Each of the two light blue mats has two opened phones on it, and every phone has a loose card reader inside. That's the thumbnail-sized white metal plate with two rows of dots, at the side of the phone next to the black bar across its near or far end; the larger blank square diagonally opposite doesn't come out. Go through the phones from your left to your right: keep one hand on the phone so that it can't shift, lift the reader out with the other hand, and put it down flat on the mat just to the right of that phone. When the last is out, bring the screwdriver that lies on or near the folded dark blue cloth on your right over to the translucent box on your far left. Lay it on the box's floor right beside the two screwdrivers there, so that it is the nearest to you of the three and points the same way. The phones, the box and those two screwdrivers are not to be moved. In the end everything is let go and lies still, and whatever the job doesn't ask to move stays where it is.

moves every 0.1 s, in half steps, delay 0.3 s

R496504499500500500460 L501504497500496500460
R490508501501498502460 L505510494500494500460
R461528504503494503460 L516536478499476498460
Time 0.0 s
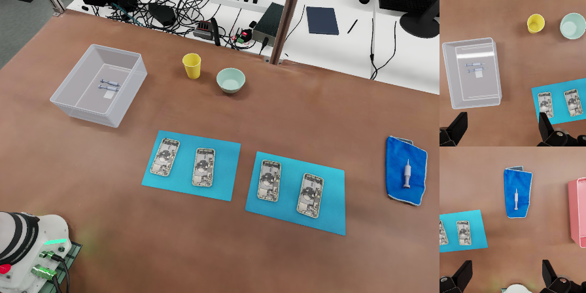C564 R662562297495600492594502465089e624521197 L426563385499600506592503462089e375520277

R435546506506492506460 L528560462499460498460
R385570509512486511460 L546594433499434496475
R350586504515482514460 L558614404498414494481
R320594496519478515470 L565628381498398494500
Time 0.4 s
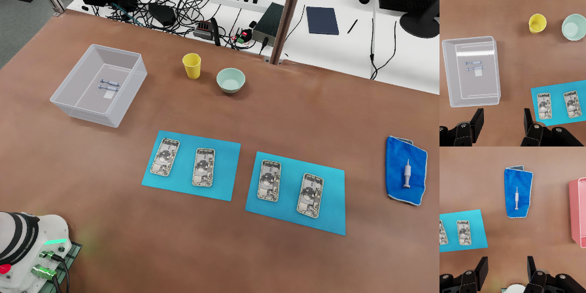C564 R660564298494600492594502466050e623521196 L426565384499600505595503468052e375520276

R307598488519476515486 L567630367499388492500
R304600485522476516495 L566630364499384492500
R308600483524476516500 L562630365499382492500
R315600485524476516500 L559630370498382492500
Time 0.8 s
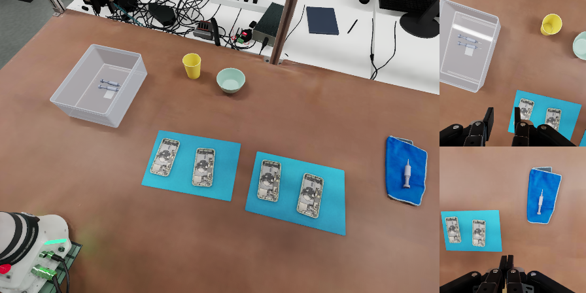C564 R640577304488599497596511475002e619519191 L436582375498600503599502511030e375519271

R318598489526476515500 L561630374498382494500
R321598490526476515500 L556628386498392494500
R322596494525476513500 L551626396498402494500
R322594496525476513500 L538626416499422496500
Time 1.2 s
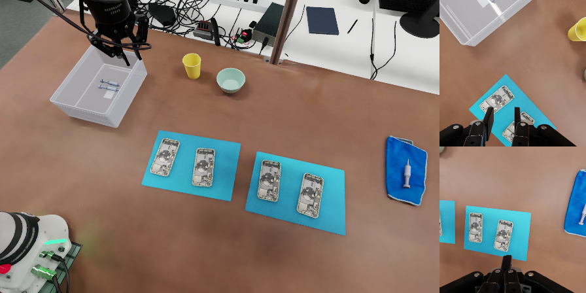C564 R610593305480598505597520489000e614518183 L448603357498600501576501565030e374518264

R323592498525476513500 L526626437499440496500
R323592504525476513500 L517628461499462496500
R321596511525476513500 L512632477499476496500
R320602515525476513500 L509636489499488496500
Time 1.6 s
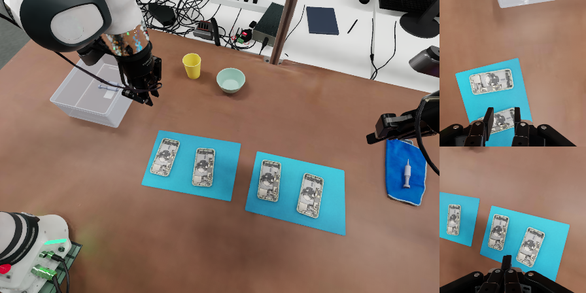C564 R582608306472595513596527504000e611518181 L456623343498600501538500593030e376518262

R318604520525476513500 L507638496499494498500
R318606522525478511500 L506638498
R317606525525478511500 L504636501
R316604527525478511500 L504630501
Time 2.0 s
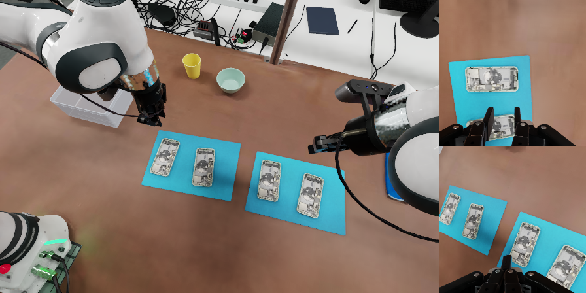C564 R554622306465591522593531519000e608519187 L457643339500600500526500597030e379519268

R310602531525478513500 L504622501
R308600536527478512500 L503604503
R305602539527478512500 L504590505
R303604540527480512500 L502564506
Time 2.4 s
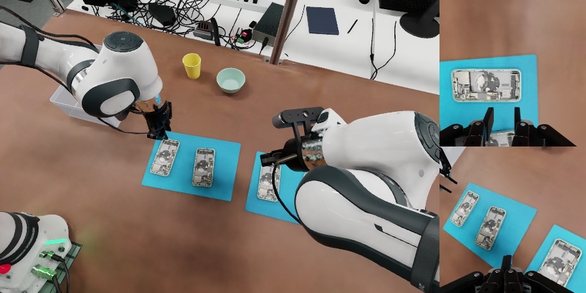C564 R528638307459586529589531534000e603524202 L457663338500600499525500597030e385523279

R301604540528480510500 L504544505
R301604542528482508500 L504522507
R302602544528482508500 L505508509
R306592545525486505500 L505500509
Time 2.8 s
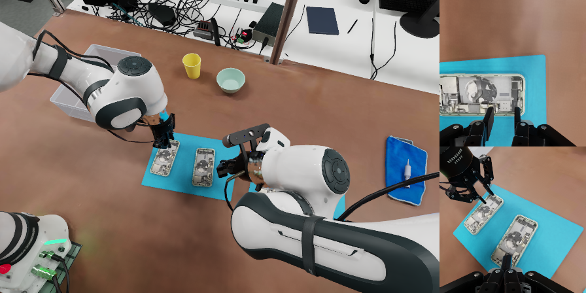C564 R500653309451580535583530547000e592537221 L457677338500600499525501597030e390527288

R311580545521488506500 L505496509
R334562545516492503500 L505498509
R351544541512496505500 L504498507
R391526535506500505500 L504498505
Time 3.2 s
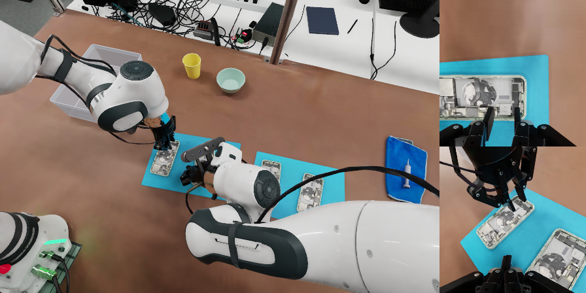C564 R473669311446575539578526557000e575556231 L457679338500600498525501597030e391529290

R421512529 L503500503
R453502525
R477498520
R488494516
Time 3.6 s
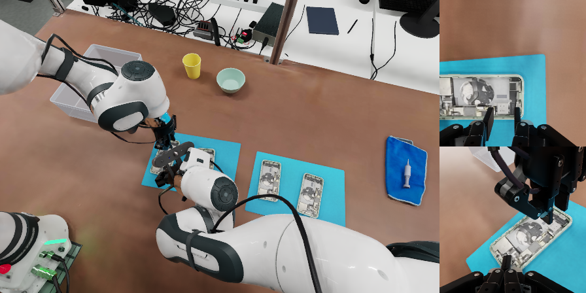C564 R453678314445572542576523561000e560572228 L457678338500600500525500597030e392529290

R493494511
R494496506
R493496504
R495498504
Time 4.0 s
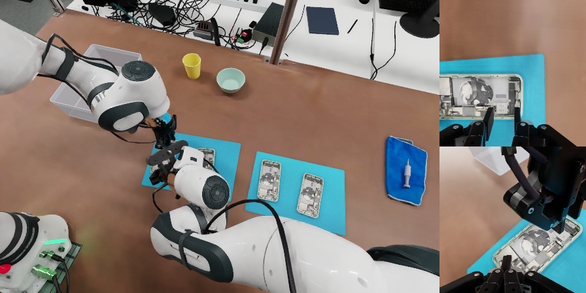C564 R450678316444571543576523561000e557577227 L458678339500600500525500597030e392529289

R497500503
hold
hold
hold
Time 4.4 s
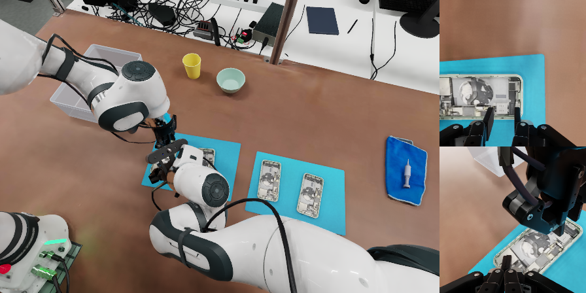C564 R449677317444571542576524560000e557577227 L458679339500600500525500597030e392529290

hold
hold
hold
hold
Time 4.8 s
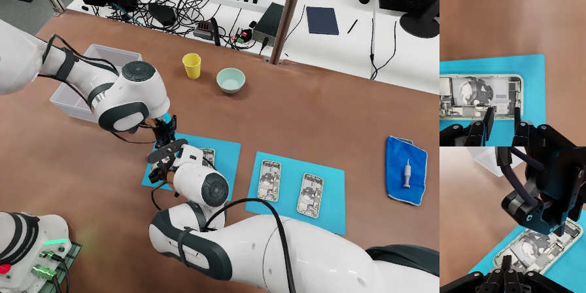C564 R449678317444571542576525560000e557577227 L458679339500600500525500597030e392529290

R502500499 L499502498
R501502497 L499502498
R501508496 L500510494
R503514495 L501516491
R503520495 L501522491
R501522496 L501524489
R499518498 L499522492
R498512501 L499516496
R496510501 L497514499
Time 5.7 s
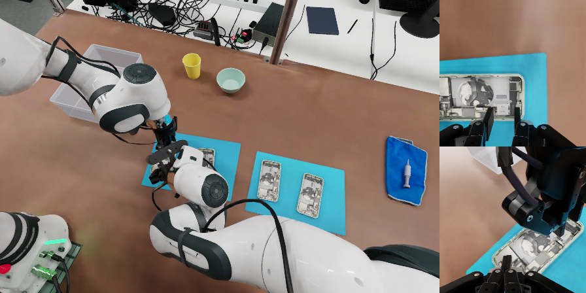C564 R450680316444572542576524560000e556578227 L458681338500600500525500597030e393530291

R496510501 L498512501
R496512501 L498512501
R494512500 L500512500
R494512502 L500512500
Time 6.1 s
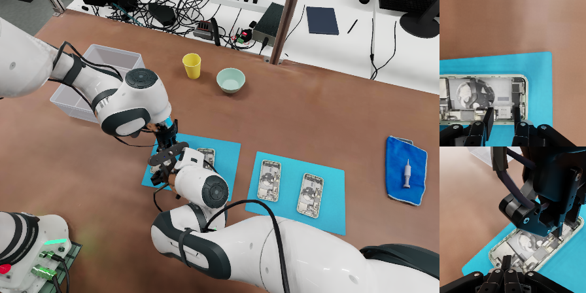C564 R450682316445572542577524560000e556580227 L458683337500600500525500597030e394531292

R494510502 L500510500
R494506502 L500508500
R494502502 L500506500
R496502501 L500504500
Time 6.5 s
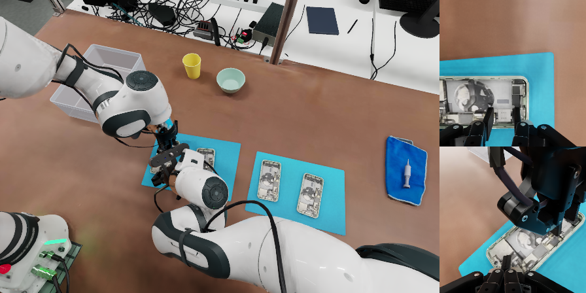C564 R450684316445572542577524559000e556581228 L458685337500600500525500597030e395532293

R496504501 L500504500
R498504501 L500504500
L500504500
L500504500
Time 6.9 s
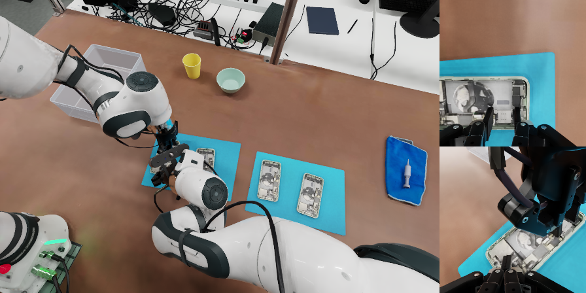C564 R450685316445572542577525559000e556582228 L458686337500600500525500597030e395532293

L500504500
L500504500
L500504500
L500504500
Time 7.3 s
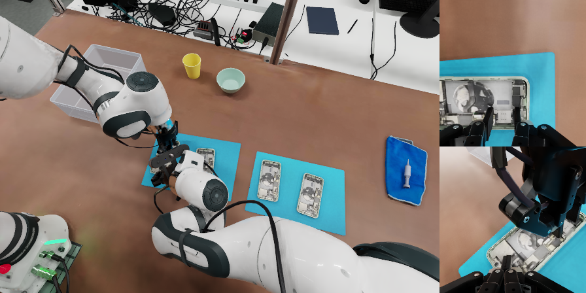C564 R449685316444571543577525559000e556583228 L458686337500600500525500597030e395532293

L500504500
L500504500
L500504500
R502506499 L500504500500498500470
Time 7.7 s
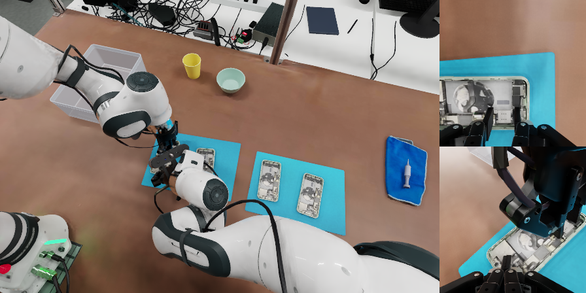C564 R449685316444571543576525560000e556583229 L458686337500600500525500597030e395532293

R502508499 L500502500500498500470
R502510499 L501502502500498500471
R502512499 L499500504499498498485
R502512499 L497496505499498498485
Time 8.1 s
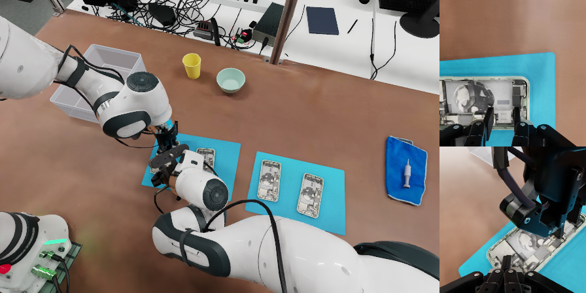C564 R449685316444571543576524560000e556583229 L458686337500600500525500597022e395532293

R502512499 L497492505499498498485
R502512499 L497476505
R502512499 L497460505
R502512499 L497450503
R502512499 L494444500
R502510499 L491450492
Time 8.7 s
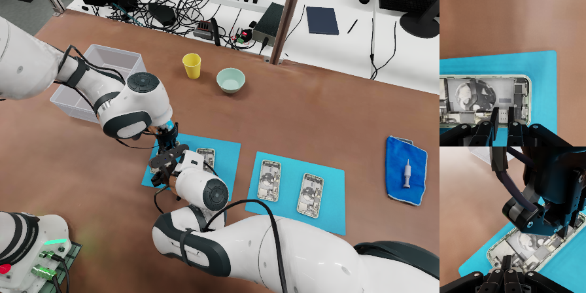C564 R449685316444571542576524560000e556583229 L458685337500600500525500597015e395532293

R502510499 L490458488
R502496499 L491470484
R502482499 L488478483
R506466498 L493482479
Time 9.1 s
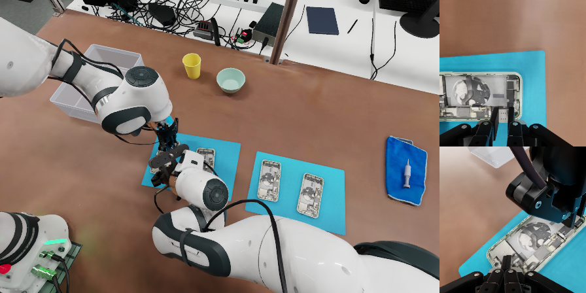C564 R449685316444571542576524560000e556583229 L459681339500600502524498597015e394530291

R511448496 L499482477
R539446490498500494500 L516482472
R565448481497500490500 L530482468
R612460464493500483500 L539486464
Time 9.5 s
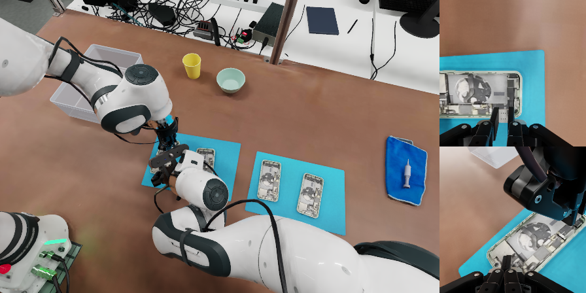C564 R449684316443571543576525560000e556582229 L459680339500600501524499597015e393530290

R652468451490502480500 L547486462
R677474442488502476500 L540496468
R687474434488502476500 L532506475
R670476433491502478500 L519516486
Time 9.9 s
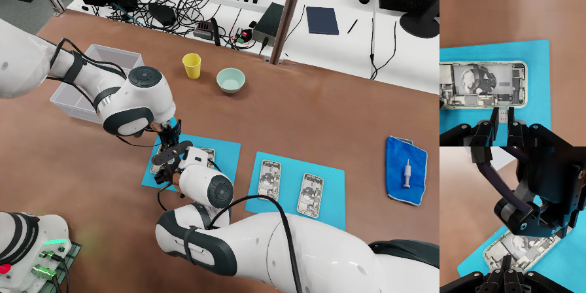C564 R455681317445572543577523560000e559576229 L463679335501600501526499597015e394530290

R650478436492502482500 L510526493
R611482446493502485500 L508528498
R580484456495502491500 L506526500
R553484468498502494500 L509522503
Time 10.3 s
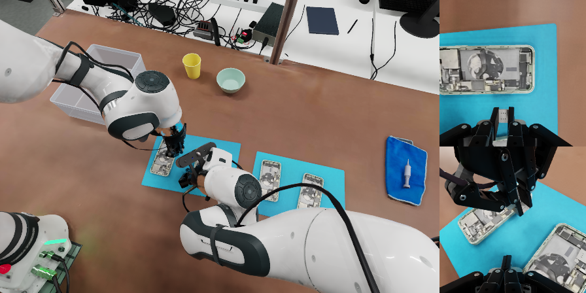C564 R476681313453579540579518558000e567562230 L467679332500600501526499597015e396530289

R537482478 L509518503
R530480482 L509516503
R527478485 L508516504
R525478488 L508516504
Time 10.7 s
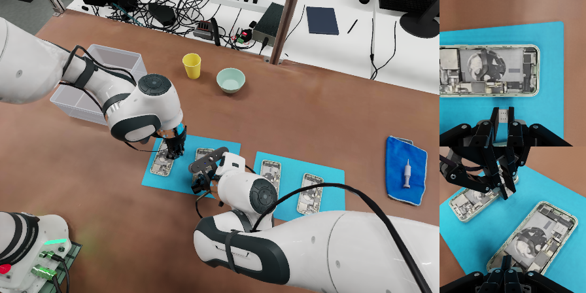C564 R485682308456582538580516558000e571557229 L467682331500600499525501597015e397531291

R524478488 L508516506
R520484490 L506516506
R514492491 L506514506
R508500493 L506512506
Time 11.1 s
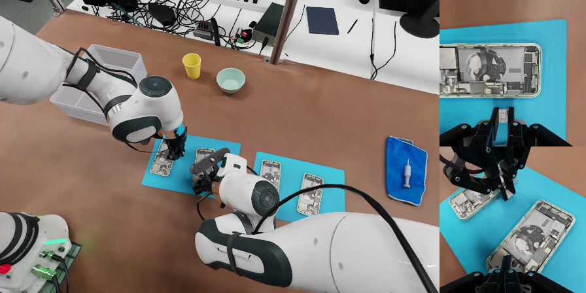C564 R487681308457582539580515558000e572555228 L467684331500600499525501597015e398532291

R501506497 L506510506
R498508501 L506508506
R495506504 L506506506
R495504504 L506506505
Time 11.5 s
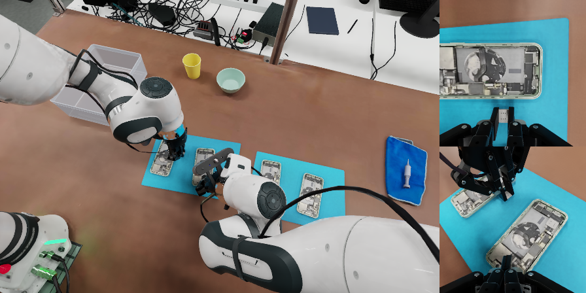C564 R489679306458582539580514558000e573552227 L467685331500600499525501597015e398533292

R493504504 L506506505
R493504504 L505504503
R493504504 L503502501
R493504504
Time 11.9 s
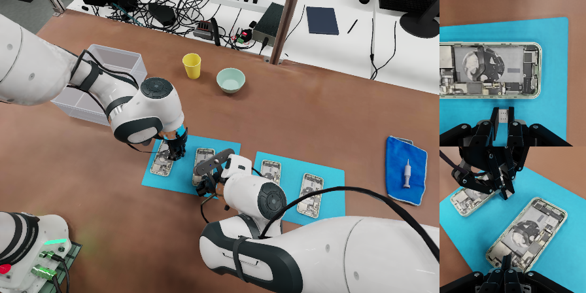C564 R489679306458582538580515558000e573552227 L467685331500600499524501597015e399533292

R493504504
R495504504
R495504504
R497506503
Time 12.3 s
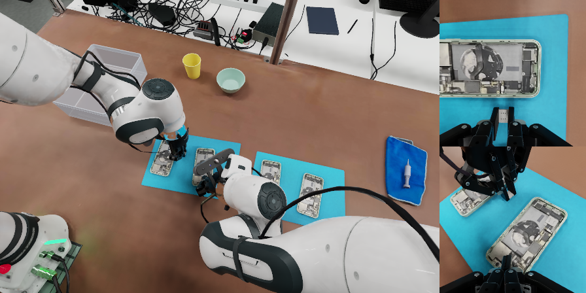C564 R489679306458582538581515557000e573552227 L468686332500600500524500597015e400534293

R499504503
hold
hold
hold
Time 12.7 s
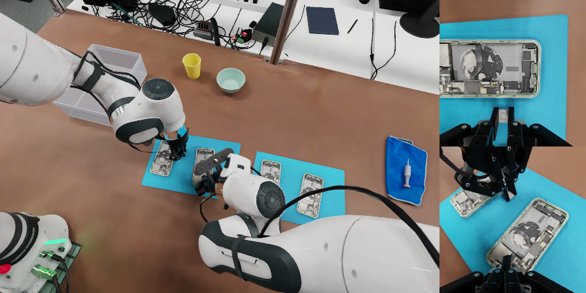C564 R489679306457582538581515557000e573553227 L468686332500600500524500597015e400534293

hold
hold
L498498501500500500514
L498498501500500500514
L498498501500500500514
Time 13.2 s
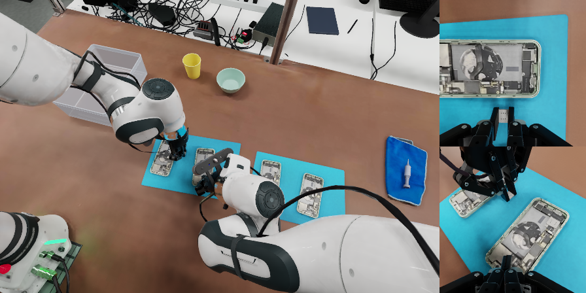C564 R489680307458582538581515557000e573553227 L468686332500600500524500597015e400534293

L498498501500500500506
hold
hold
hold
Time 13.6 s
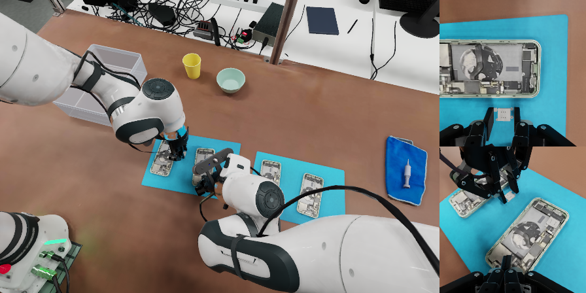C564 R489680307458582538581515557000e573553227 L468686332500600500524500597029e399534292

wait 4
L498494501
L499488498
L499472498
L499456496
L500450494
L501450489
L524464482496496501500
L545480475496490501500
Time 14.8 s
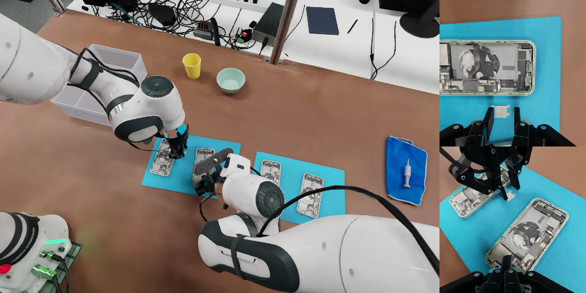C564 R489680307458582538581515557000e573553227 L468683333501600501524499597029e398532291

L581494470494482502500
L612504464494478500500
L624512467494478500500
L621524472492480501500
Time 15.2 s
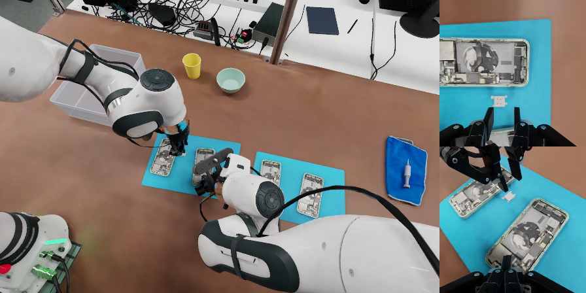C564 R489680307458582538581515557000e573553227 L471677333500600503522497597029e397530288

L589532482492484502500
L560536491492488502500e559540507
L535532497492492502500e546530500
L520526496494494502500
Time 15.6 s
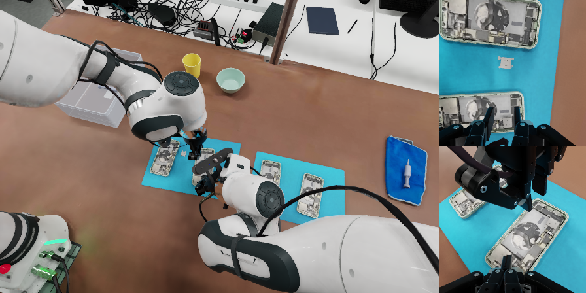C564 R489679307458582539581515557000e573553227 L486675329501600503513497599029e403533288

L514518491494498502500
L513514488494498500500
L513512488494498500500
L511512488492498501500
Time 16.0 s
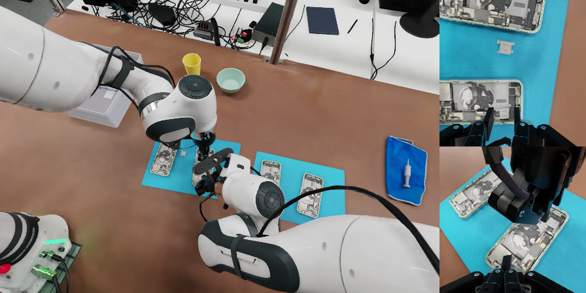C564 R489679307458582538581515557000e573553227 L490678330500600503509497600029e408536288

L510512491494500500500
L508512493
L506510498
L502504499
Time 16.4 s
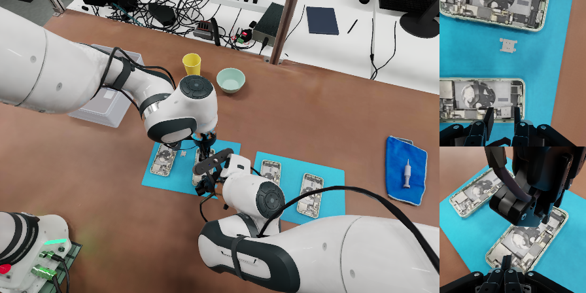C564 R489679306458582538581515557000e573553227 L491678329500600501508499600029e408537288

hold
L498496501
L498496501
L497496499
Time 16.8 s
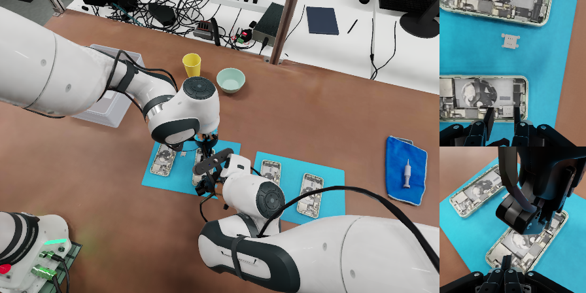C564 R489679306458582538581515557000e573553227 L492680328500600500509500600029e410538288

L497496499
L496496499
L496496499
L496496499
L496496499
L496496499
L496496499
L496496499
L497496499
L497498499
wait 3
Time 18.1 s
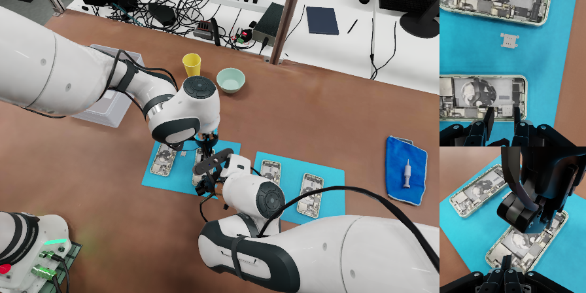C564 R489679306458582538581515557000e573553227 L492680328500600500509500600029e410538288

hold
hold
hold
hold
hold
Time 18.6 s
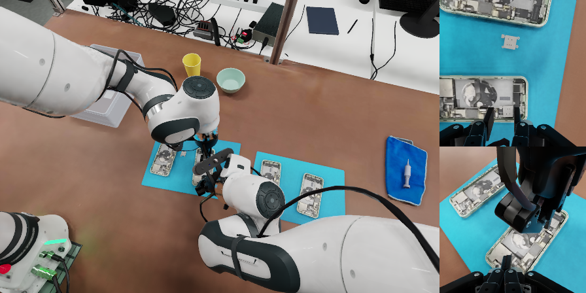C564 R489680306458582538581515557000e573553227 L492680328500600500509500600029e410538288

R502502499 L503502501
R503508501 L505508503500496500500
R504512501 L508514504
R505514503 L508518504e520512491
R503516503 L508522504e524512490
R501518504 L509524501
R499522504 L511526501
R498524507 L513528500
R498528507 L513532502
R496528508 L512532505
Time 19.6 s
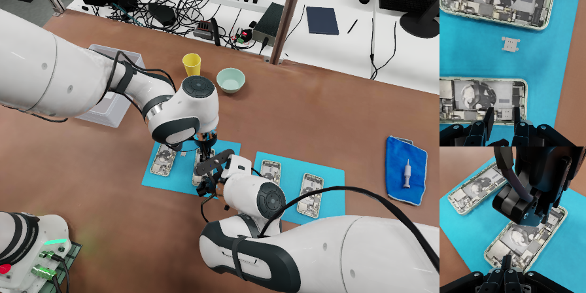C564 R490680306458583538581515557000e573553227 L491680328500600499507501600029e411538287

R494528508 L512532505e531520492
R492524509 L514530504e530520490
R491522511 L514528504
R489518512 L515524501
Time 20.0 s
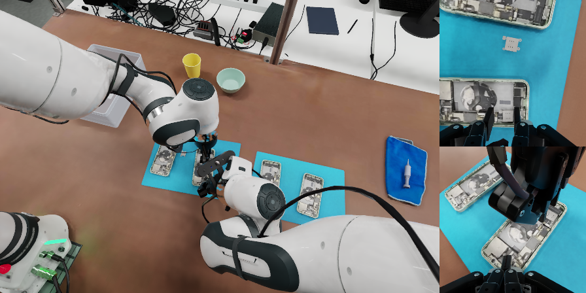C564 R491682305459583538581514557000e573554228 L491682328500600499507501600029e412538287

R489516512 L515522501
R489514512 L514520504
R487512512 L513520506
R488512514 L513520506
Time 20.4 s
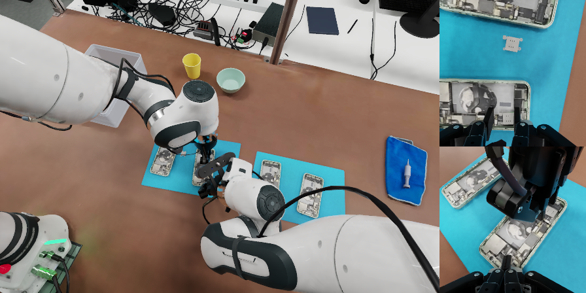C564 R491684305459583538581514557000e572555228 L491683328500600499507501600029e413539285

R488512514 L512518505
R490512514 L512514505
R491510511 L511506503
R494506508 L509502503
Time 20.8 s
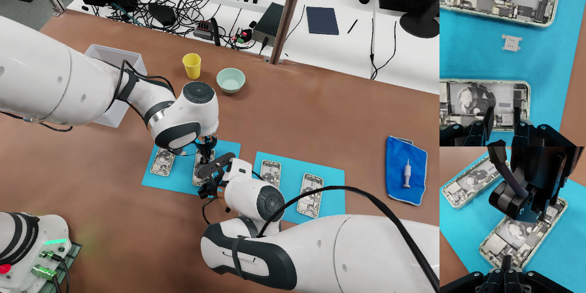C564 R491684305459583538581515557000e572555229 L491685328500600500507500600029e414539285

R497506503 L505502503
R498506501 L504502501
R499506498
R501506497
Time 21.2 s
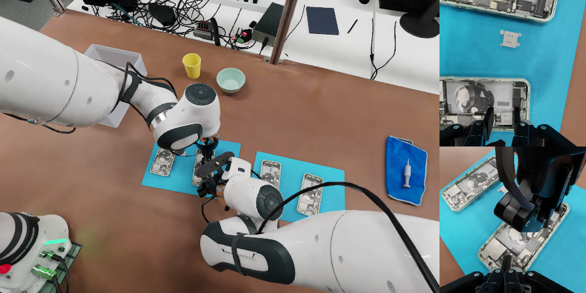C564 R490685307457582539581515557000e573557230 L492686328500600500507500600029e415541285

R501506497
R501508497 L502502499500498500471
R501510497 L500502500500498500471
R501512497 L500502500500498500472
R501514497 L497500499500498500485
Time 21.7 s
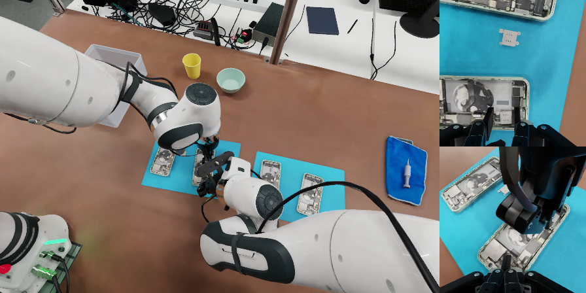C564 R489685307457582539581515557000e573557230 L492686328500600500507500600029e415541286

R501514497 L496494499500498500485
R501514497 L496490499500498500485
R501514497 L496476499e494486481
R501514497 L496460499e488478475
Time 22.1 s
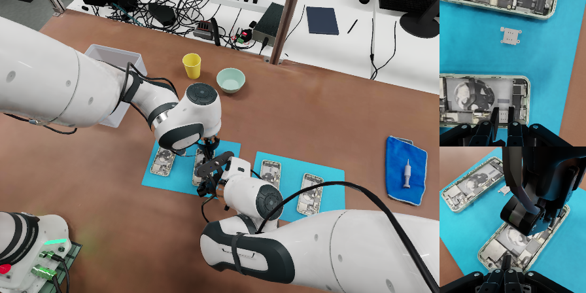C564 R489685307457582539580515557000e573557230 L493685328500600500507500600015e416541285

R501514497 L493450498
R501514497 L489442493
R501514497 L487448492
R501512497 L482456491
R501494497 L481466492
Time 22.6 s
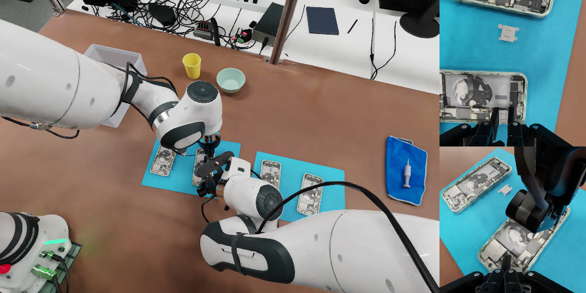C564 R489685307457582539580515557000e573557230 L494684329501600500506500600015e416540284

R501476497 L479474492
R505456496 L484478488
R510436493 L491478486
R536434482 L508480481
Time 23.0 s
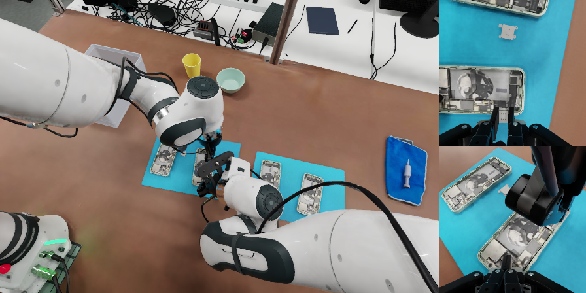C564 R489685307457582539580515558000e573557230 L495680329501600500506499600015e415539283

R560438472 L526482475
R606454458489508497500 L538484473e518506477
R642468446483514499500 L546490473e524512478
R672474447471534503500 L538502482
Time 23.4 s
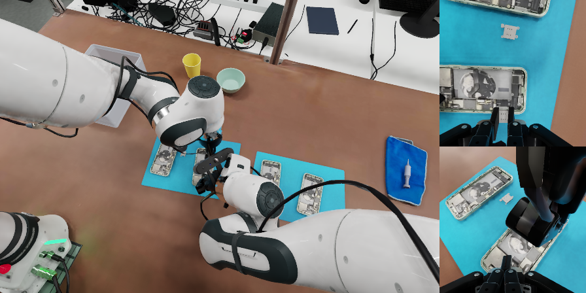C564 R489681309456581540580515558000e574555230 L496679328501600500507500600015e415539282

R688476451462552506500 L528514489
R694476455451574509500 L515526500
R691476454440588511500 L504530505
R673474457438598511500 L500526506
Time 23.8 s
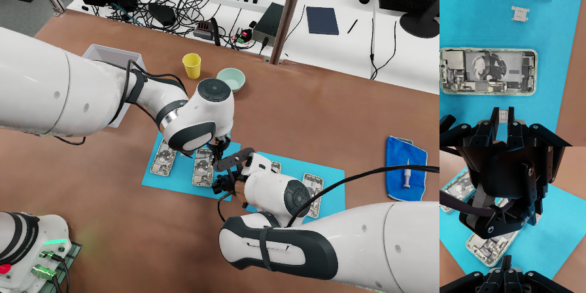C564 R505679306458583537585521548000e585548231 L502677324501600500508500600015e417539279

R658470462438606511500 L500520506
R626468475444612507500 L502514506
R597468482447614506500 L504512505e512508492
R560468491451616505500 L504512505e513508489
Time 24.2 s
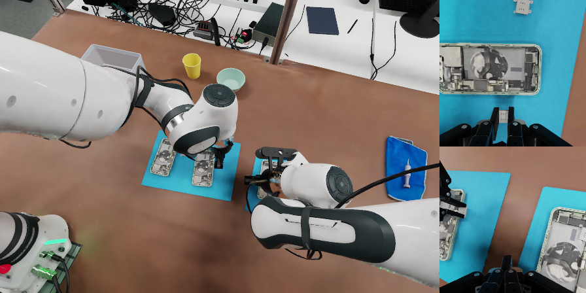C564 R531680306468590529594533502000e594540228 L503681323500600499508501600015e420542279

R535472504454618502500 L504512505
R522476516458618499500 L504514505
R517478528461620496500 L504514505
R515486535466620492500 L502512506
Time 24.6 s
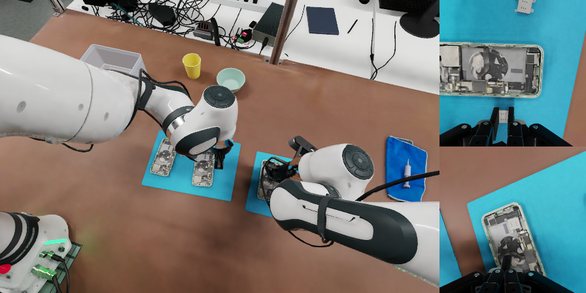C564 R547679306479596519577528443000e590536220 L502683323500600499506501600015e421543279

R513496540469618489500 L502510506
R512506536475604487500 L502506506
R509512535479592488500 L502504506
R506514525486568488500 L502504506
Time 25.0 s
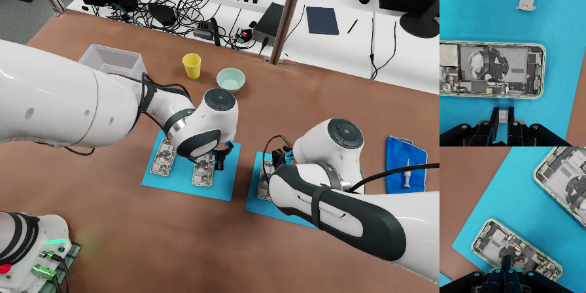C564 R550676310490599509531512406000e584537218 L503685323500600499506501600015e422544278

R504512518491550490500 L502502506
R501504508494532494500 L502502506
R498498501497520497500 L501502504e507504489
R499488496497514499500 Le507502489
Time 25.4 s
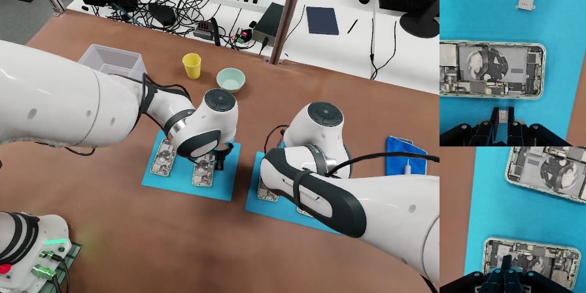C564 R551680315498600502490501400000e577544221 L503685323500600499506501600015e422544278

R498482492498510501500
R498478492498510501500
R498478492498508501500
R496478493498508501500
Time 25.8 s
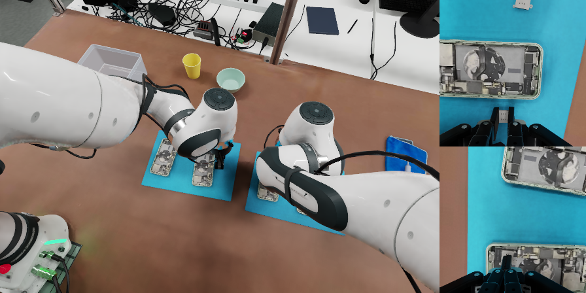C564 R552683317500600501483501402000e575547223 L503685324500600500506500600015e423544278

R495478491498508501500
R495478491498508501500
R495482491499506503500
R495486491
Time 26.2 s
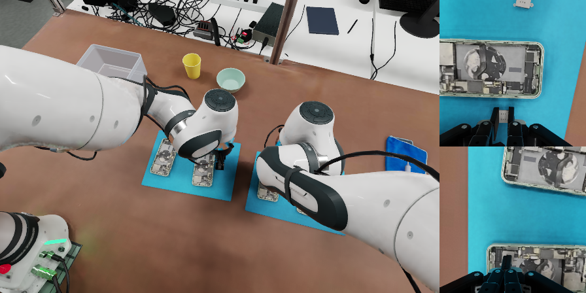C564 R552683317500600501482501402000e574547223 L503685324500600500506500600015e423545277

R498490492
R499494492
R502496493
R502500493
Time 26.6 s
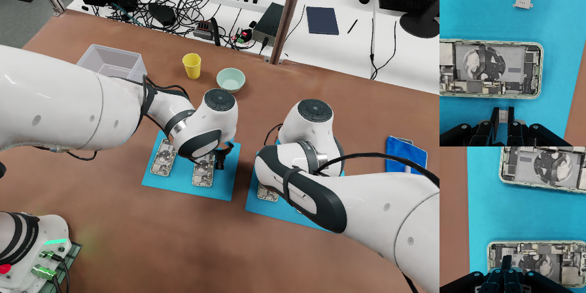C564 R551681317501600500479501402000e574547221 L503685324500600500506500600015e423545277

R502502493
R503502495
hold
hold
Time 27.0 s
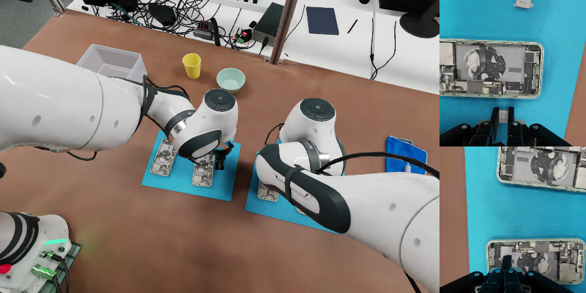C564 R551680316500600500478500402000e574546221 L503685324500600500506500600015e423545277

R497500503
R497500505
R497502505
R497502505
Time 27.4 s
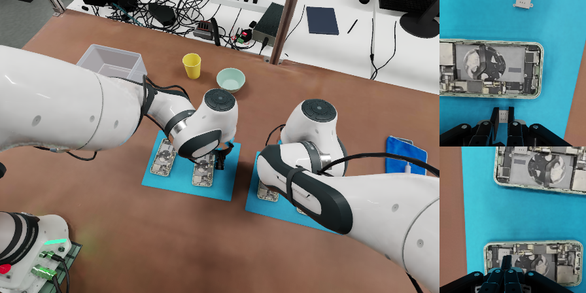C564 R552680315500600499478499403000e574545221 L503685324500600500506500600015e423545277

R499502503
hold
hold
hold
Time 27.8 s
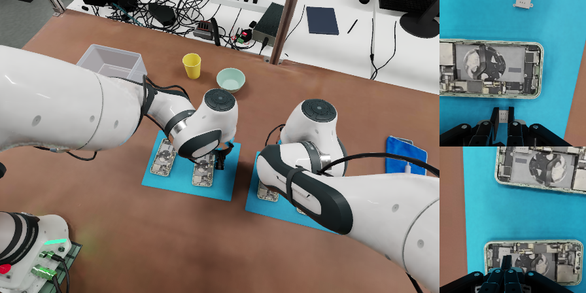C564 R551680315500600500479500402000e574545221 L503685324500600500506500600015e423545277

hold
hold
hold
hold
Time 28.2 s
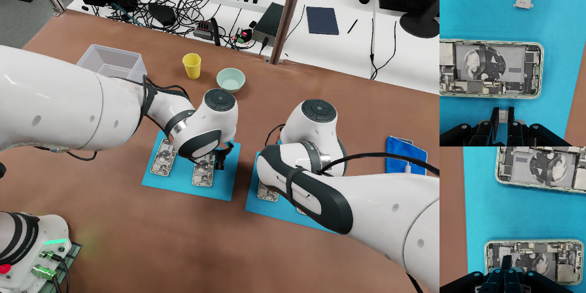C564 R551680316499600500479500402000e575545221 L503685324500600500506500600015e423545277

hold
R500500500499500498529 L500500500500500500514
R501500502499500498529 L500500500500500500514
R501500502499500498527 L500500500500500500514
R501500502499500498514 L500500500500500500506
hold
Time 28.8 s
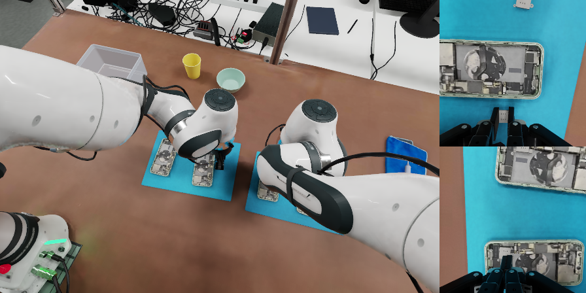C564 R551680315499600500479500402008e575545221 L503685324500600500506500600019e423545277

hold
hold
hold
hold
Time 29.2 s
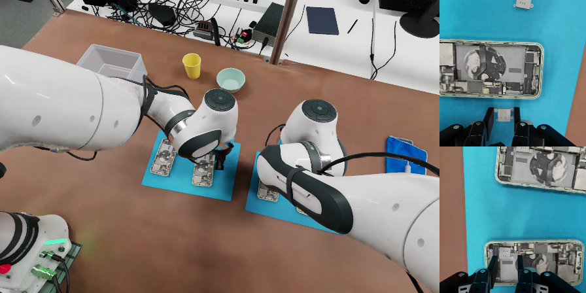C564 R551680315499600500479500402029e575545221 L503685324500600500506500600029e423545277

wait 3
L500492500
L500486500
R503502501 L500462500
R503504501 L499438498
R503504501 L499428498500502500500
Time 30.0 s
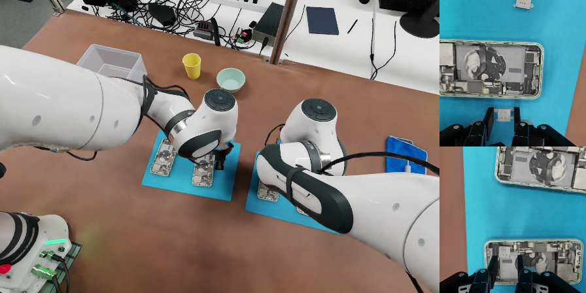C564 R551680315499600499479499402029e575545221 L503685324500600500506500600029e423544277

R501504502 L497426497
L492444494503516495500
L489466493504528492500
L483484485508554487500
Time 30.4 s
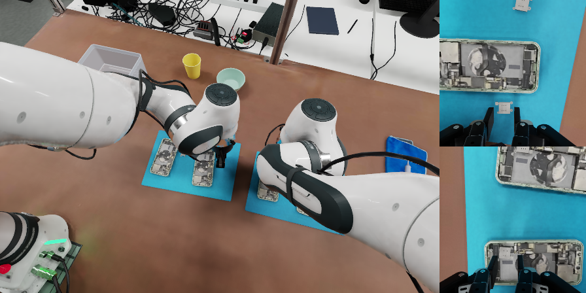C564 R551680315500600499479499402029e575546221 L504680324500600499506501600029e422543276

L481492479512574479500
L480494469519592473500
L476488466522604470500
L473484462528610470500
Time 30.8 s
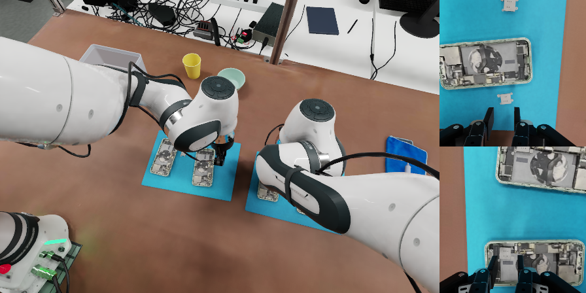C564 R551681316500600500479500402029e574546221 L505675323504600500523499597029e418539275

L473478462533612471500
L479476460539610471500
L485476459544610473500
L510478451548610474500
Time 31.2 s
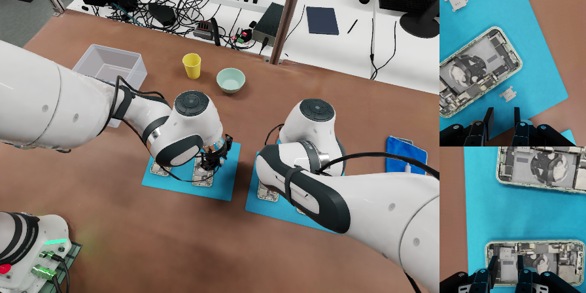C564 R551681316500600500478500402029e574546221 L504677320520598504567483572029e414536278

L534478443553608475500
L581478430553602477500
L617484421554594479500
L649494415546578481500
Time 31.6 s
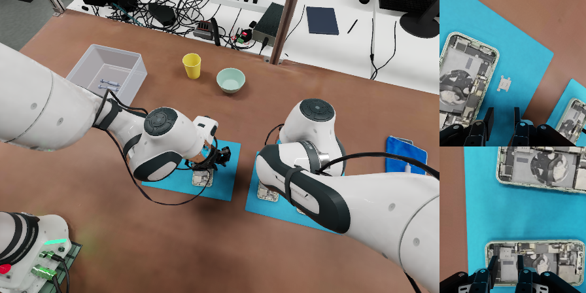C564 R551681316500600500478500402029e574546221 L503676315537593509590462520029e410535281

L669500417541564483500
L665510431527546487500
L653516447520530490500
L619522471511518494500
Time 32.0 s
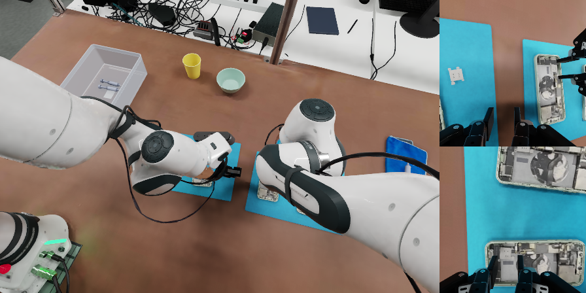C564 R551681316500600500478500402029e574546221 L517674305549586513585456470029e416538278

L587526485507510496500
L555522495503506497500
L534516500
L518510498
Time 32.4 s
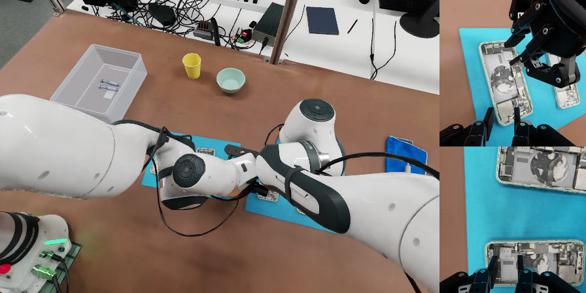C564 R551681316500600500478500402029e574546221 L536676296555583513577456454029e426546271

L511502496
L511498494
L510496493
L510496493
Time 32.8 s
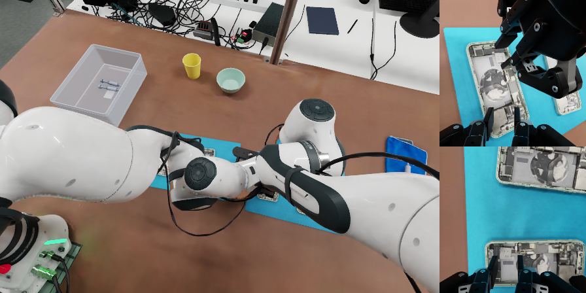C564 R551681316500600500478500402029e574546221 L540679297555583513577457453029e430550270

L508496493
L508496491
L506498494
L503500497
hold
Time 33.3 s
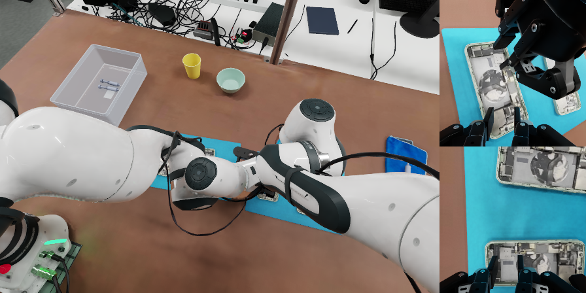C564 R551681316500600500478500402029e574546221 L541679296555582513576457452029e430551270

hold
hold
hold
hold
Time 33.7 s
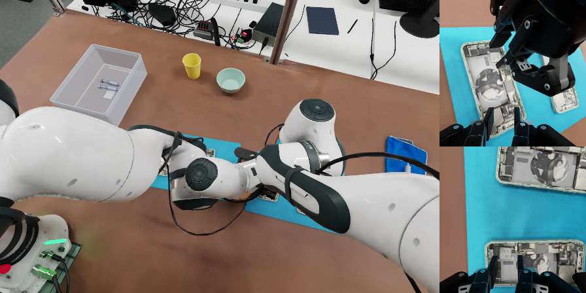C564 R551681316500600500478500402029e574546221 L542679296556582513575457451029e430551271

hold
L501498496
L501498496
hold
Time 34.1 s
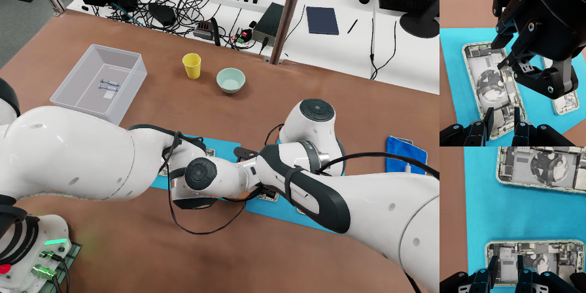C564 R551681316500600500478500402029e574546221 L542679296556582513576456451029e430551271

hold
hold
hold
R500500500 L501500502501500502471
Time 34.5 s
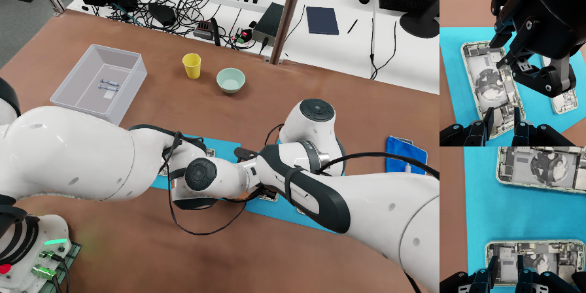C564 R551681316500600500478500402029e574546221 L542679296556582513575456451029e430551271

R503502501 L503502501501500502471
R503506503501502502500 L505508503501500502472
R504512505501504502500 L506514505501500502489
R504514505 L506518505
R502516506 L506518505
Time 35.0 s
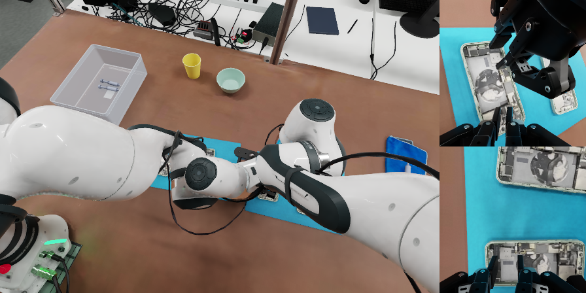C564 R551681316500600500478500402029e574546221 L542678296556582513575456451006e430551271

R502520506 L505520503
R499524504 L503520503
R499526504 L503520503
R497528505 L503520501
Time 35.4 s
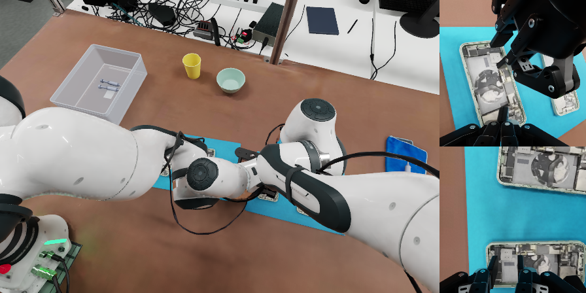C564 R552681316500600500478500402029e574546221 L543680296556582513575456452000e431552271

R497526505 L503518503
R497526505 L503518503
R495522506 L503514503
R495520506 L503512503
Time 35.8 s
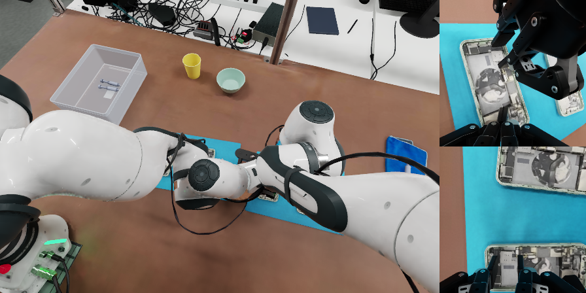C564 R552683316501600500478500402029e574547222 L543682296555582513576456452000e432554271

R495518506 L503510503
R496516508 L503508501
R494514508 L503506501
R494514508 L503504501
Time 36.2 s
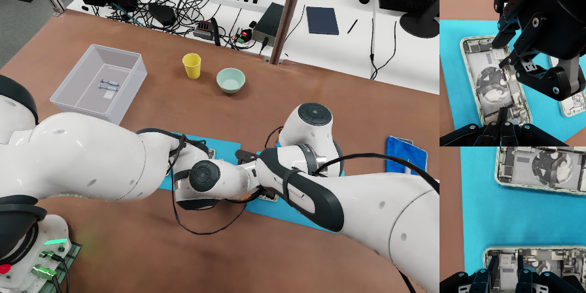C564 R552684316501600500478500402029e574548222 L543684296555582513576456452000e433555272

R494512506 L501504502
R494512506 L501504502
R496512508 L501504502
R498510507 L501504502
R498504507 L501504502
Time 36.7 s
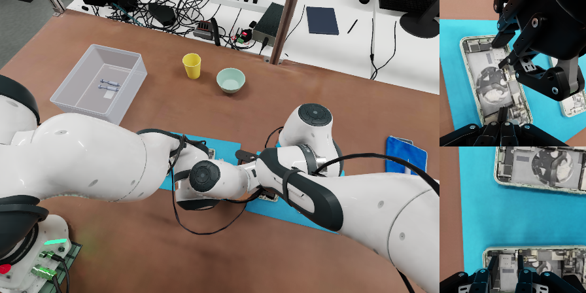C564 R552685316501600500477500403029e573548223 L543684296555582513576456452000e433555272

R497500505 L501504502
L501504502
L501504502
L501504502
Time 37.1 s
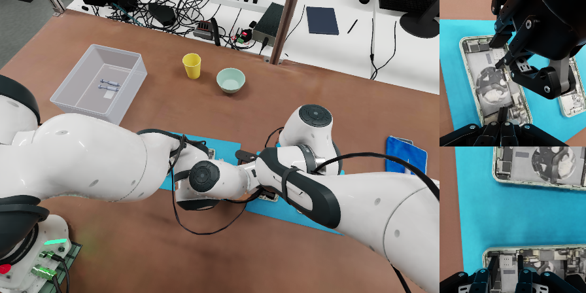C564 R552686316500600500476500403029e573549223 L543684296556582513576456452000e433555272

L501504502
L501504502
L501504502
L501504502
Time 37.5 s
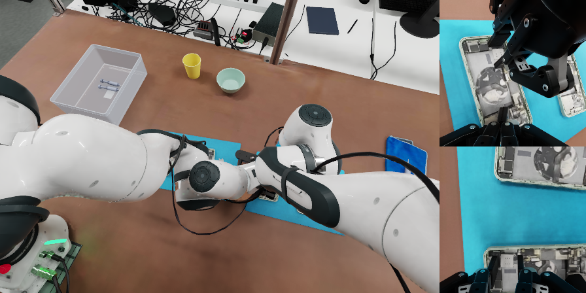C564 R552686317499600500477500403029e573549224 L543684296556582513576456451000e433555272

R499502498499502498471 L501506502
R499504498500502500471 L501508502
R500504500500502500473 L501512502
R501504497499502498484 L501514502
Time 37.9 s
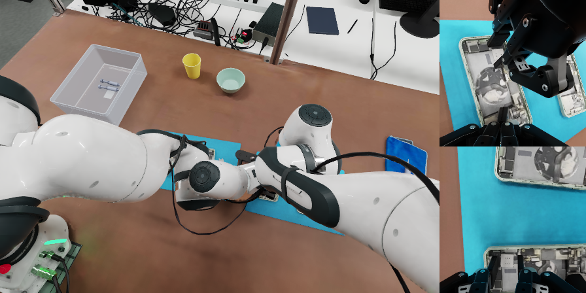C564 R552686317499600500477500403028e573549224 L543684296556582513576456451000e433555271

R501500497499502498484 L499514503
R501496497499502498484 L499514503
R501480497 L499514503
R501464497 L499514503
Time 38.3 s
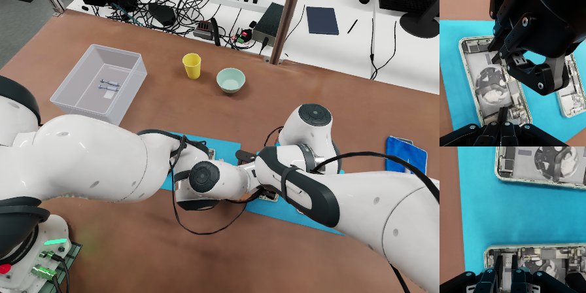C564 R552686317499600500477500403015e573549224 L543684296556582513575456451000e433555271

R503456497 L499514503
R504448492 L498514501
R514452483 L498514501
R520460477 L499514503
R539470464 L499514503
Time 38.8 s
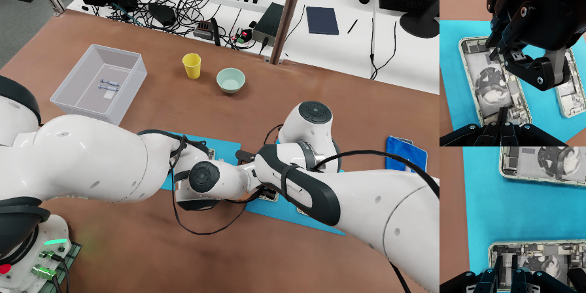C564 R551684318499600501477500403015e573549224 L543684296556582513575456451000e433555271

R558476452 L498514501
R570480442 L498514501
R574480441 L499514503
R559484448 L499514503
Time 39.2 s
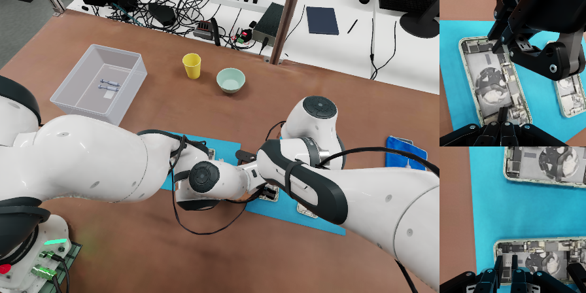C564 R552681319498600501476500403015e574547223 L543684296556582513575456451000e433555271

R544490454 L498514501
R528496464 L498514501
R518502471 L499514503
R512502477 L499514503
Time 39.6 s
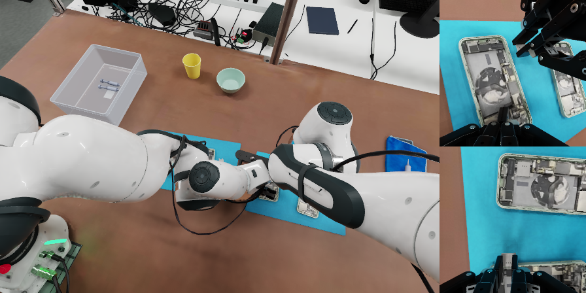C564 R561682314499600500475499403015e577544221 L543684296556582513575456451000e433555271

R508500481 L498514501
R507500483 L498514501
R508502485 L499514503
R508504487 L499514503
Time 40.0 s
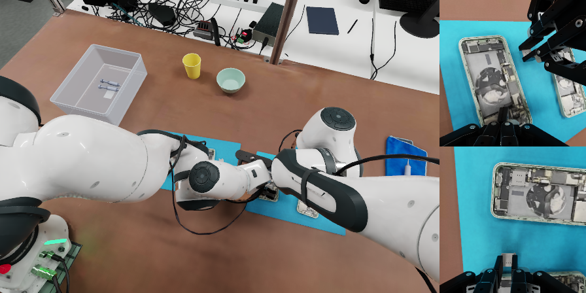C564 R563684312500600499475499403015e577544221 L543684296556582513575456451000e433555271

R508506487 L498514501
R509508489 L498514501
R507508489 L499514503
R508508491 L499514503
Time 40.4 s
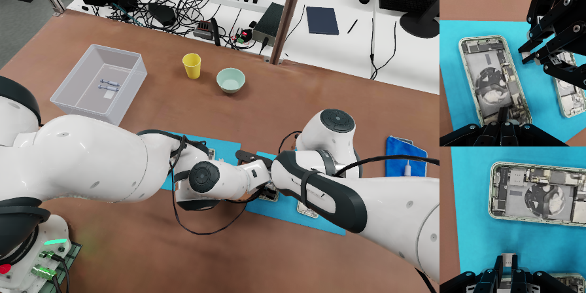C564 R562685312500600499476499403015e577544221 L543684296556582513575456451000e433555271

R506506492 L498514501
R506504492 L498514501
R506502492 L498514501
R504500492 L498514501
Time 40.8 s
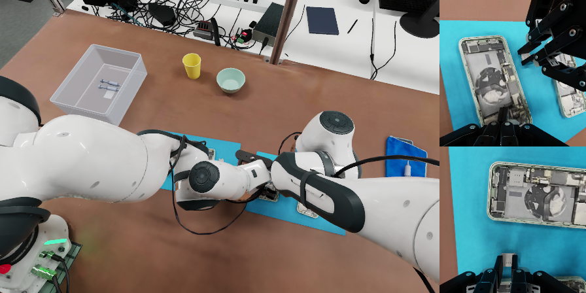C564 R563686311500600499476499403015e577544222 L543684296556582513575456451000e433555271

R504500492 L499514503
R504498492 L499514503
R504498492 L498514501
R503498491 L498514501
R503498491 L499514503
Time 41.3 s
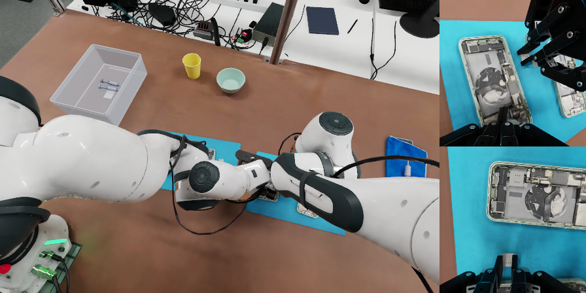C564 R563687311500600499476500403015e577545222 L543684296556582513575456451000e433555271

R503498491 L498514501
R503498491 L498514501
R503498491 L498514501
R503498491 L499514503
R503498491501500502514 L498508501
R503498491501500502513 L498502501
R503492491500500500513 L498482501
R503486491498500501505 L498462501
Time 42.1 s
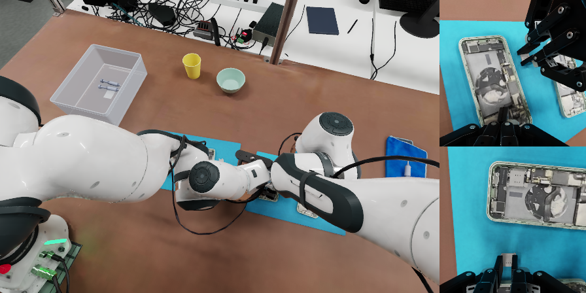C564 R563687311500600500476500403015e577545222 L543684296556582513575456451000e433555271

R503470489 L500452500
R503452489 L499444498501502502500
R505442488 L515450487501514504500
R508438485 L529460478501526504500
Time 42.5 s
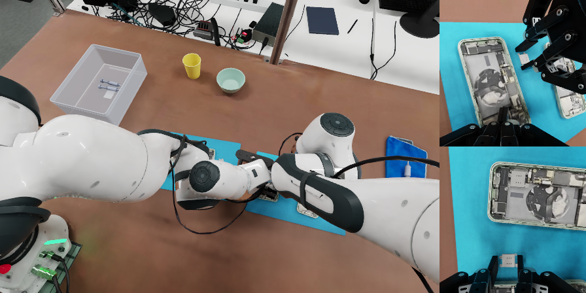C564 R563687312500600500476500403029e577544222 L544683297557581513575456451000e433555272

R532448475497502499500 L564470465503546503500
R554462466497504497500 L597476456506564498500
R588476453497508497500 L624482454508574493500
R611482446497510497500 L643490455510578486500
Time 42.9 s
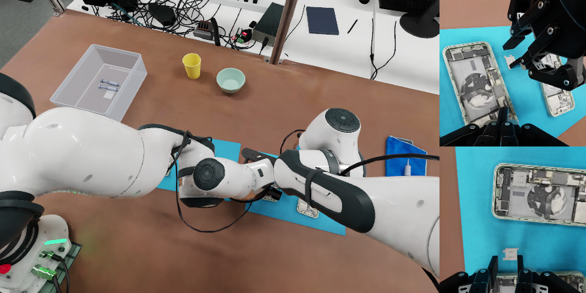C564 R563682313498600501475501403029e579542221 L547679294557582510571457445000e432555274

R615486447499512496500 L637500461507568483500
R608486451499510498500 L624504462505558482500
R578486461500508500500 L592504473501540485500
R549486470 L567496481500526487500
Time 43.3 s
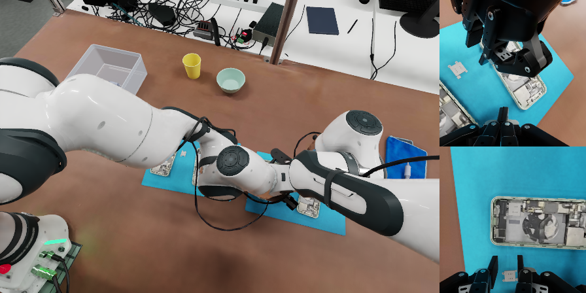C564 R575681308499600500470500404029e583538219 L561678287558581493547460421000e432563289

R523486480 L540486487499514492500
R506486487 L524476490500510494500
R500486494 L514468491501508497500
R496484495 L510464491501508497500
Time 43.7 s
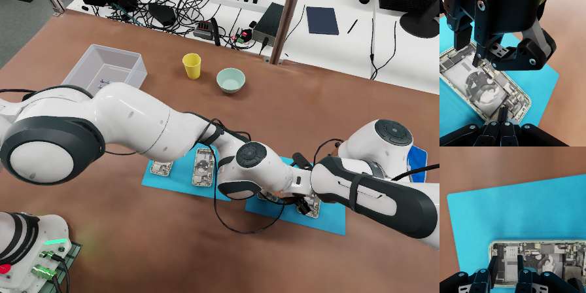C564 R587682303500600500466500406029e587535218 L573682284561578483529459413000e434580297

R497484497 L507466489499508498500
R496484495 L506468487499508498500
R496484495 L503472491e496484501
R496486495 L499482496
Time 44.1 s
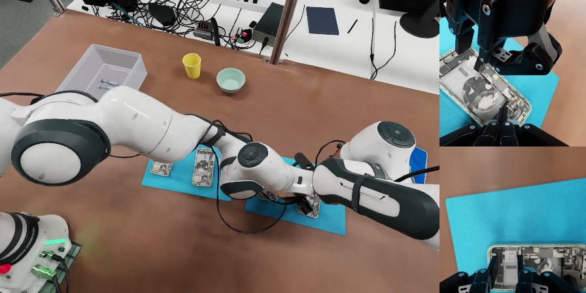C564 R588682303500600500466500406029e588535217 L575683284562577483527459413000e435582297

R498488494 L496492499
R501492496 L494496500
R503496495 L493498498
L493498498
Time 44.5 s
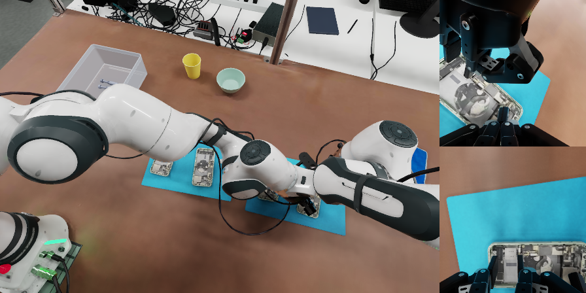C564 R587681303499600500466500406029e589534217 L577679283562576481524459412000e434582297

L492498496
L492500496
L495500497
hold
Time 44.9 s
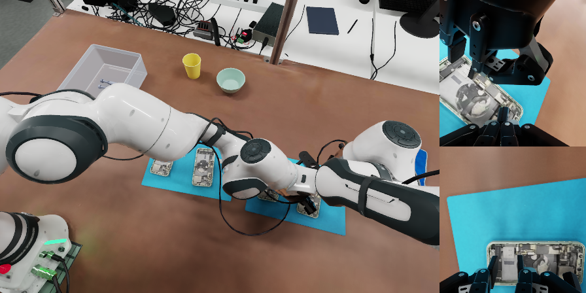C564 R587680302499600500467500406029e590533216 L576679283562576481524458412000e434581297

L499502504
L500502506
L500502506
hold
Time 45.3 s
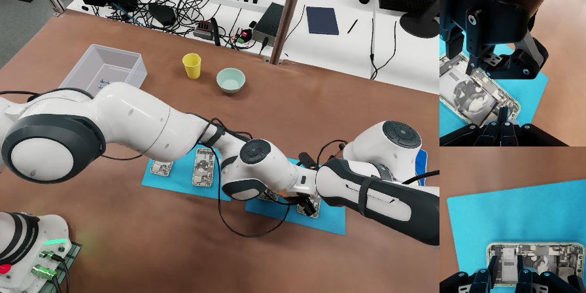C564 R588680302499600500467500406029e590533216 L576679282561577480524458412000e434580297

hold
hold
R501504502
R501504504
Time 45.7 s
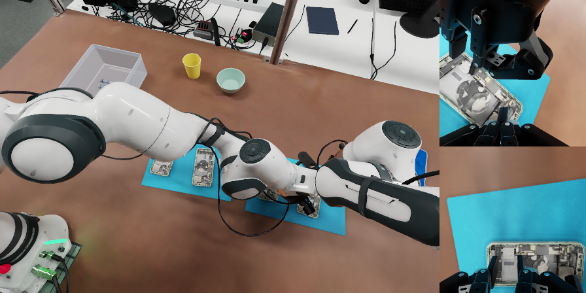C564 R588680302499600500466500406029e589533216 L575679283561577481524459412000e434580297

R499504504
R499502504
R499502504
R499502504
R499502504
R499504504 L501502497
R499506504 L501504497
R499512504 L501508497
R499516503 L502512499
R499516503 L502514499
R496516501 L504514499
R495514504 L504516499
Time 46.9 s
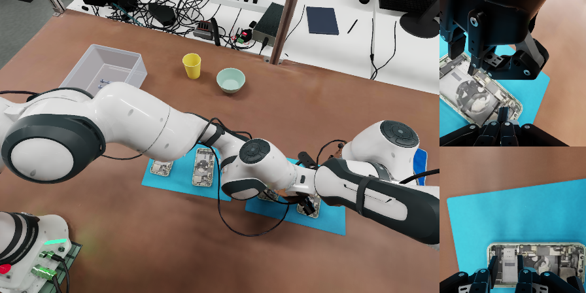C564 R588680302500600500466500406029e589534216 L575679283561577481524459412000e434580297

R495514504 L506518498
R495514504 L506522498
R495516506 L508524498
R494516506 L508524498
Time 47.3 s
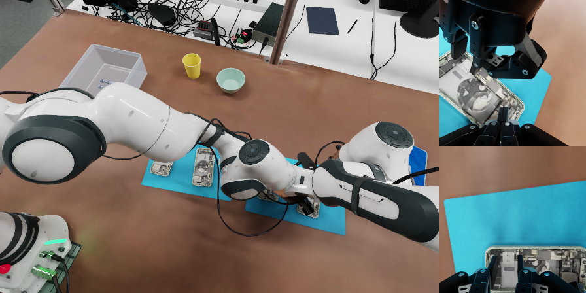C564 R588682302501600499467499406029e588535217 L575680283561577481524459412000e434580297

R494516508504504505500 L510524499
R494514508504502505500 L510520499
R496514508504502505500 L513518500
R496510508504502505500 L513516500
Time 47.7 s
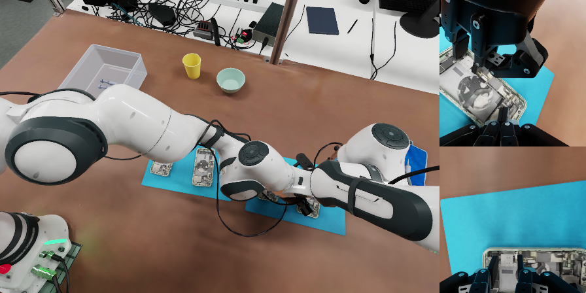C564 R588684301502600498467499406029e587536218 L574682283561577481524459412000e434581297

R496508508504502505500 L513514500
R494506508504502505500 L515512501
R494504508504502505500 L515510501
R494504508504502505500 L515510501
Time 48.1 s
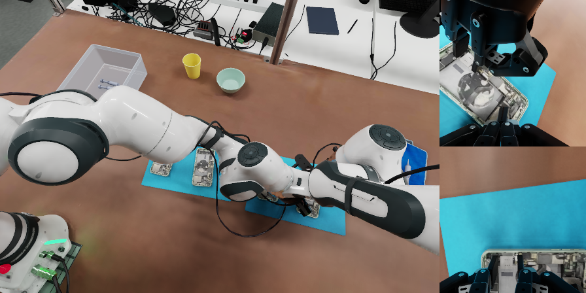C564 R588686301502600498467499406029e586537219 L574683282561577481525459412000e435582297

R494504508504502505500 L515510501
R495504506504500505500 L515510501
R499502504 L513508500
R499502504 L508504499
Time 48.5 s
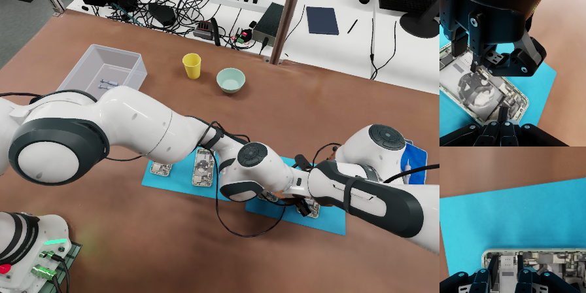C564 R588686302502600498466499406029e586537219 L574683282561577481525459412000e435582297

R499502504 L504504499
R499502504 L502504499
R499502504 L499504498
R499502504 L499504498
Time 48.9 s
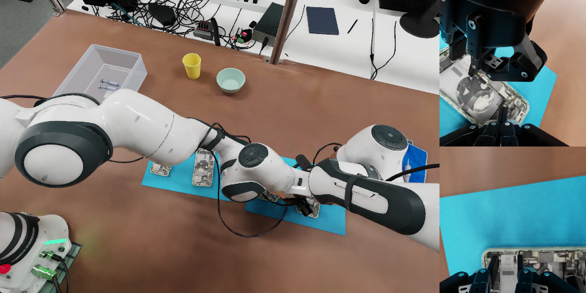C564 R588686302500600498465499406029e587537220 L576684283562577481524459412000e435584296

R499502504503498501471 L499506498
R499502504503498501471 L499508498
R499504503503498501473 L499510498
R497504499500498500484 L499514498
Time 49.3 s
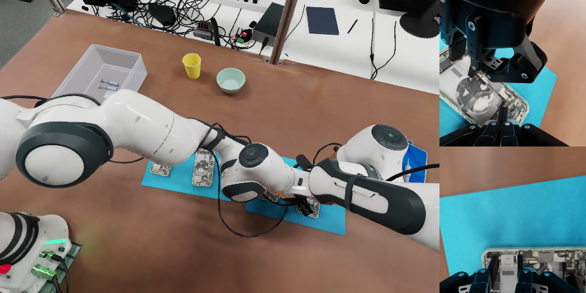C564 R588686302500600499465499406028e587537220 L576684283562576481524459412000e435584296

R497500499500498500484 L499514498
R497496499500498500484 L499512498
R497480499 L499512498
R497464499 L499512498
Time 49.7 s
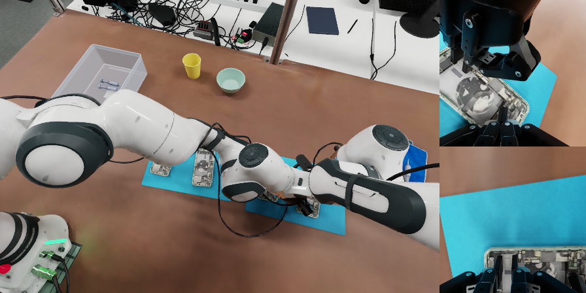C564 R588686303500600499465499406016e587537220 L576684283562576481524459412000e435584296

R497454499 L499512498
R499444496 L499512498
R505450484 L499512498
R510458474 L499512498
R525468460 L499512498
R539476446 L499512498
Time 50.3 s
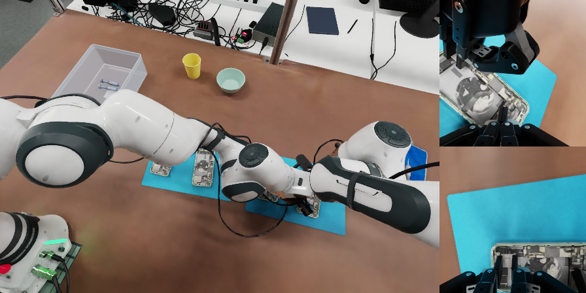C564 R588683305500600501466501406016e587536219 L576684283562576481524459412000e435584296

R549480436 L499512498
R551480436 L499512498
R539486446 L499512498
R530492455 L499512498
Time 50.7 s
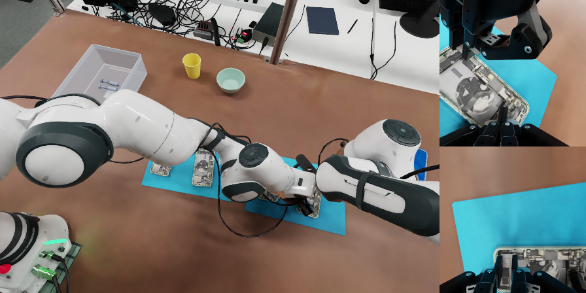C564 R591681303500600500465500406016e589535218 L576684283562576481524459412000e435584296

R516498465 L499512498
R509504474 L499512498
R502504479 L499512498
R499504484 L499514498
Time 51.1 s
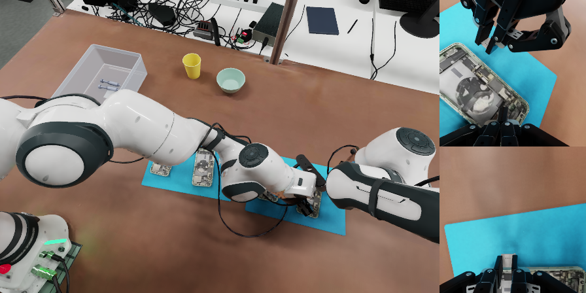C564 R597682298501600499464500407016e591533216 L576684283562576481524459412000e435584296

R498506486 L499512498
R500506487 L499512498
R501508489 L499512498
R503510489 L499512498
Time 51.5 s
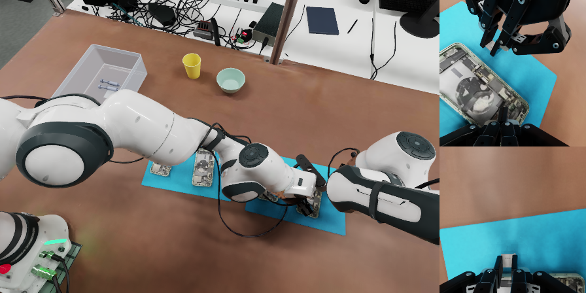C564 R597683297500600499465500406016e592533217 L576684283562576481524459412000e435584296

R503512491 L499512498
R503512491 L499512498
R503510491 L499512498
R504508492 L499512498
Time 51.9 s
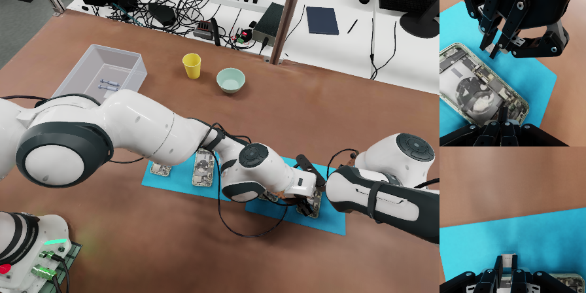C564 R597685297500600499465499406016e592533217 L576684283562576481524459412000e435584296

R504504492 L499512498
R502502493 L499512498
R502500493 L499512498
R502500493 L499512498
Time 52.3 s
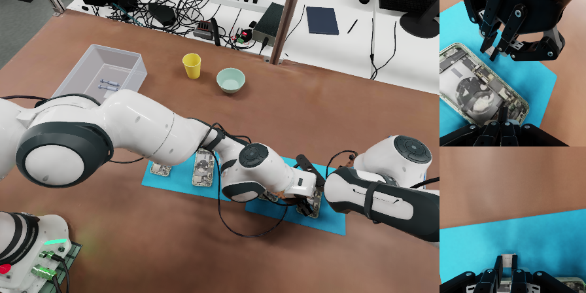C564 R597686296500600499465499406016e591534218 L576684283562576481524459412000e435584296

R503500495 L499512498
R503500495 L499512498
R502500493 L499512498
R500500494 L499514498
R500500494 L499512498
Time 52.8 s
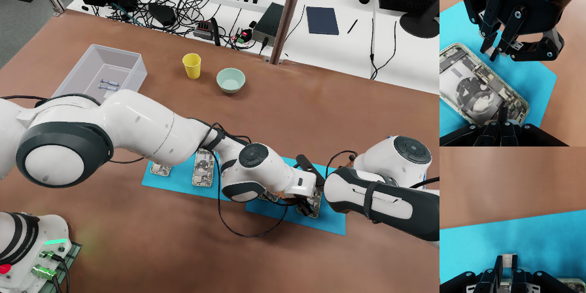C564 R597686296500600499466499406016e591534218 L576684283562576481524459412000e435584296

R500500494 L499512498
R500500494 L499512498
R500500494 L499512498
R500500494500500500526 L499506498
R500500494500500500526 L499498498
R500492494500500500526 L499468498
R503484503502500499516 L497436499
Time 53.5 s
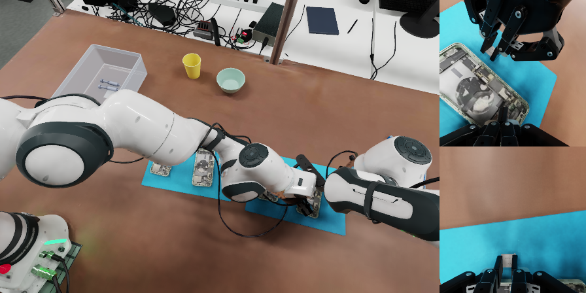C564 R597686296500600500466499406016e591534218 L576684283562576481524459412000e435584296

R501452504 L496406499
R501422502 L488382502499498503500
R501392502 L466386511494494506500
R496370493499500503500 L445398518488488508500
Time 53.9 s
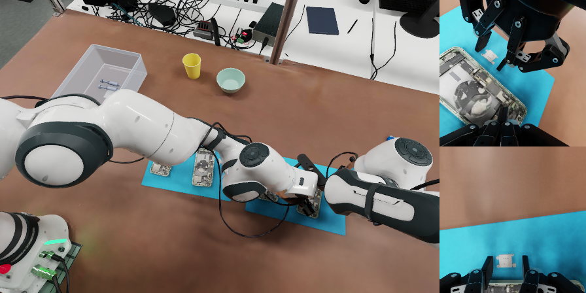C564 R597686295500600499466499406042e592533217 L578681283563575481524458412000e435583296

R510376493497488503500 L410432533475476508500
R530390490497476505500 L384462545466468505500
R573424498497454503500 L363482556457460503500
R610454509496434501500 L349492561450458501500
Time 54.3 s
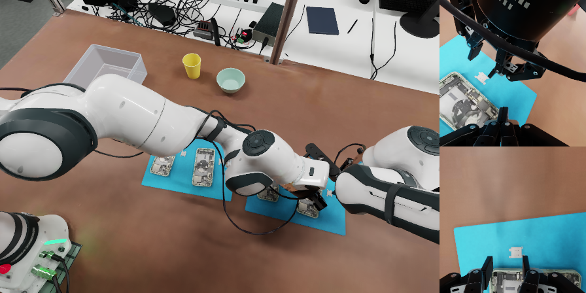C564 R599675298501600501468501405042e596529212 L579666285566573481525455414000e432576298

R645476521496416499500 L342492559446456501500
R663486530495406497500 L344486556441456500500
R620488527495430497500 L379484528456470501500
R617492538495428497500 L387464521456472501500
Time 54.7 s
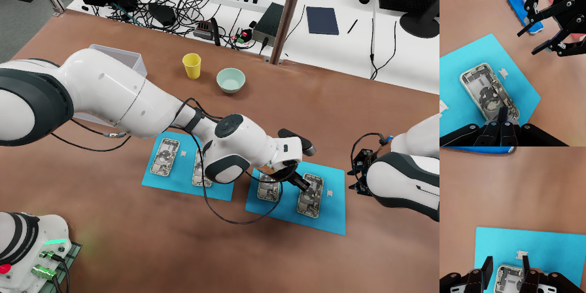C564 R608665300499600502491502400042e604525207 L567664295571568480539439431000e422570308

R620498546497420497500 L393446521451472499500
R637504555497404497500 L397416520451470499500
R660506560495400497500 L396396523451472499500
R661514558495404497500 L409392512462480499500
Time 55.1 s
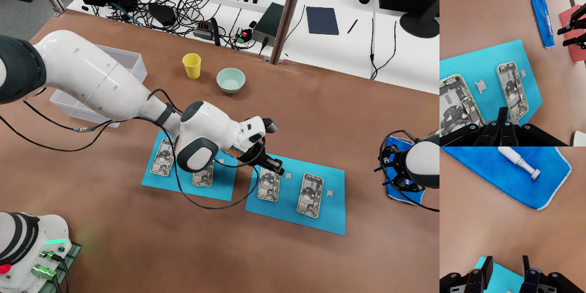C564 R630663303499600502533502405042e610526210 L551662306576562479548425454000e406569321

R653522558493408498500 L425398495471488503500
R621536552493424498500 L444422476481496506500
R592548544493438498500 L457442465488500508500
R553550536495460497500 L465466463495500510500
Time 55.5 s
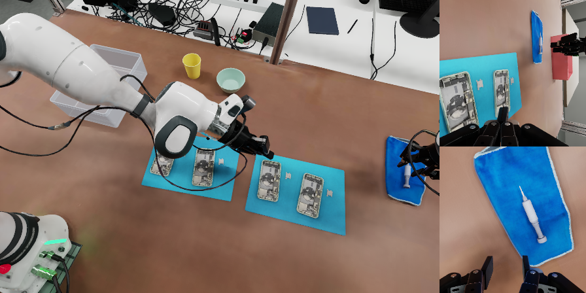C564 R654663309499600502575502434042e614530218 L541648314581554478549416478000e390567328

R527548527496474499500 L466484465497500511500
R509534520496486499500 L464498467498500513500
R502520518498494501500 L464502472498500513500
R501506516 L464504474500502513500
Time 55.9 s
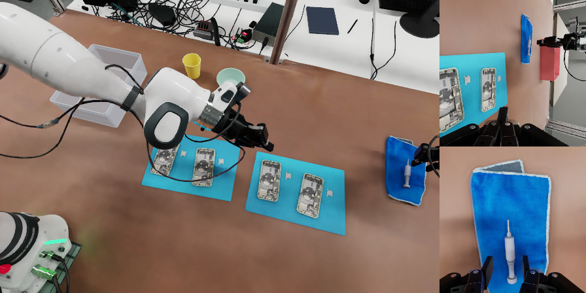C564 R669670314500600501591500459042e619536228 L539638314583550476547413484000e383565329

R503498516 L464504474500502513500
R504496513 L464504474500502513500
R506496511 L466504477502502512500
R506496511 L472500486503500510500
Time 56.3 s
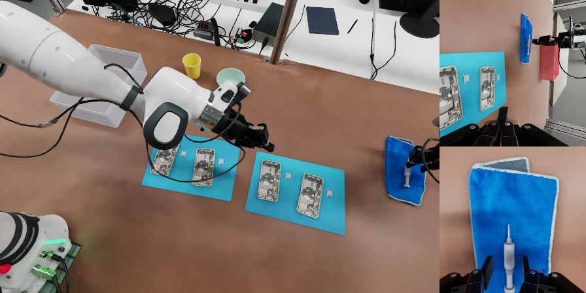C564 R669674315500600499593500463042e620539231 L539637314583550476548414485000e383564328

R503496510 L481498493504500505500
R503498510 L494496500
R502500506 L501494502
L507496502
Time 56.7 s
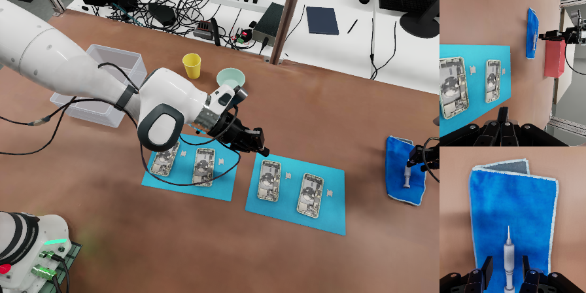C564 R669674315500600500593500463042e620539231 L535638311580554475552416486000e382561327

L509498501
L509500501
L509500501
L509500501
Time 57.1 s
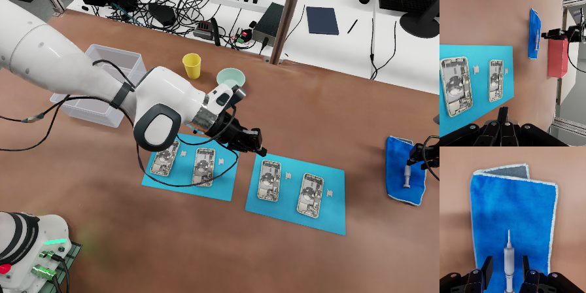C564 R670674316500600500593500463042e620540232 L534638310580555476553417484000e382558325

L509500501
L509500501
L509500501
L509500501
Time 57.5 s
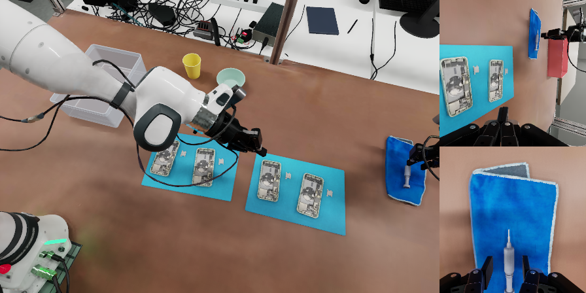C564 R670674316500600499593500463042e620540232 L534638311580555476553417484000e382558326

L506500500
L506500498
L503500497
hold
hold
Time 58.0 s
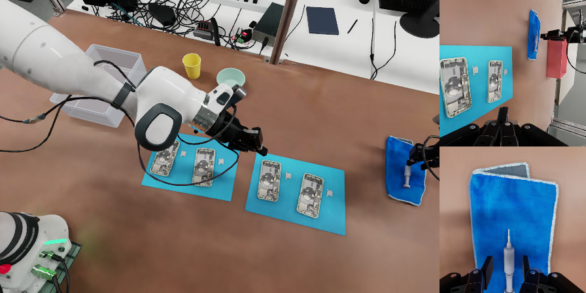C564 R670674316500600499593500463042e620540232 L534638311580555476553416485000e382559326

hold
hold
hold
hold
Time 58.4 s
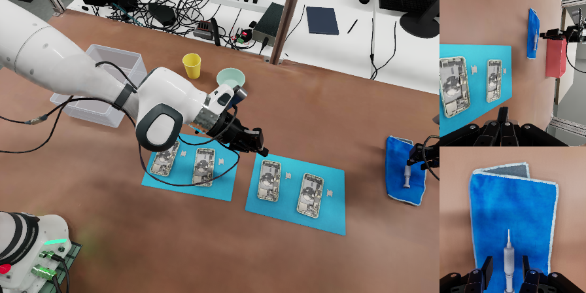C564 R670674316500600499593500463042e620540232 L535638310580554475552416485000e382559326

hold
R499502498
R497504497
R496516495502500499500
R496528495
R498538492503500497500
R501544496
R504546499
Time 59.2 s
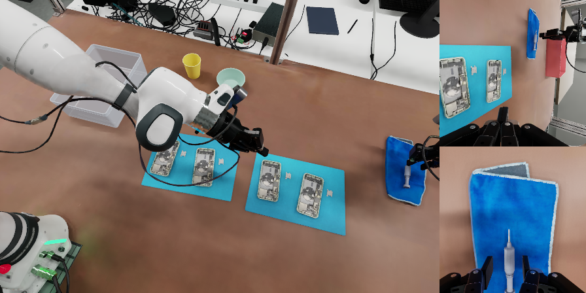C564 R669674316499600499593500463042e620540232 L535638311580554475552416485000e382559326

R504544501
R505536503
R508530504
R508522504
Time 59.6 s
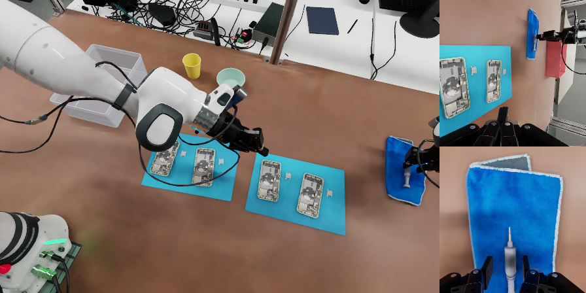C564 R668678315499600500592500462042e620541233 L535638311580554475552416485000e382559326

R508516504
R506514506
R506512506
R506514506
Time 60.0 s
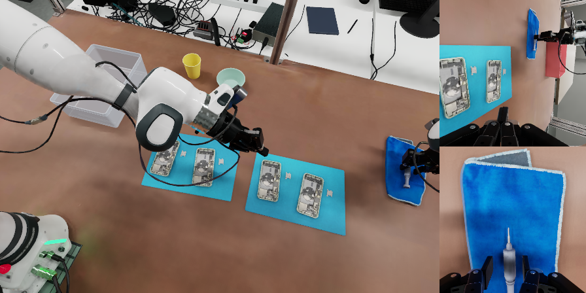C564 R668681315500600500592500461042e620542234 L535638311580554475552416485000e382559326

R506514506
R505512503
R504510501
R502506499
hold
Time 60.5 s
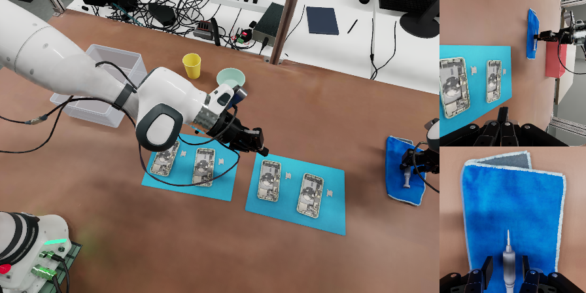C564 R669681315500600501592500462042e620543235 L535638311580554475552416485000e382559326

hold
R498496501
R498496501
R498496501
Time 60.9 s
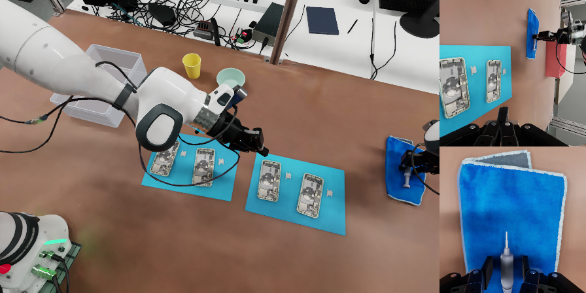C564 R669683315501600501593499463042e620543235 L535638311580554475552416484000e382559326

R498496501
R498496501
R498496501
R498496501
R498496501
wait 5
R499498498499502503460
R499498498499502503460
R499500498498502501460
R499500498498500501477
R499500498498500501484
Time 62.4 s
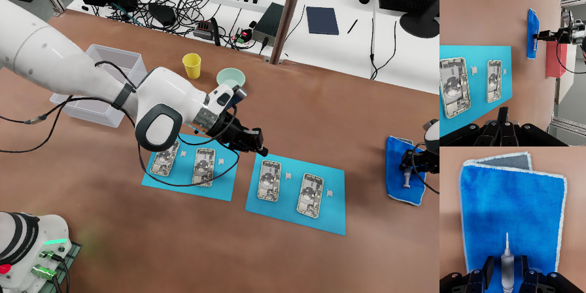C564 R669682316501600501593500463031e620543235 L535638311580554475552416484000e382559326

R499500498498500501484
R501500497500500500484
hold
hold
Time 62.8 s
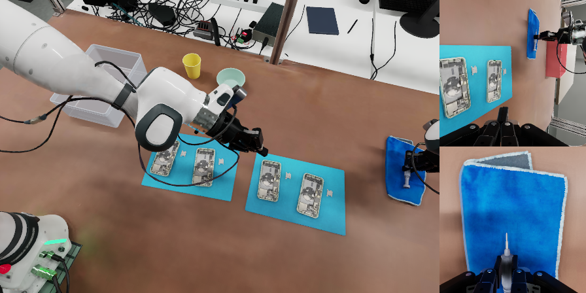C564 R669682316500600501593500463016e620543235 L535638311580554475552416484000e382559326

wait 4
R500496500
R500492500
R500472500
R500454500
R499428498
R499408492
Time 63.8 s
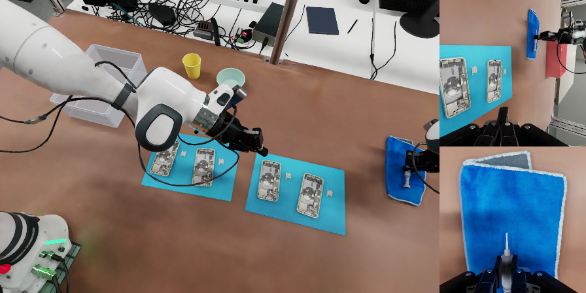C564 R669682316500600501593500463016e620543235 L535638311580554475552416484000e382559326

R501410489
R498420488
R496450487
R496476487494502495490
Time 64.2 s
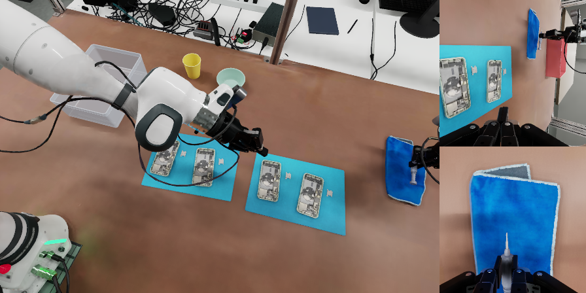C564 R670673317499600502593502463016e621539231 L535638311580554475552416484000e382559326

R498496486494502495490
R498506486494500495490
R500506487494500495490
R501504489494500495490
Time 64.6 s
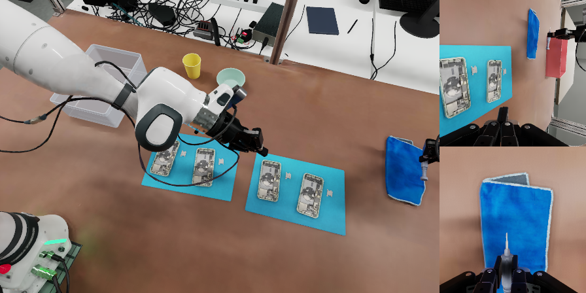C564 R669664317498600503593503463016e621535226 L535638311580554475552416484000e382559326

R502502493
hold
hold
hold
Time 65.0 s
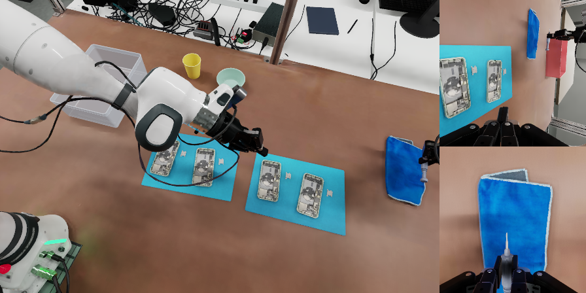C564 R669665316499600501593501463016e620535226 L535638311580554475552416484000e382559326

hold
hold
hold
hold
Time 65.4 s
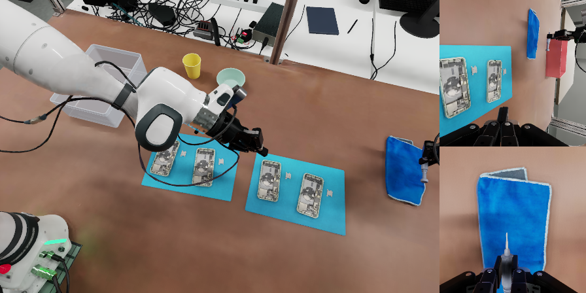C564 R669664315500600500593500463016e620535226 L535638311580554475552416484000e382559326

hold
R501496502 L500500500500500500540
R501490502 L500500500500500500540
R501462502 L500500500500500500540
R499434503 L500500500500500500527
R487408500 L501500502500500500514
R473390494
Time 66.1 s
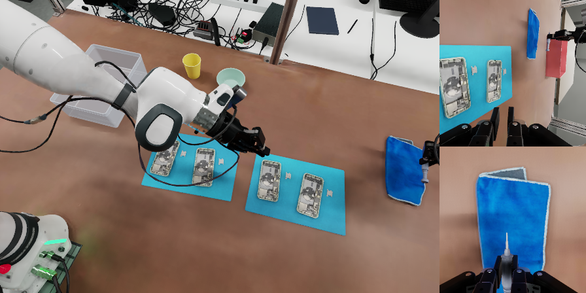C564 R669664315501600500593500463016e620535226 L535638311580554475552416484022e382559326

R432396478
R395410460
R346440438503496503490
R309462422503496503490
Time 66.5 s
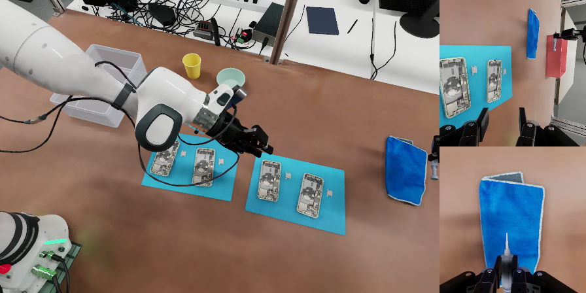C564 R669655315502600499593498462016e619532221 L535638311580554475552416484042e382559326

R287478419504494505490
R281486425506494505490
R290488447508494504490
R302488466509494503490
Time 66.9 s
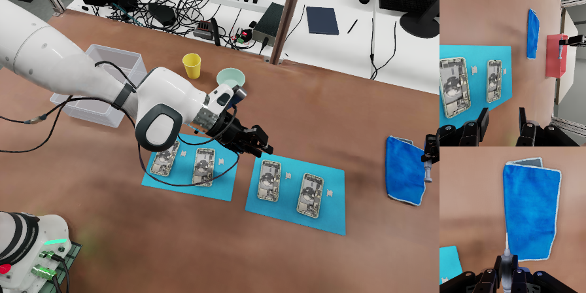C564 R649646309503600497593497463016e617525209 L535638311580554475552416484042e382559326

R316488496509494508490
R325490518510496512490
R329490537512496524490
R325492551513498536490
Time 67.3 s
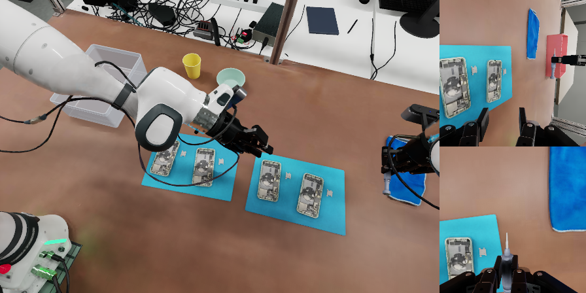C564 R617646301502600498594498466016e615521198 L535638311580554475552416484042e382559326

R325494564518498549490
R328498572520496557490
R331502577522496562490
R335504576522496562490
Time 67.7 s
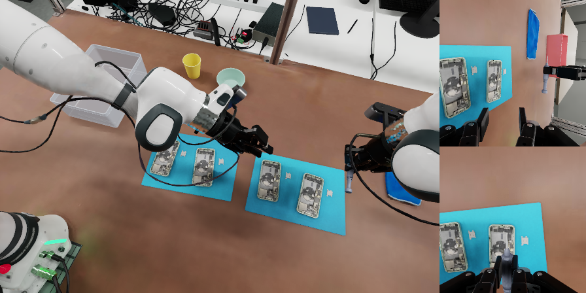C564 R591644303490600502594510467016e612521198 L535638311580554475552416484042e382559326

R351504573522496556490
R367502570520496550490
R396500562517498541490
R421498555515500533490
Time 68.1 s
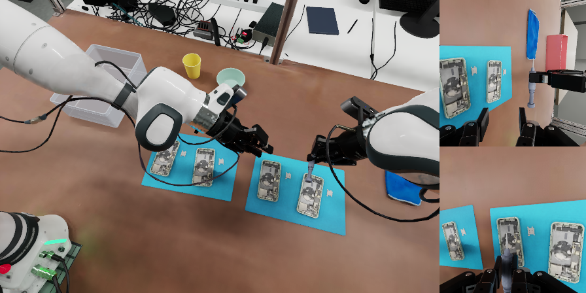C564 R565644310460591510586542471016e607523203 L535637311580554476552416484042e382559326

R451498545511502522490
R471496534509502514490
R484494528507502510490 L510506497
R491492524507502508490 L517512495
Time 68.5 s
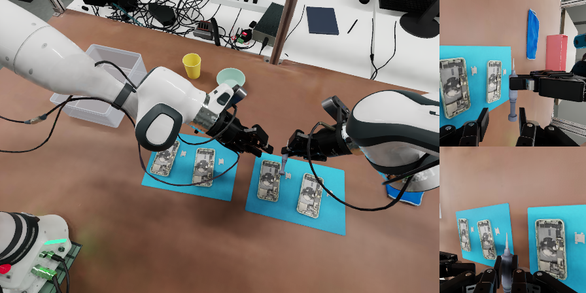C564 R549645316443580515577559476016e603526209 L535637311580554476552416484042e382559326

R494492521506502506490 L532522490
R494494521506502506490 L546530485
R493494519506502506490 L555534482
R497498518506500505490 L560532483
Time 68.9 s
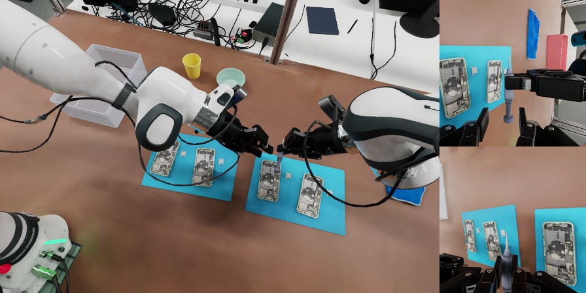C564 R547645317440579516575562476016e603527211 L535638311580554475552416484042e383559326

R500502513 L553526487
R501504508 L543522490
R499502504 L530516497496498495500
L521512500496496495500
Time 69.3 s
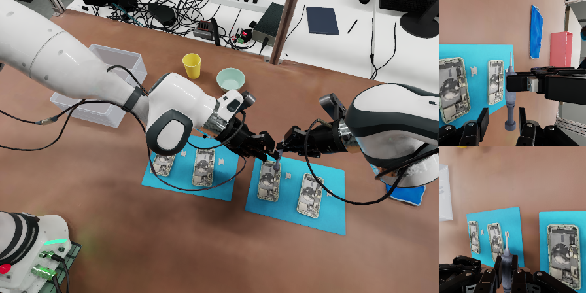C564 R546644319438577518573564478016e603527211 L540642309579556475553417482042e388560325

L515510500497496497500
L512508498
L513508496
L513508496
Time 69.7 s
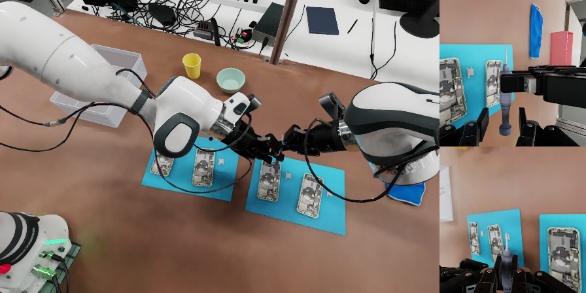C564 R546644320438576518573564478016e603527212 L543643308579556475553417482042e392562325

L511508496
L510506497
L506504500
hold
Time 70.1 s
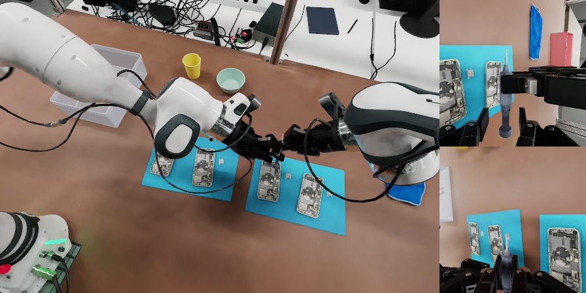C564 R546644320438577518573564478016e603527212 L544644308579556476553417482042e393562325

hold
hold
L497496499
L497496499
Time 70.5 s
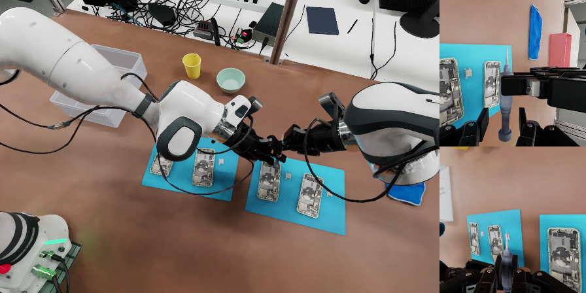C564 R546644320438577518573564478016e603527212 L545645308580555476552416485042e394564325

L497496497
L497496497
L497496497
L497496497
L497498499
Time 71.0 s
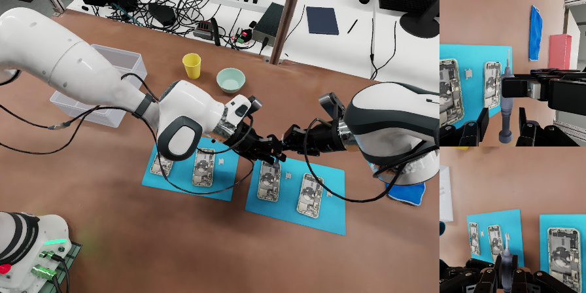C564 R546644320438577518573564478016e603527212 L545645308580555476553416485042e394564325

L496500499
L496500499
L496500499
L496500499
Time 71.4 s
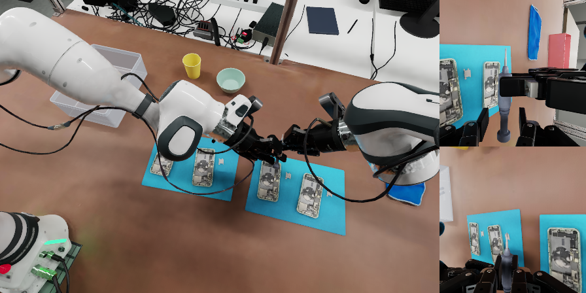C564 R546644320438577518573564478016e603527212 L545644308580554476552416484042e394564325

L496500499
L496500499
L496500499
L496500499
L496500499
L496502501
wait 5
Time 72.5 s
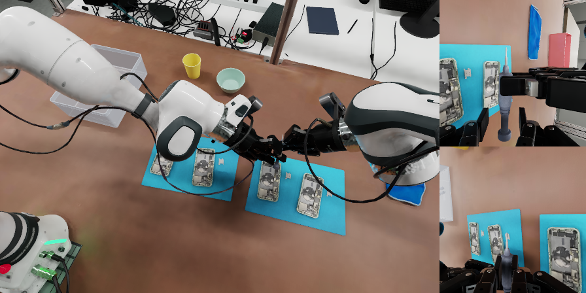C564 R546644320438577518573564478016e603527212 L545644308580555476552416484042e394563325

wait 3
L499500498500502500460
L500500500500502500460
L500500500500500500460
L502498499499500498476
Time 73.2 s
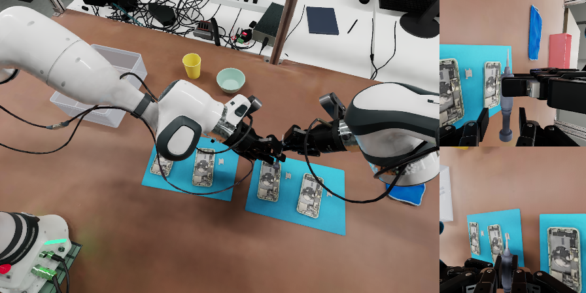C564 R546644320438577518573564478016e603527212 L545644308580555476553416484042e393563325

L499504504500500500488
L499504503500500500488
L499504503500500500488
L499504503
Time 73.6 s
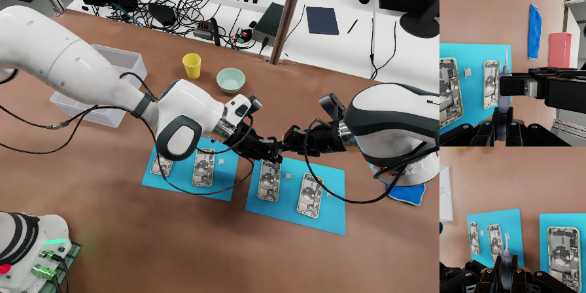C564 R546644319438577518573564478016e603527212 L545644307580555475552416484012e393563325

L501504502
L501504502
L501504502
L501504502
L501504502
L501504502
L501504502
L501504502
L501504502
L501504502
L501504502
R501500502500500500518 L501504502
R501500502500500500518 L501504502
R501500502500500500518 L501504502
R498500501498500501508 L504496499
R497504497 L510484491
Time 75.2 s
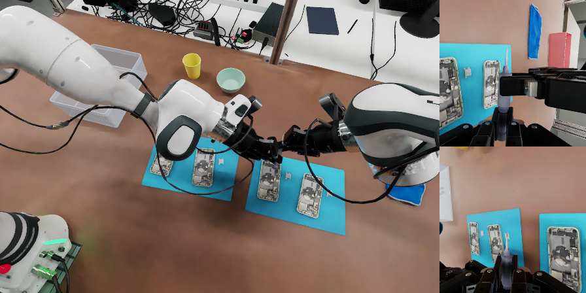C564 R546644319438577518573564478020e603527212 L545644308580555476553417484012e393563325

R496504495 L511480488
R496504495 L509482489
R496504495 L508486491
R497504497 L505494496
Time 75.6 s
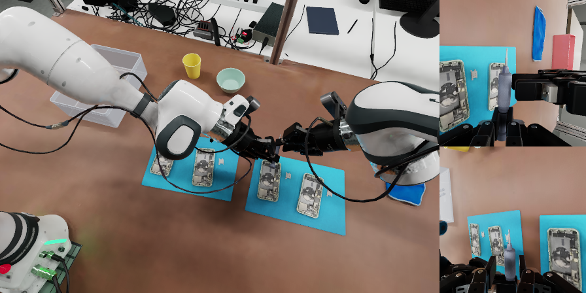C564 R546643320438576519573564477033e603527212 L544646309579556476554417484012e393564325

R497504497
R497504499
R502500499
R504498499
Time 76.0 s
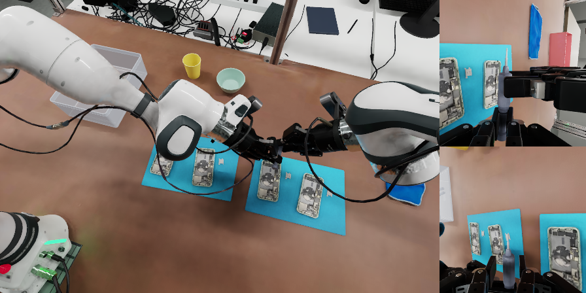C564 R546643320438577518573564477033e603527212 L545644307580555475553416484012e393563325

R515484495
R527470493
R536458488500500500500 L499502503
R543448484501500497500 L497500503
R554452472499502492500 L477500514
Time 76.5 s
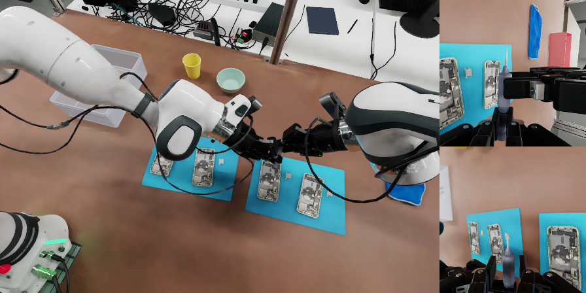C564 R546643319439577518574564477033e603527211 L545644307580555475552416484012e393564325

R559460462498502486500 L459500523503502501490
R576466449493502477500 L419500543509506503490
R587468439490500470500 L385500553517510507490
R600468432489500466500 L350500564527518512490
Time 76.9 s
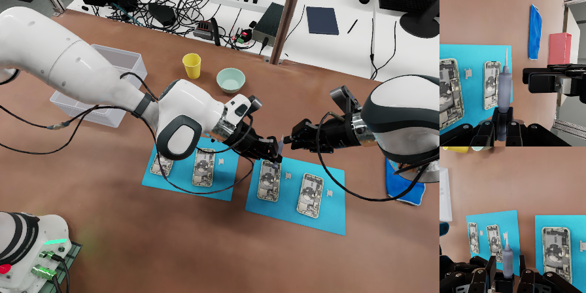C564 R552638319441579517576561477033e606525208 L544644309580555476552416484012e392564326

R606464431488502464500 L327500570537524518490
R609464427488502462500 L314502574545530523490
R609464427490502461500 L307504574549532529490
R607466428490500461500 L308508569550534532490
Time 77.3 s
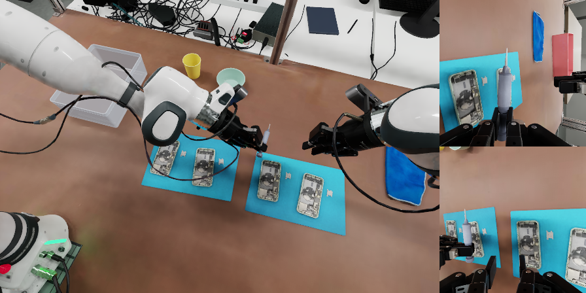C564 R565635313456589512585546475033e610522200 L532644319578557476552418474012e380562328

R606466431490500461500 L310510569551536534490
R597468436490500463500 L314512568551538534490
R588470440492500467500 L316512569548538533490
R568476451493500473500 L319512570544540534490
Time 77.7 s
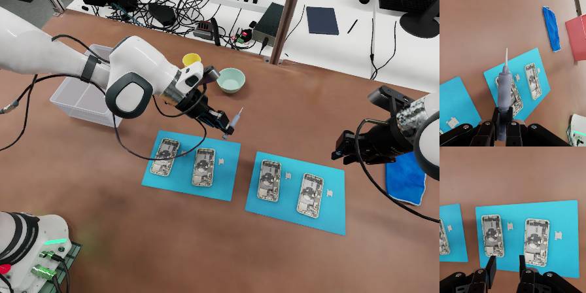C564 R583631303477597506593523472033e614519191 L507643333569569477551431449012e359556326

R552482458495500478500 L321514570542542533490
R528488470496500489500 L323514569540544533490e447444425
R514492479498498494500 L325512570538544534490e458446427
R504494486 L326512572537546537490
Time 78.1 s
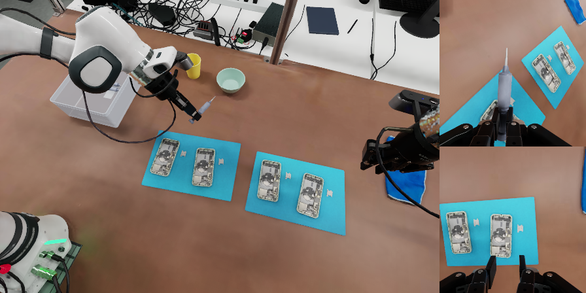C564 R597627296496600501595504470033e616518184 L481644346556581482545452425012e343550318

R499494490 L326510574535546537490
R495494491 L329506577533546538490
R496494493 L333502581531548538490
R496494493 L333502581527548540490
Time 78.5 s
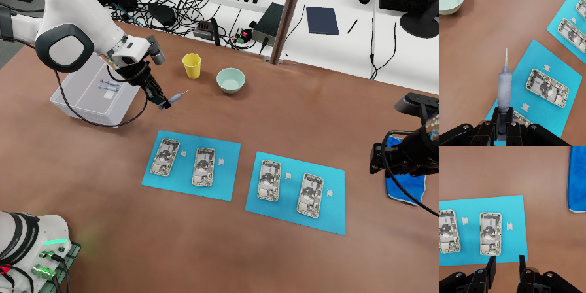C564 R600626294500600499595499470033e616518183 L456645358541590486530473409012e332547310

R498496494 L333500581525550540490
R499498496 L333498581521548540490
L334498580518548538490
L334498580515540535490
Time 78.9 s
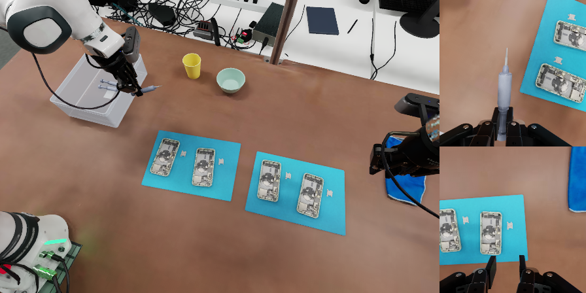C564 R600626293500600499596500471033e617518182 L431646371525597492508490401012e326545304

L333500582512534530490e510472474
L338510579508522525490e508478481
L340518576504516520490
L359540566503508516490
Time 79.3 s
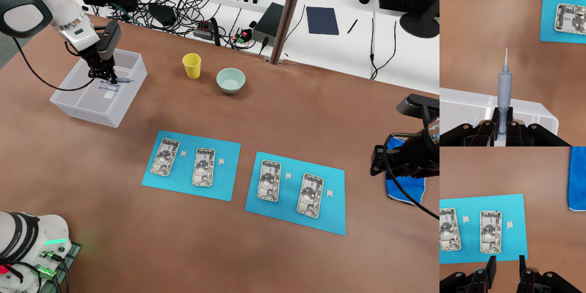C564 R600625292500600499596500471033e617518181 L407645384510599498486499401012e323545301

L381558555500504513490
L418582539499502509490
L453600530
L487608519
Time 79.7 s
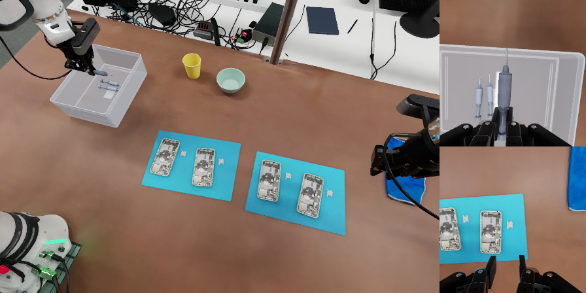C564 R600625292500600499596500471033e617518181 L383649396503600500478501402012e320546300

L508610512
L515598508e510536543
L516584505e512530538
L511560507
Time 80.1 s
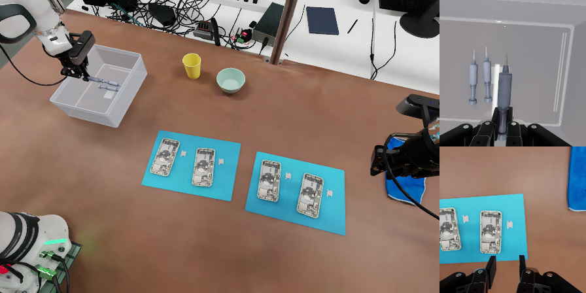C564 R600625292500600499596500471033e617518181 L372663400499600500477500403012e318551303

L508540506
L507520508
L504508507
L504502507
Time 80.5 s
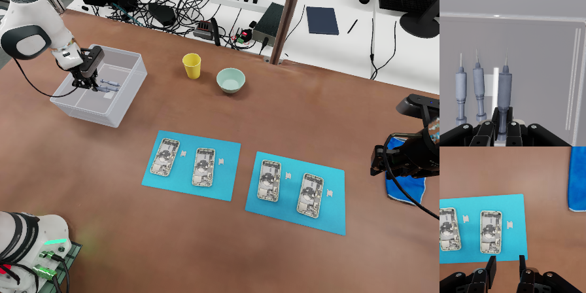C564 R600625292500600499596500471033e617518181 L374677400501600499476499403012e318557309

L504500505
L504500505
L506500505
L506500505
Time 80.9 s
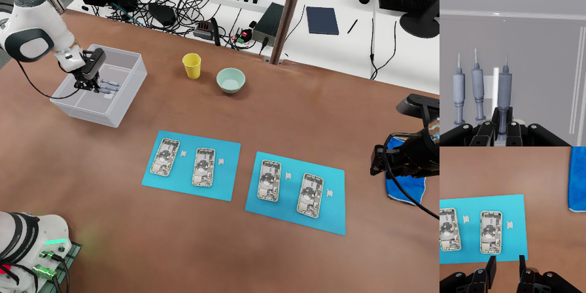C564 R600625293500600500596500471033e617518181 L374679400501600499476499403012e318558310

L505500503
hold
hold
L494496500
L491496499
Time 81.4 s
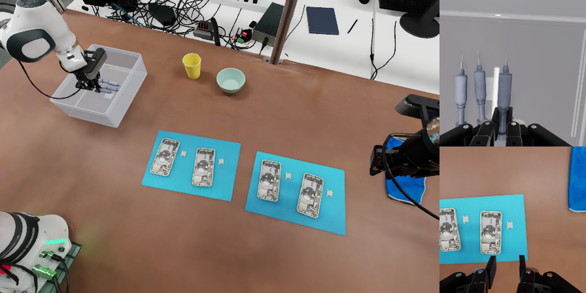C564 R600626293500600499596500471033e617518181 L375679401501600499477500403012e319558310

L493496498
L493496498
L495494497
L497496497
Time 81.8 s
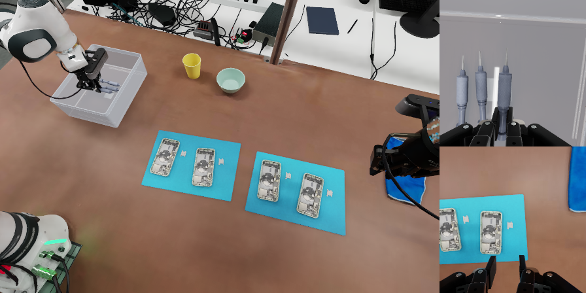C564 R600626293500600499596500471033e617518181 L375679401501600499478500403012e319558311

L499498496
L500500494
L502502493
L502502493
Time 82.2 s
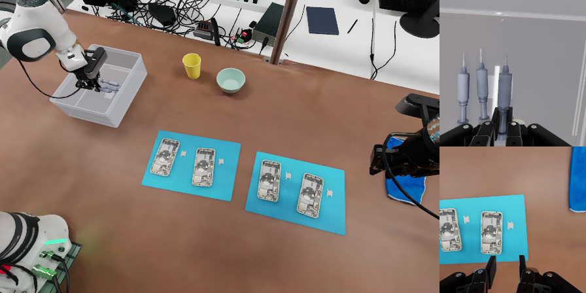C564 R600625293500600500596500471033e617518181 L374679402500600500478500403012e320558310

L503502495
hold
hold
hold
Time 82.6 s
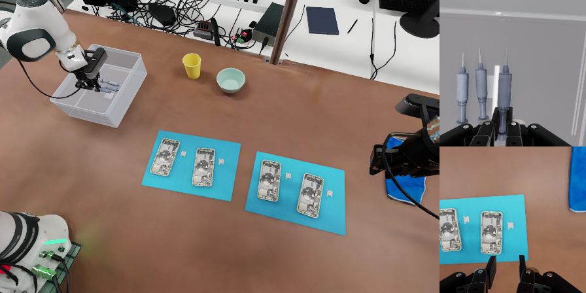C564 R600626293500600500596500471033e617518181 L374679401500600500477500403012e320557310

hold
L500500500
L499502503
L499510504
L501516508
L501520508
L503522510
L506520511
L507518510
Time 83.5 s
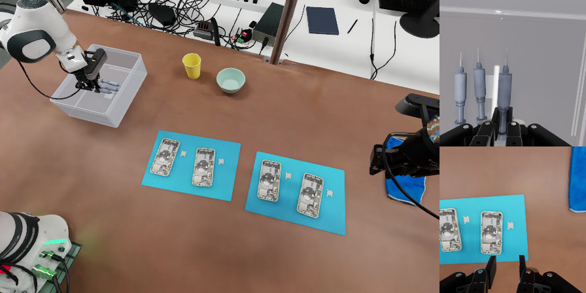C564 R600626293500600500596500471033e617518181 L374680401500600500478500403012e320557310

L508518512
L506520513
L506520513
L506522513
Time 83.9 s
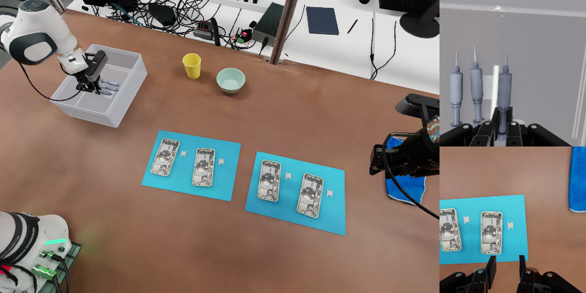C564 R600626293500600500596500471033e617518181 L374682401500600499478499403012e320558311

L509520514
L511520513
L511518513
L511518513
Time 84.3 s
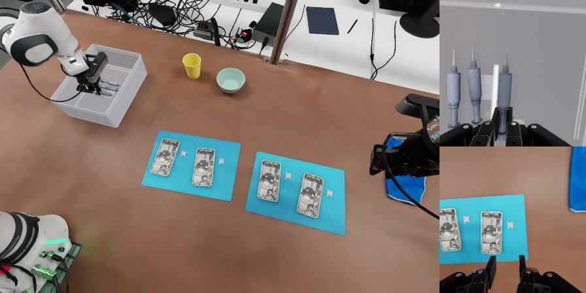C564 R600626293500600499596500471033e617518181 L373683401499600499477499403012e320558311

L511518513
L513516515
L513516515
L513514515
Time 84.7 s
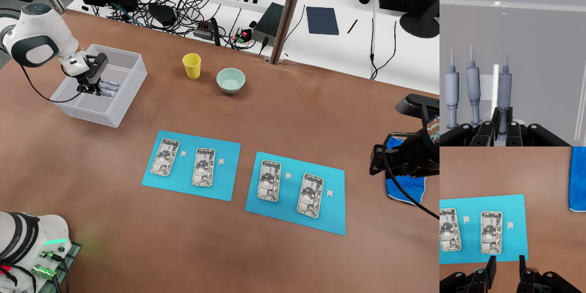C564 R600625293500600499596500471033e617518181 L373684400499600499477499403012e320558312

L512514513
L509512510
L504510505
L501504502
hold
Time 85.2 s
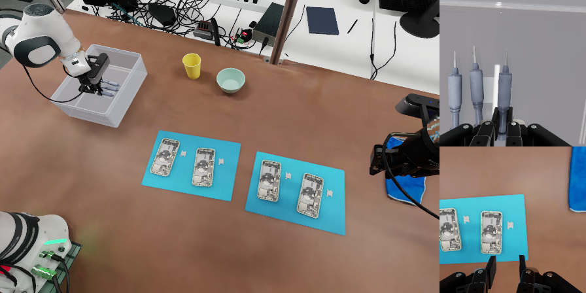C564 R600625293500600499596500471033e617518181 L374685402499600500477500403012e320560313

L495494497
L496494495
L499494496
L499494496
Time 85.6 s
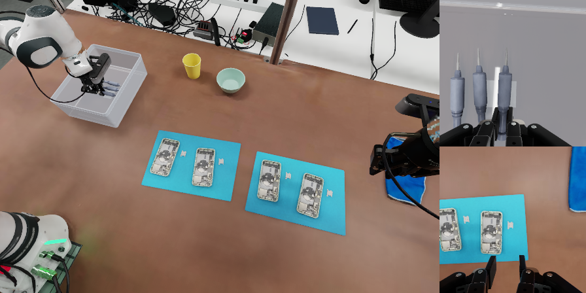C564 R600625293500600499596500471033e617518181 L375686403501600500478500403012e320562314

L499494496
L499494496
L497494497
L497496497
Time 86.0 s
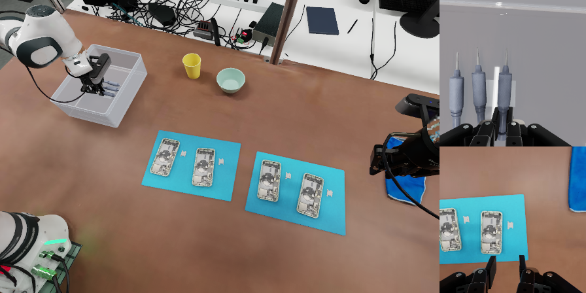C564 R600625293500600499596500471033e617518181 L375686403501600499478500403012e320562314

L497496497
L497496497
L497496497
L497496497
L499498496
L499500496
L501500496
hold
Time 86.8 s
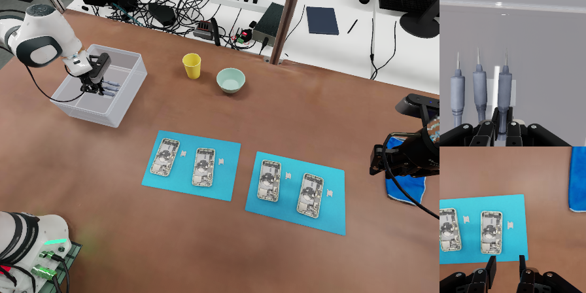C564 R600625293500600499596500471033e617518181 L374686403500600500477500403012e320562314

hold
hold
L500500500499500498514
L500500500499500498508
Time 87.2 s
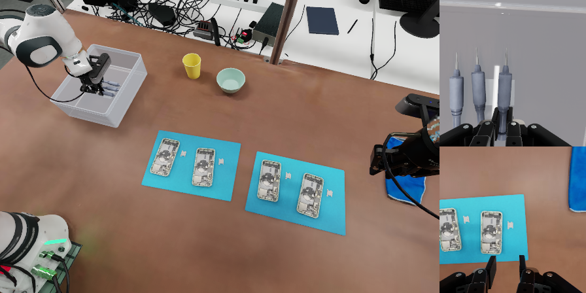C564 R600625293500600499596500471033e617518181 L375685402500600500477500403012e320561313

L500500500499500498508
hold
hold
hold
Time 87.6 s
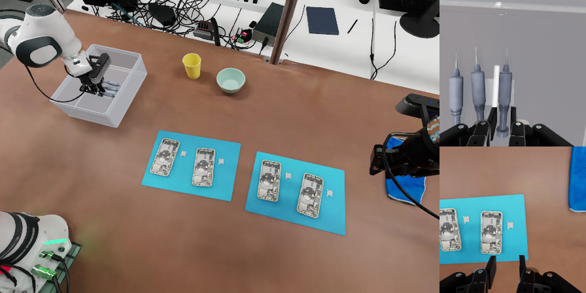C564 R600625293500600499596500471033e617518181 L374686402500600500477500403021e320561313

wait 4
L502500499
L502498499
L502484499
L502472499
L501446497
L496422495
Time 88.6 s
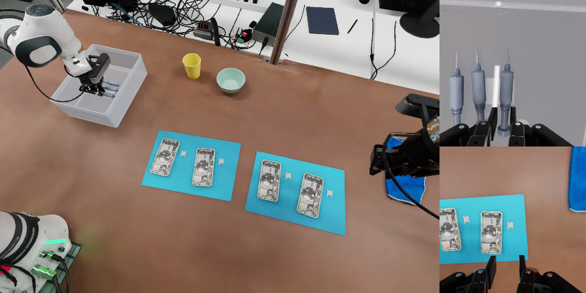C564 R600625293500600499596500471033e617518181 L374685402500600500477500403020e320561313

L492390494
L489366493500500506500
L487346492501502508500
L484336490501500508500
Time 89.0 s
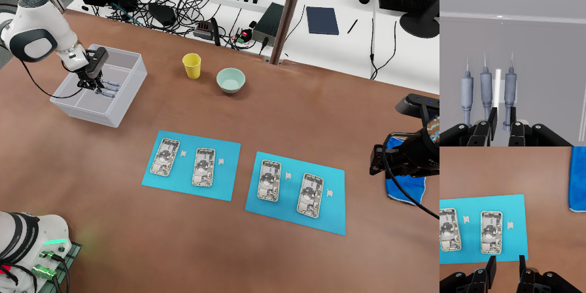C564 R600625293500600499596500471033e617518181 L376678403503600500477500403020e319559311

L484346490501500508500e539410439
L483360493501500508500e541420445
L482396495501500508500
L483422499500498506500
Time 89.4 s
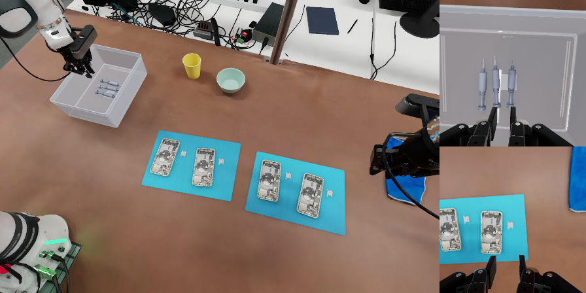C564 R600625293500600499596500471033e617518181 L376656403503600500476501403020e320550304

L486454502
L489474506
L490486507
L490490509
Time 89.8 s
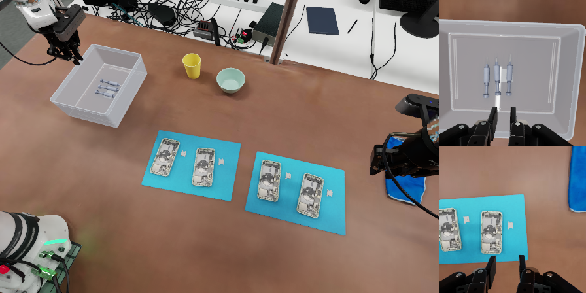C564 R600625293500600499596500471033e617518181 L376640401501600500476501403020e324541297

L490490509
L492490509
L494492508
L495496506
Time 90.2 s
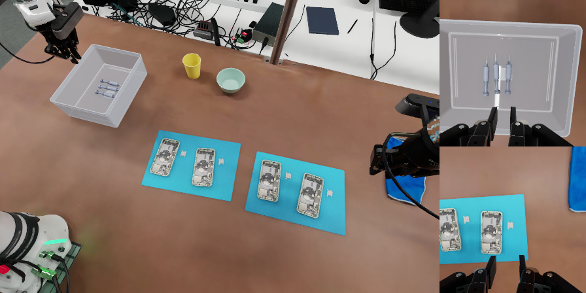C564 R600625293500600499596500471033e617518181 L375639401500600500476500403020e325540296

L499498503
hold
hold
hold
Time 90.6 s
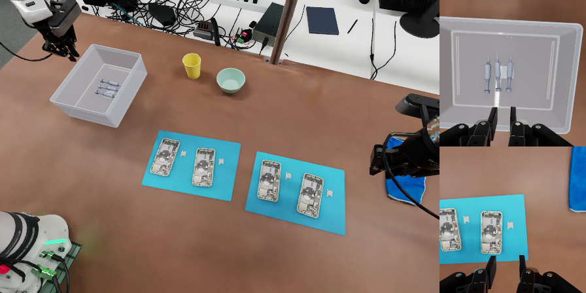C564 R600625293500600499596500471033e617518181 L374638402501600500477500403020e325540296

hold
hold
hold
hold
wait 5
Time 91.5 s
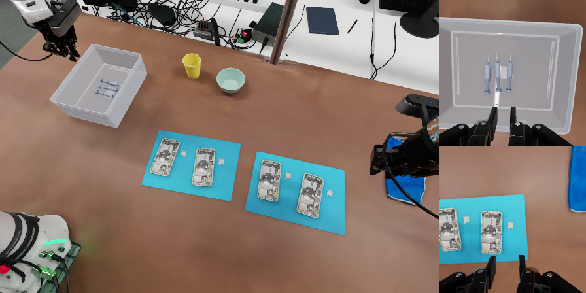C564 R600625293500600499596500471033e617518181 L374638402501600500477500403020e325540297

hold
hold
hold
hold
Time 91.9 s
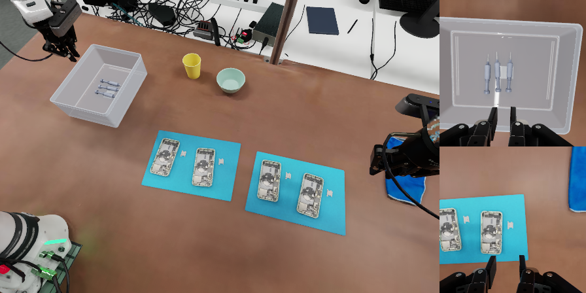C564 R600625293500600499596500471033e617518181 L374638402501600500477500403020e325540297

done
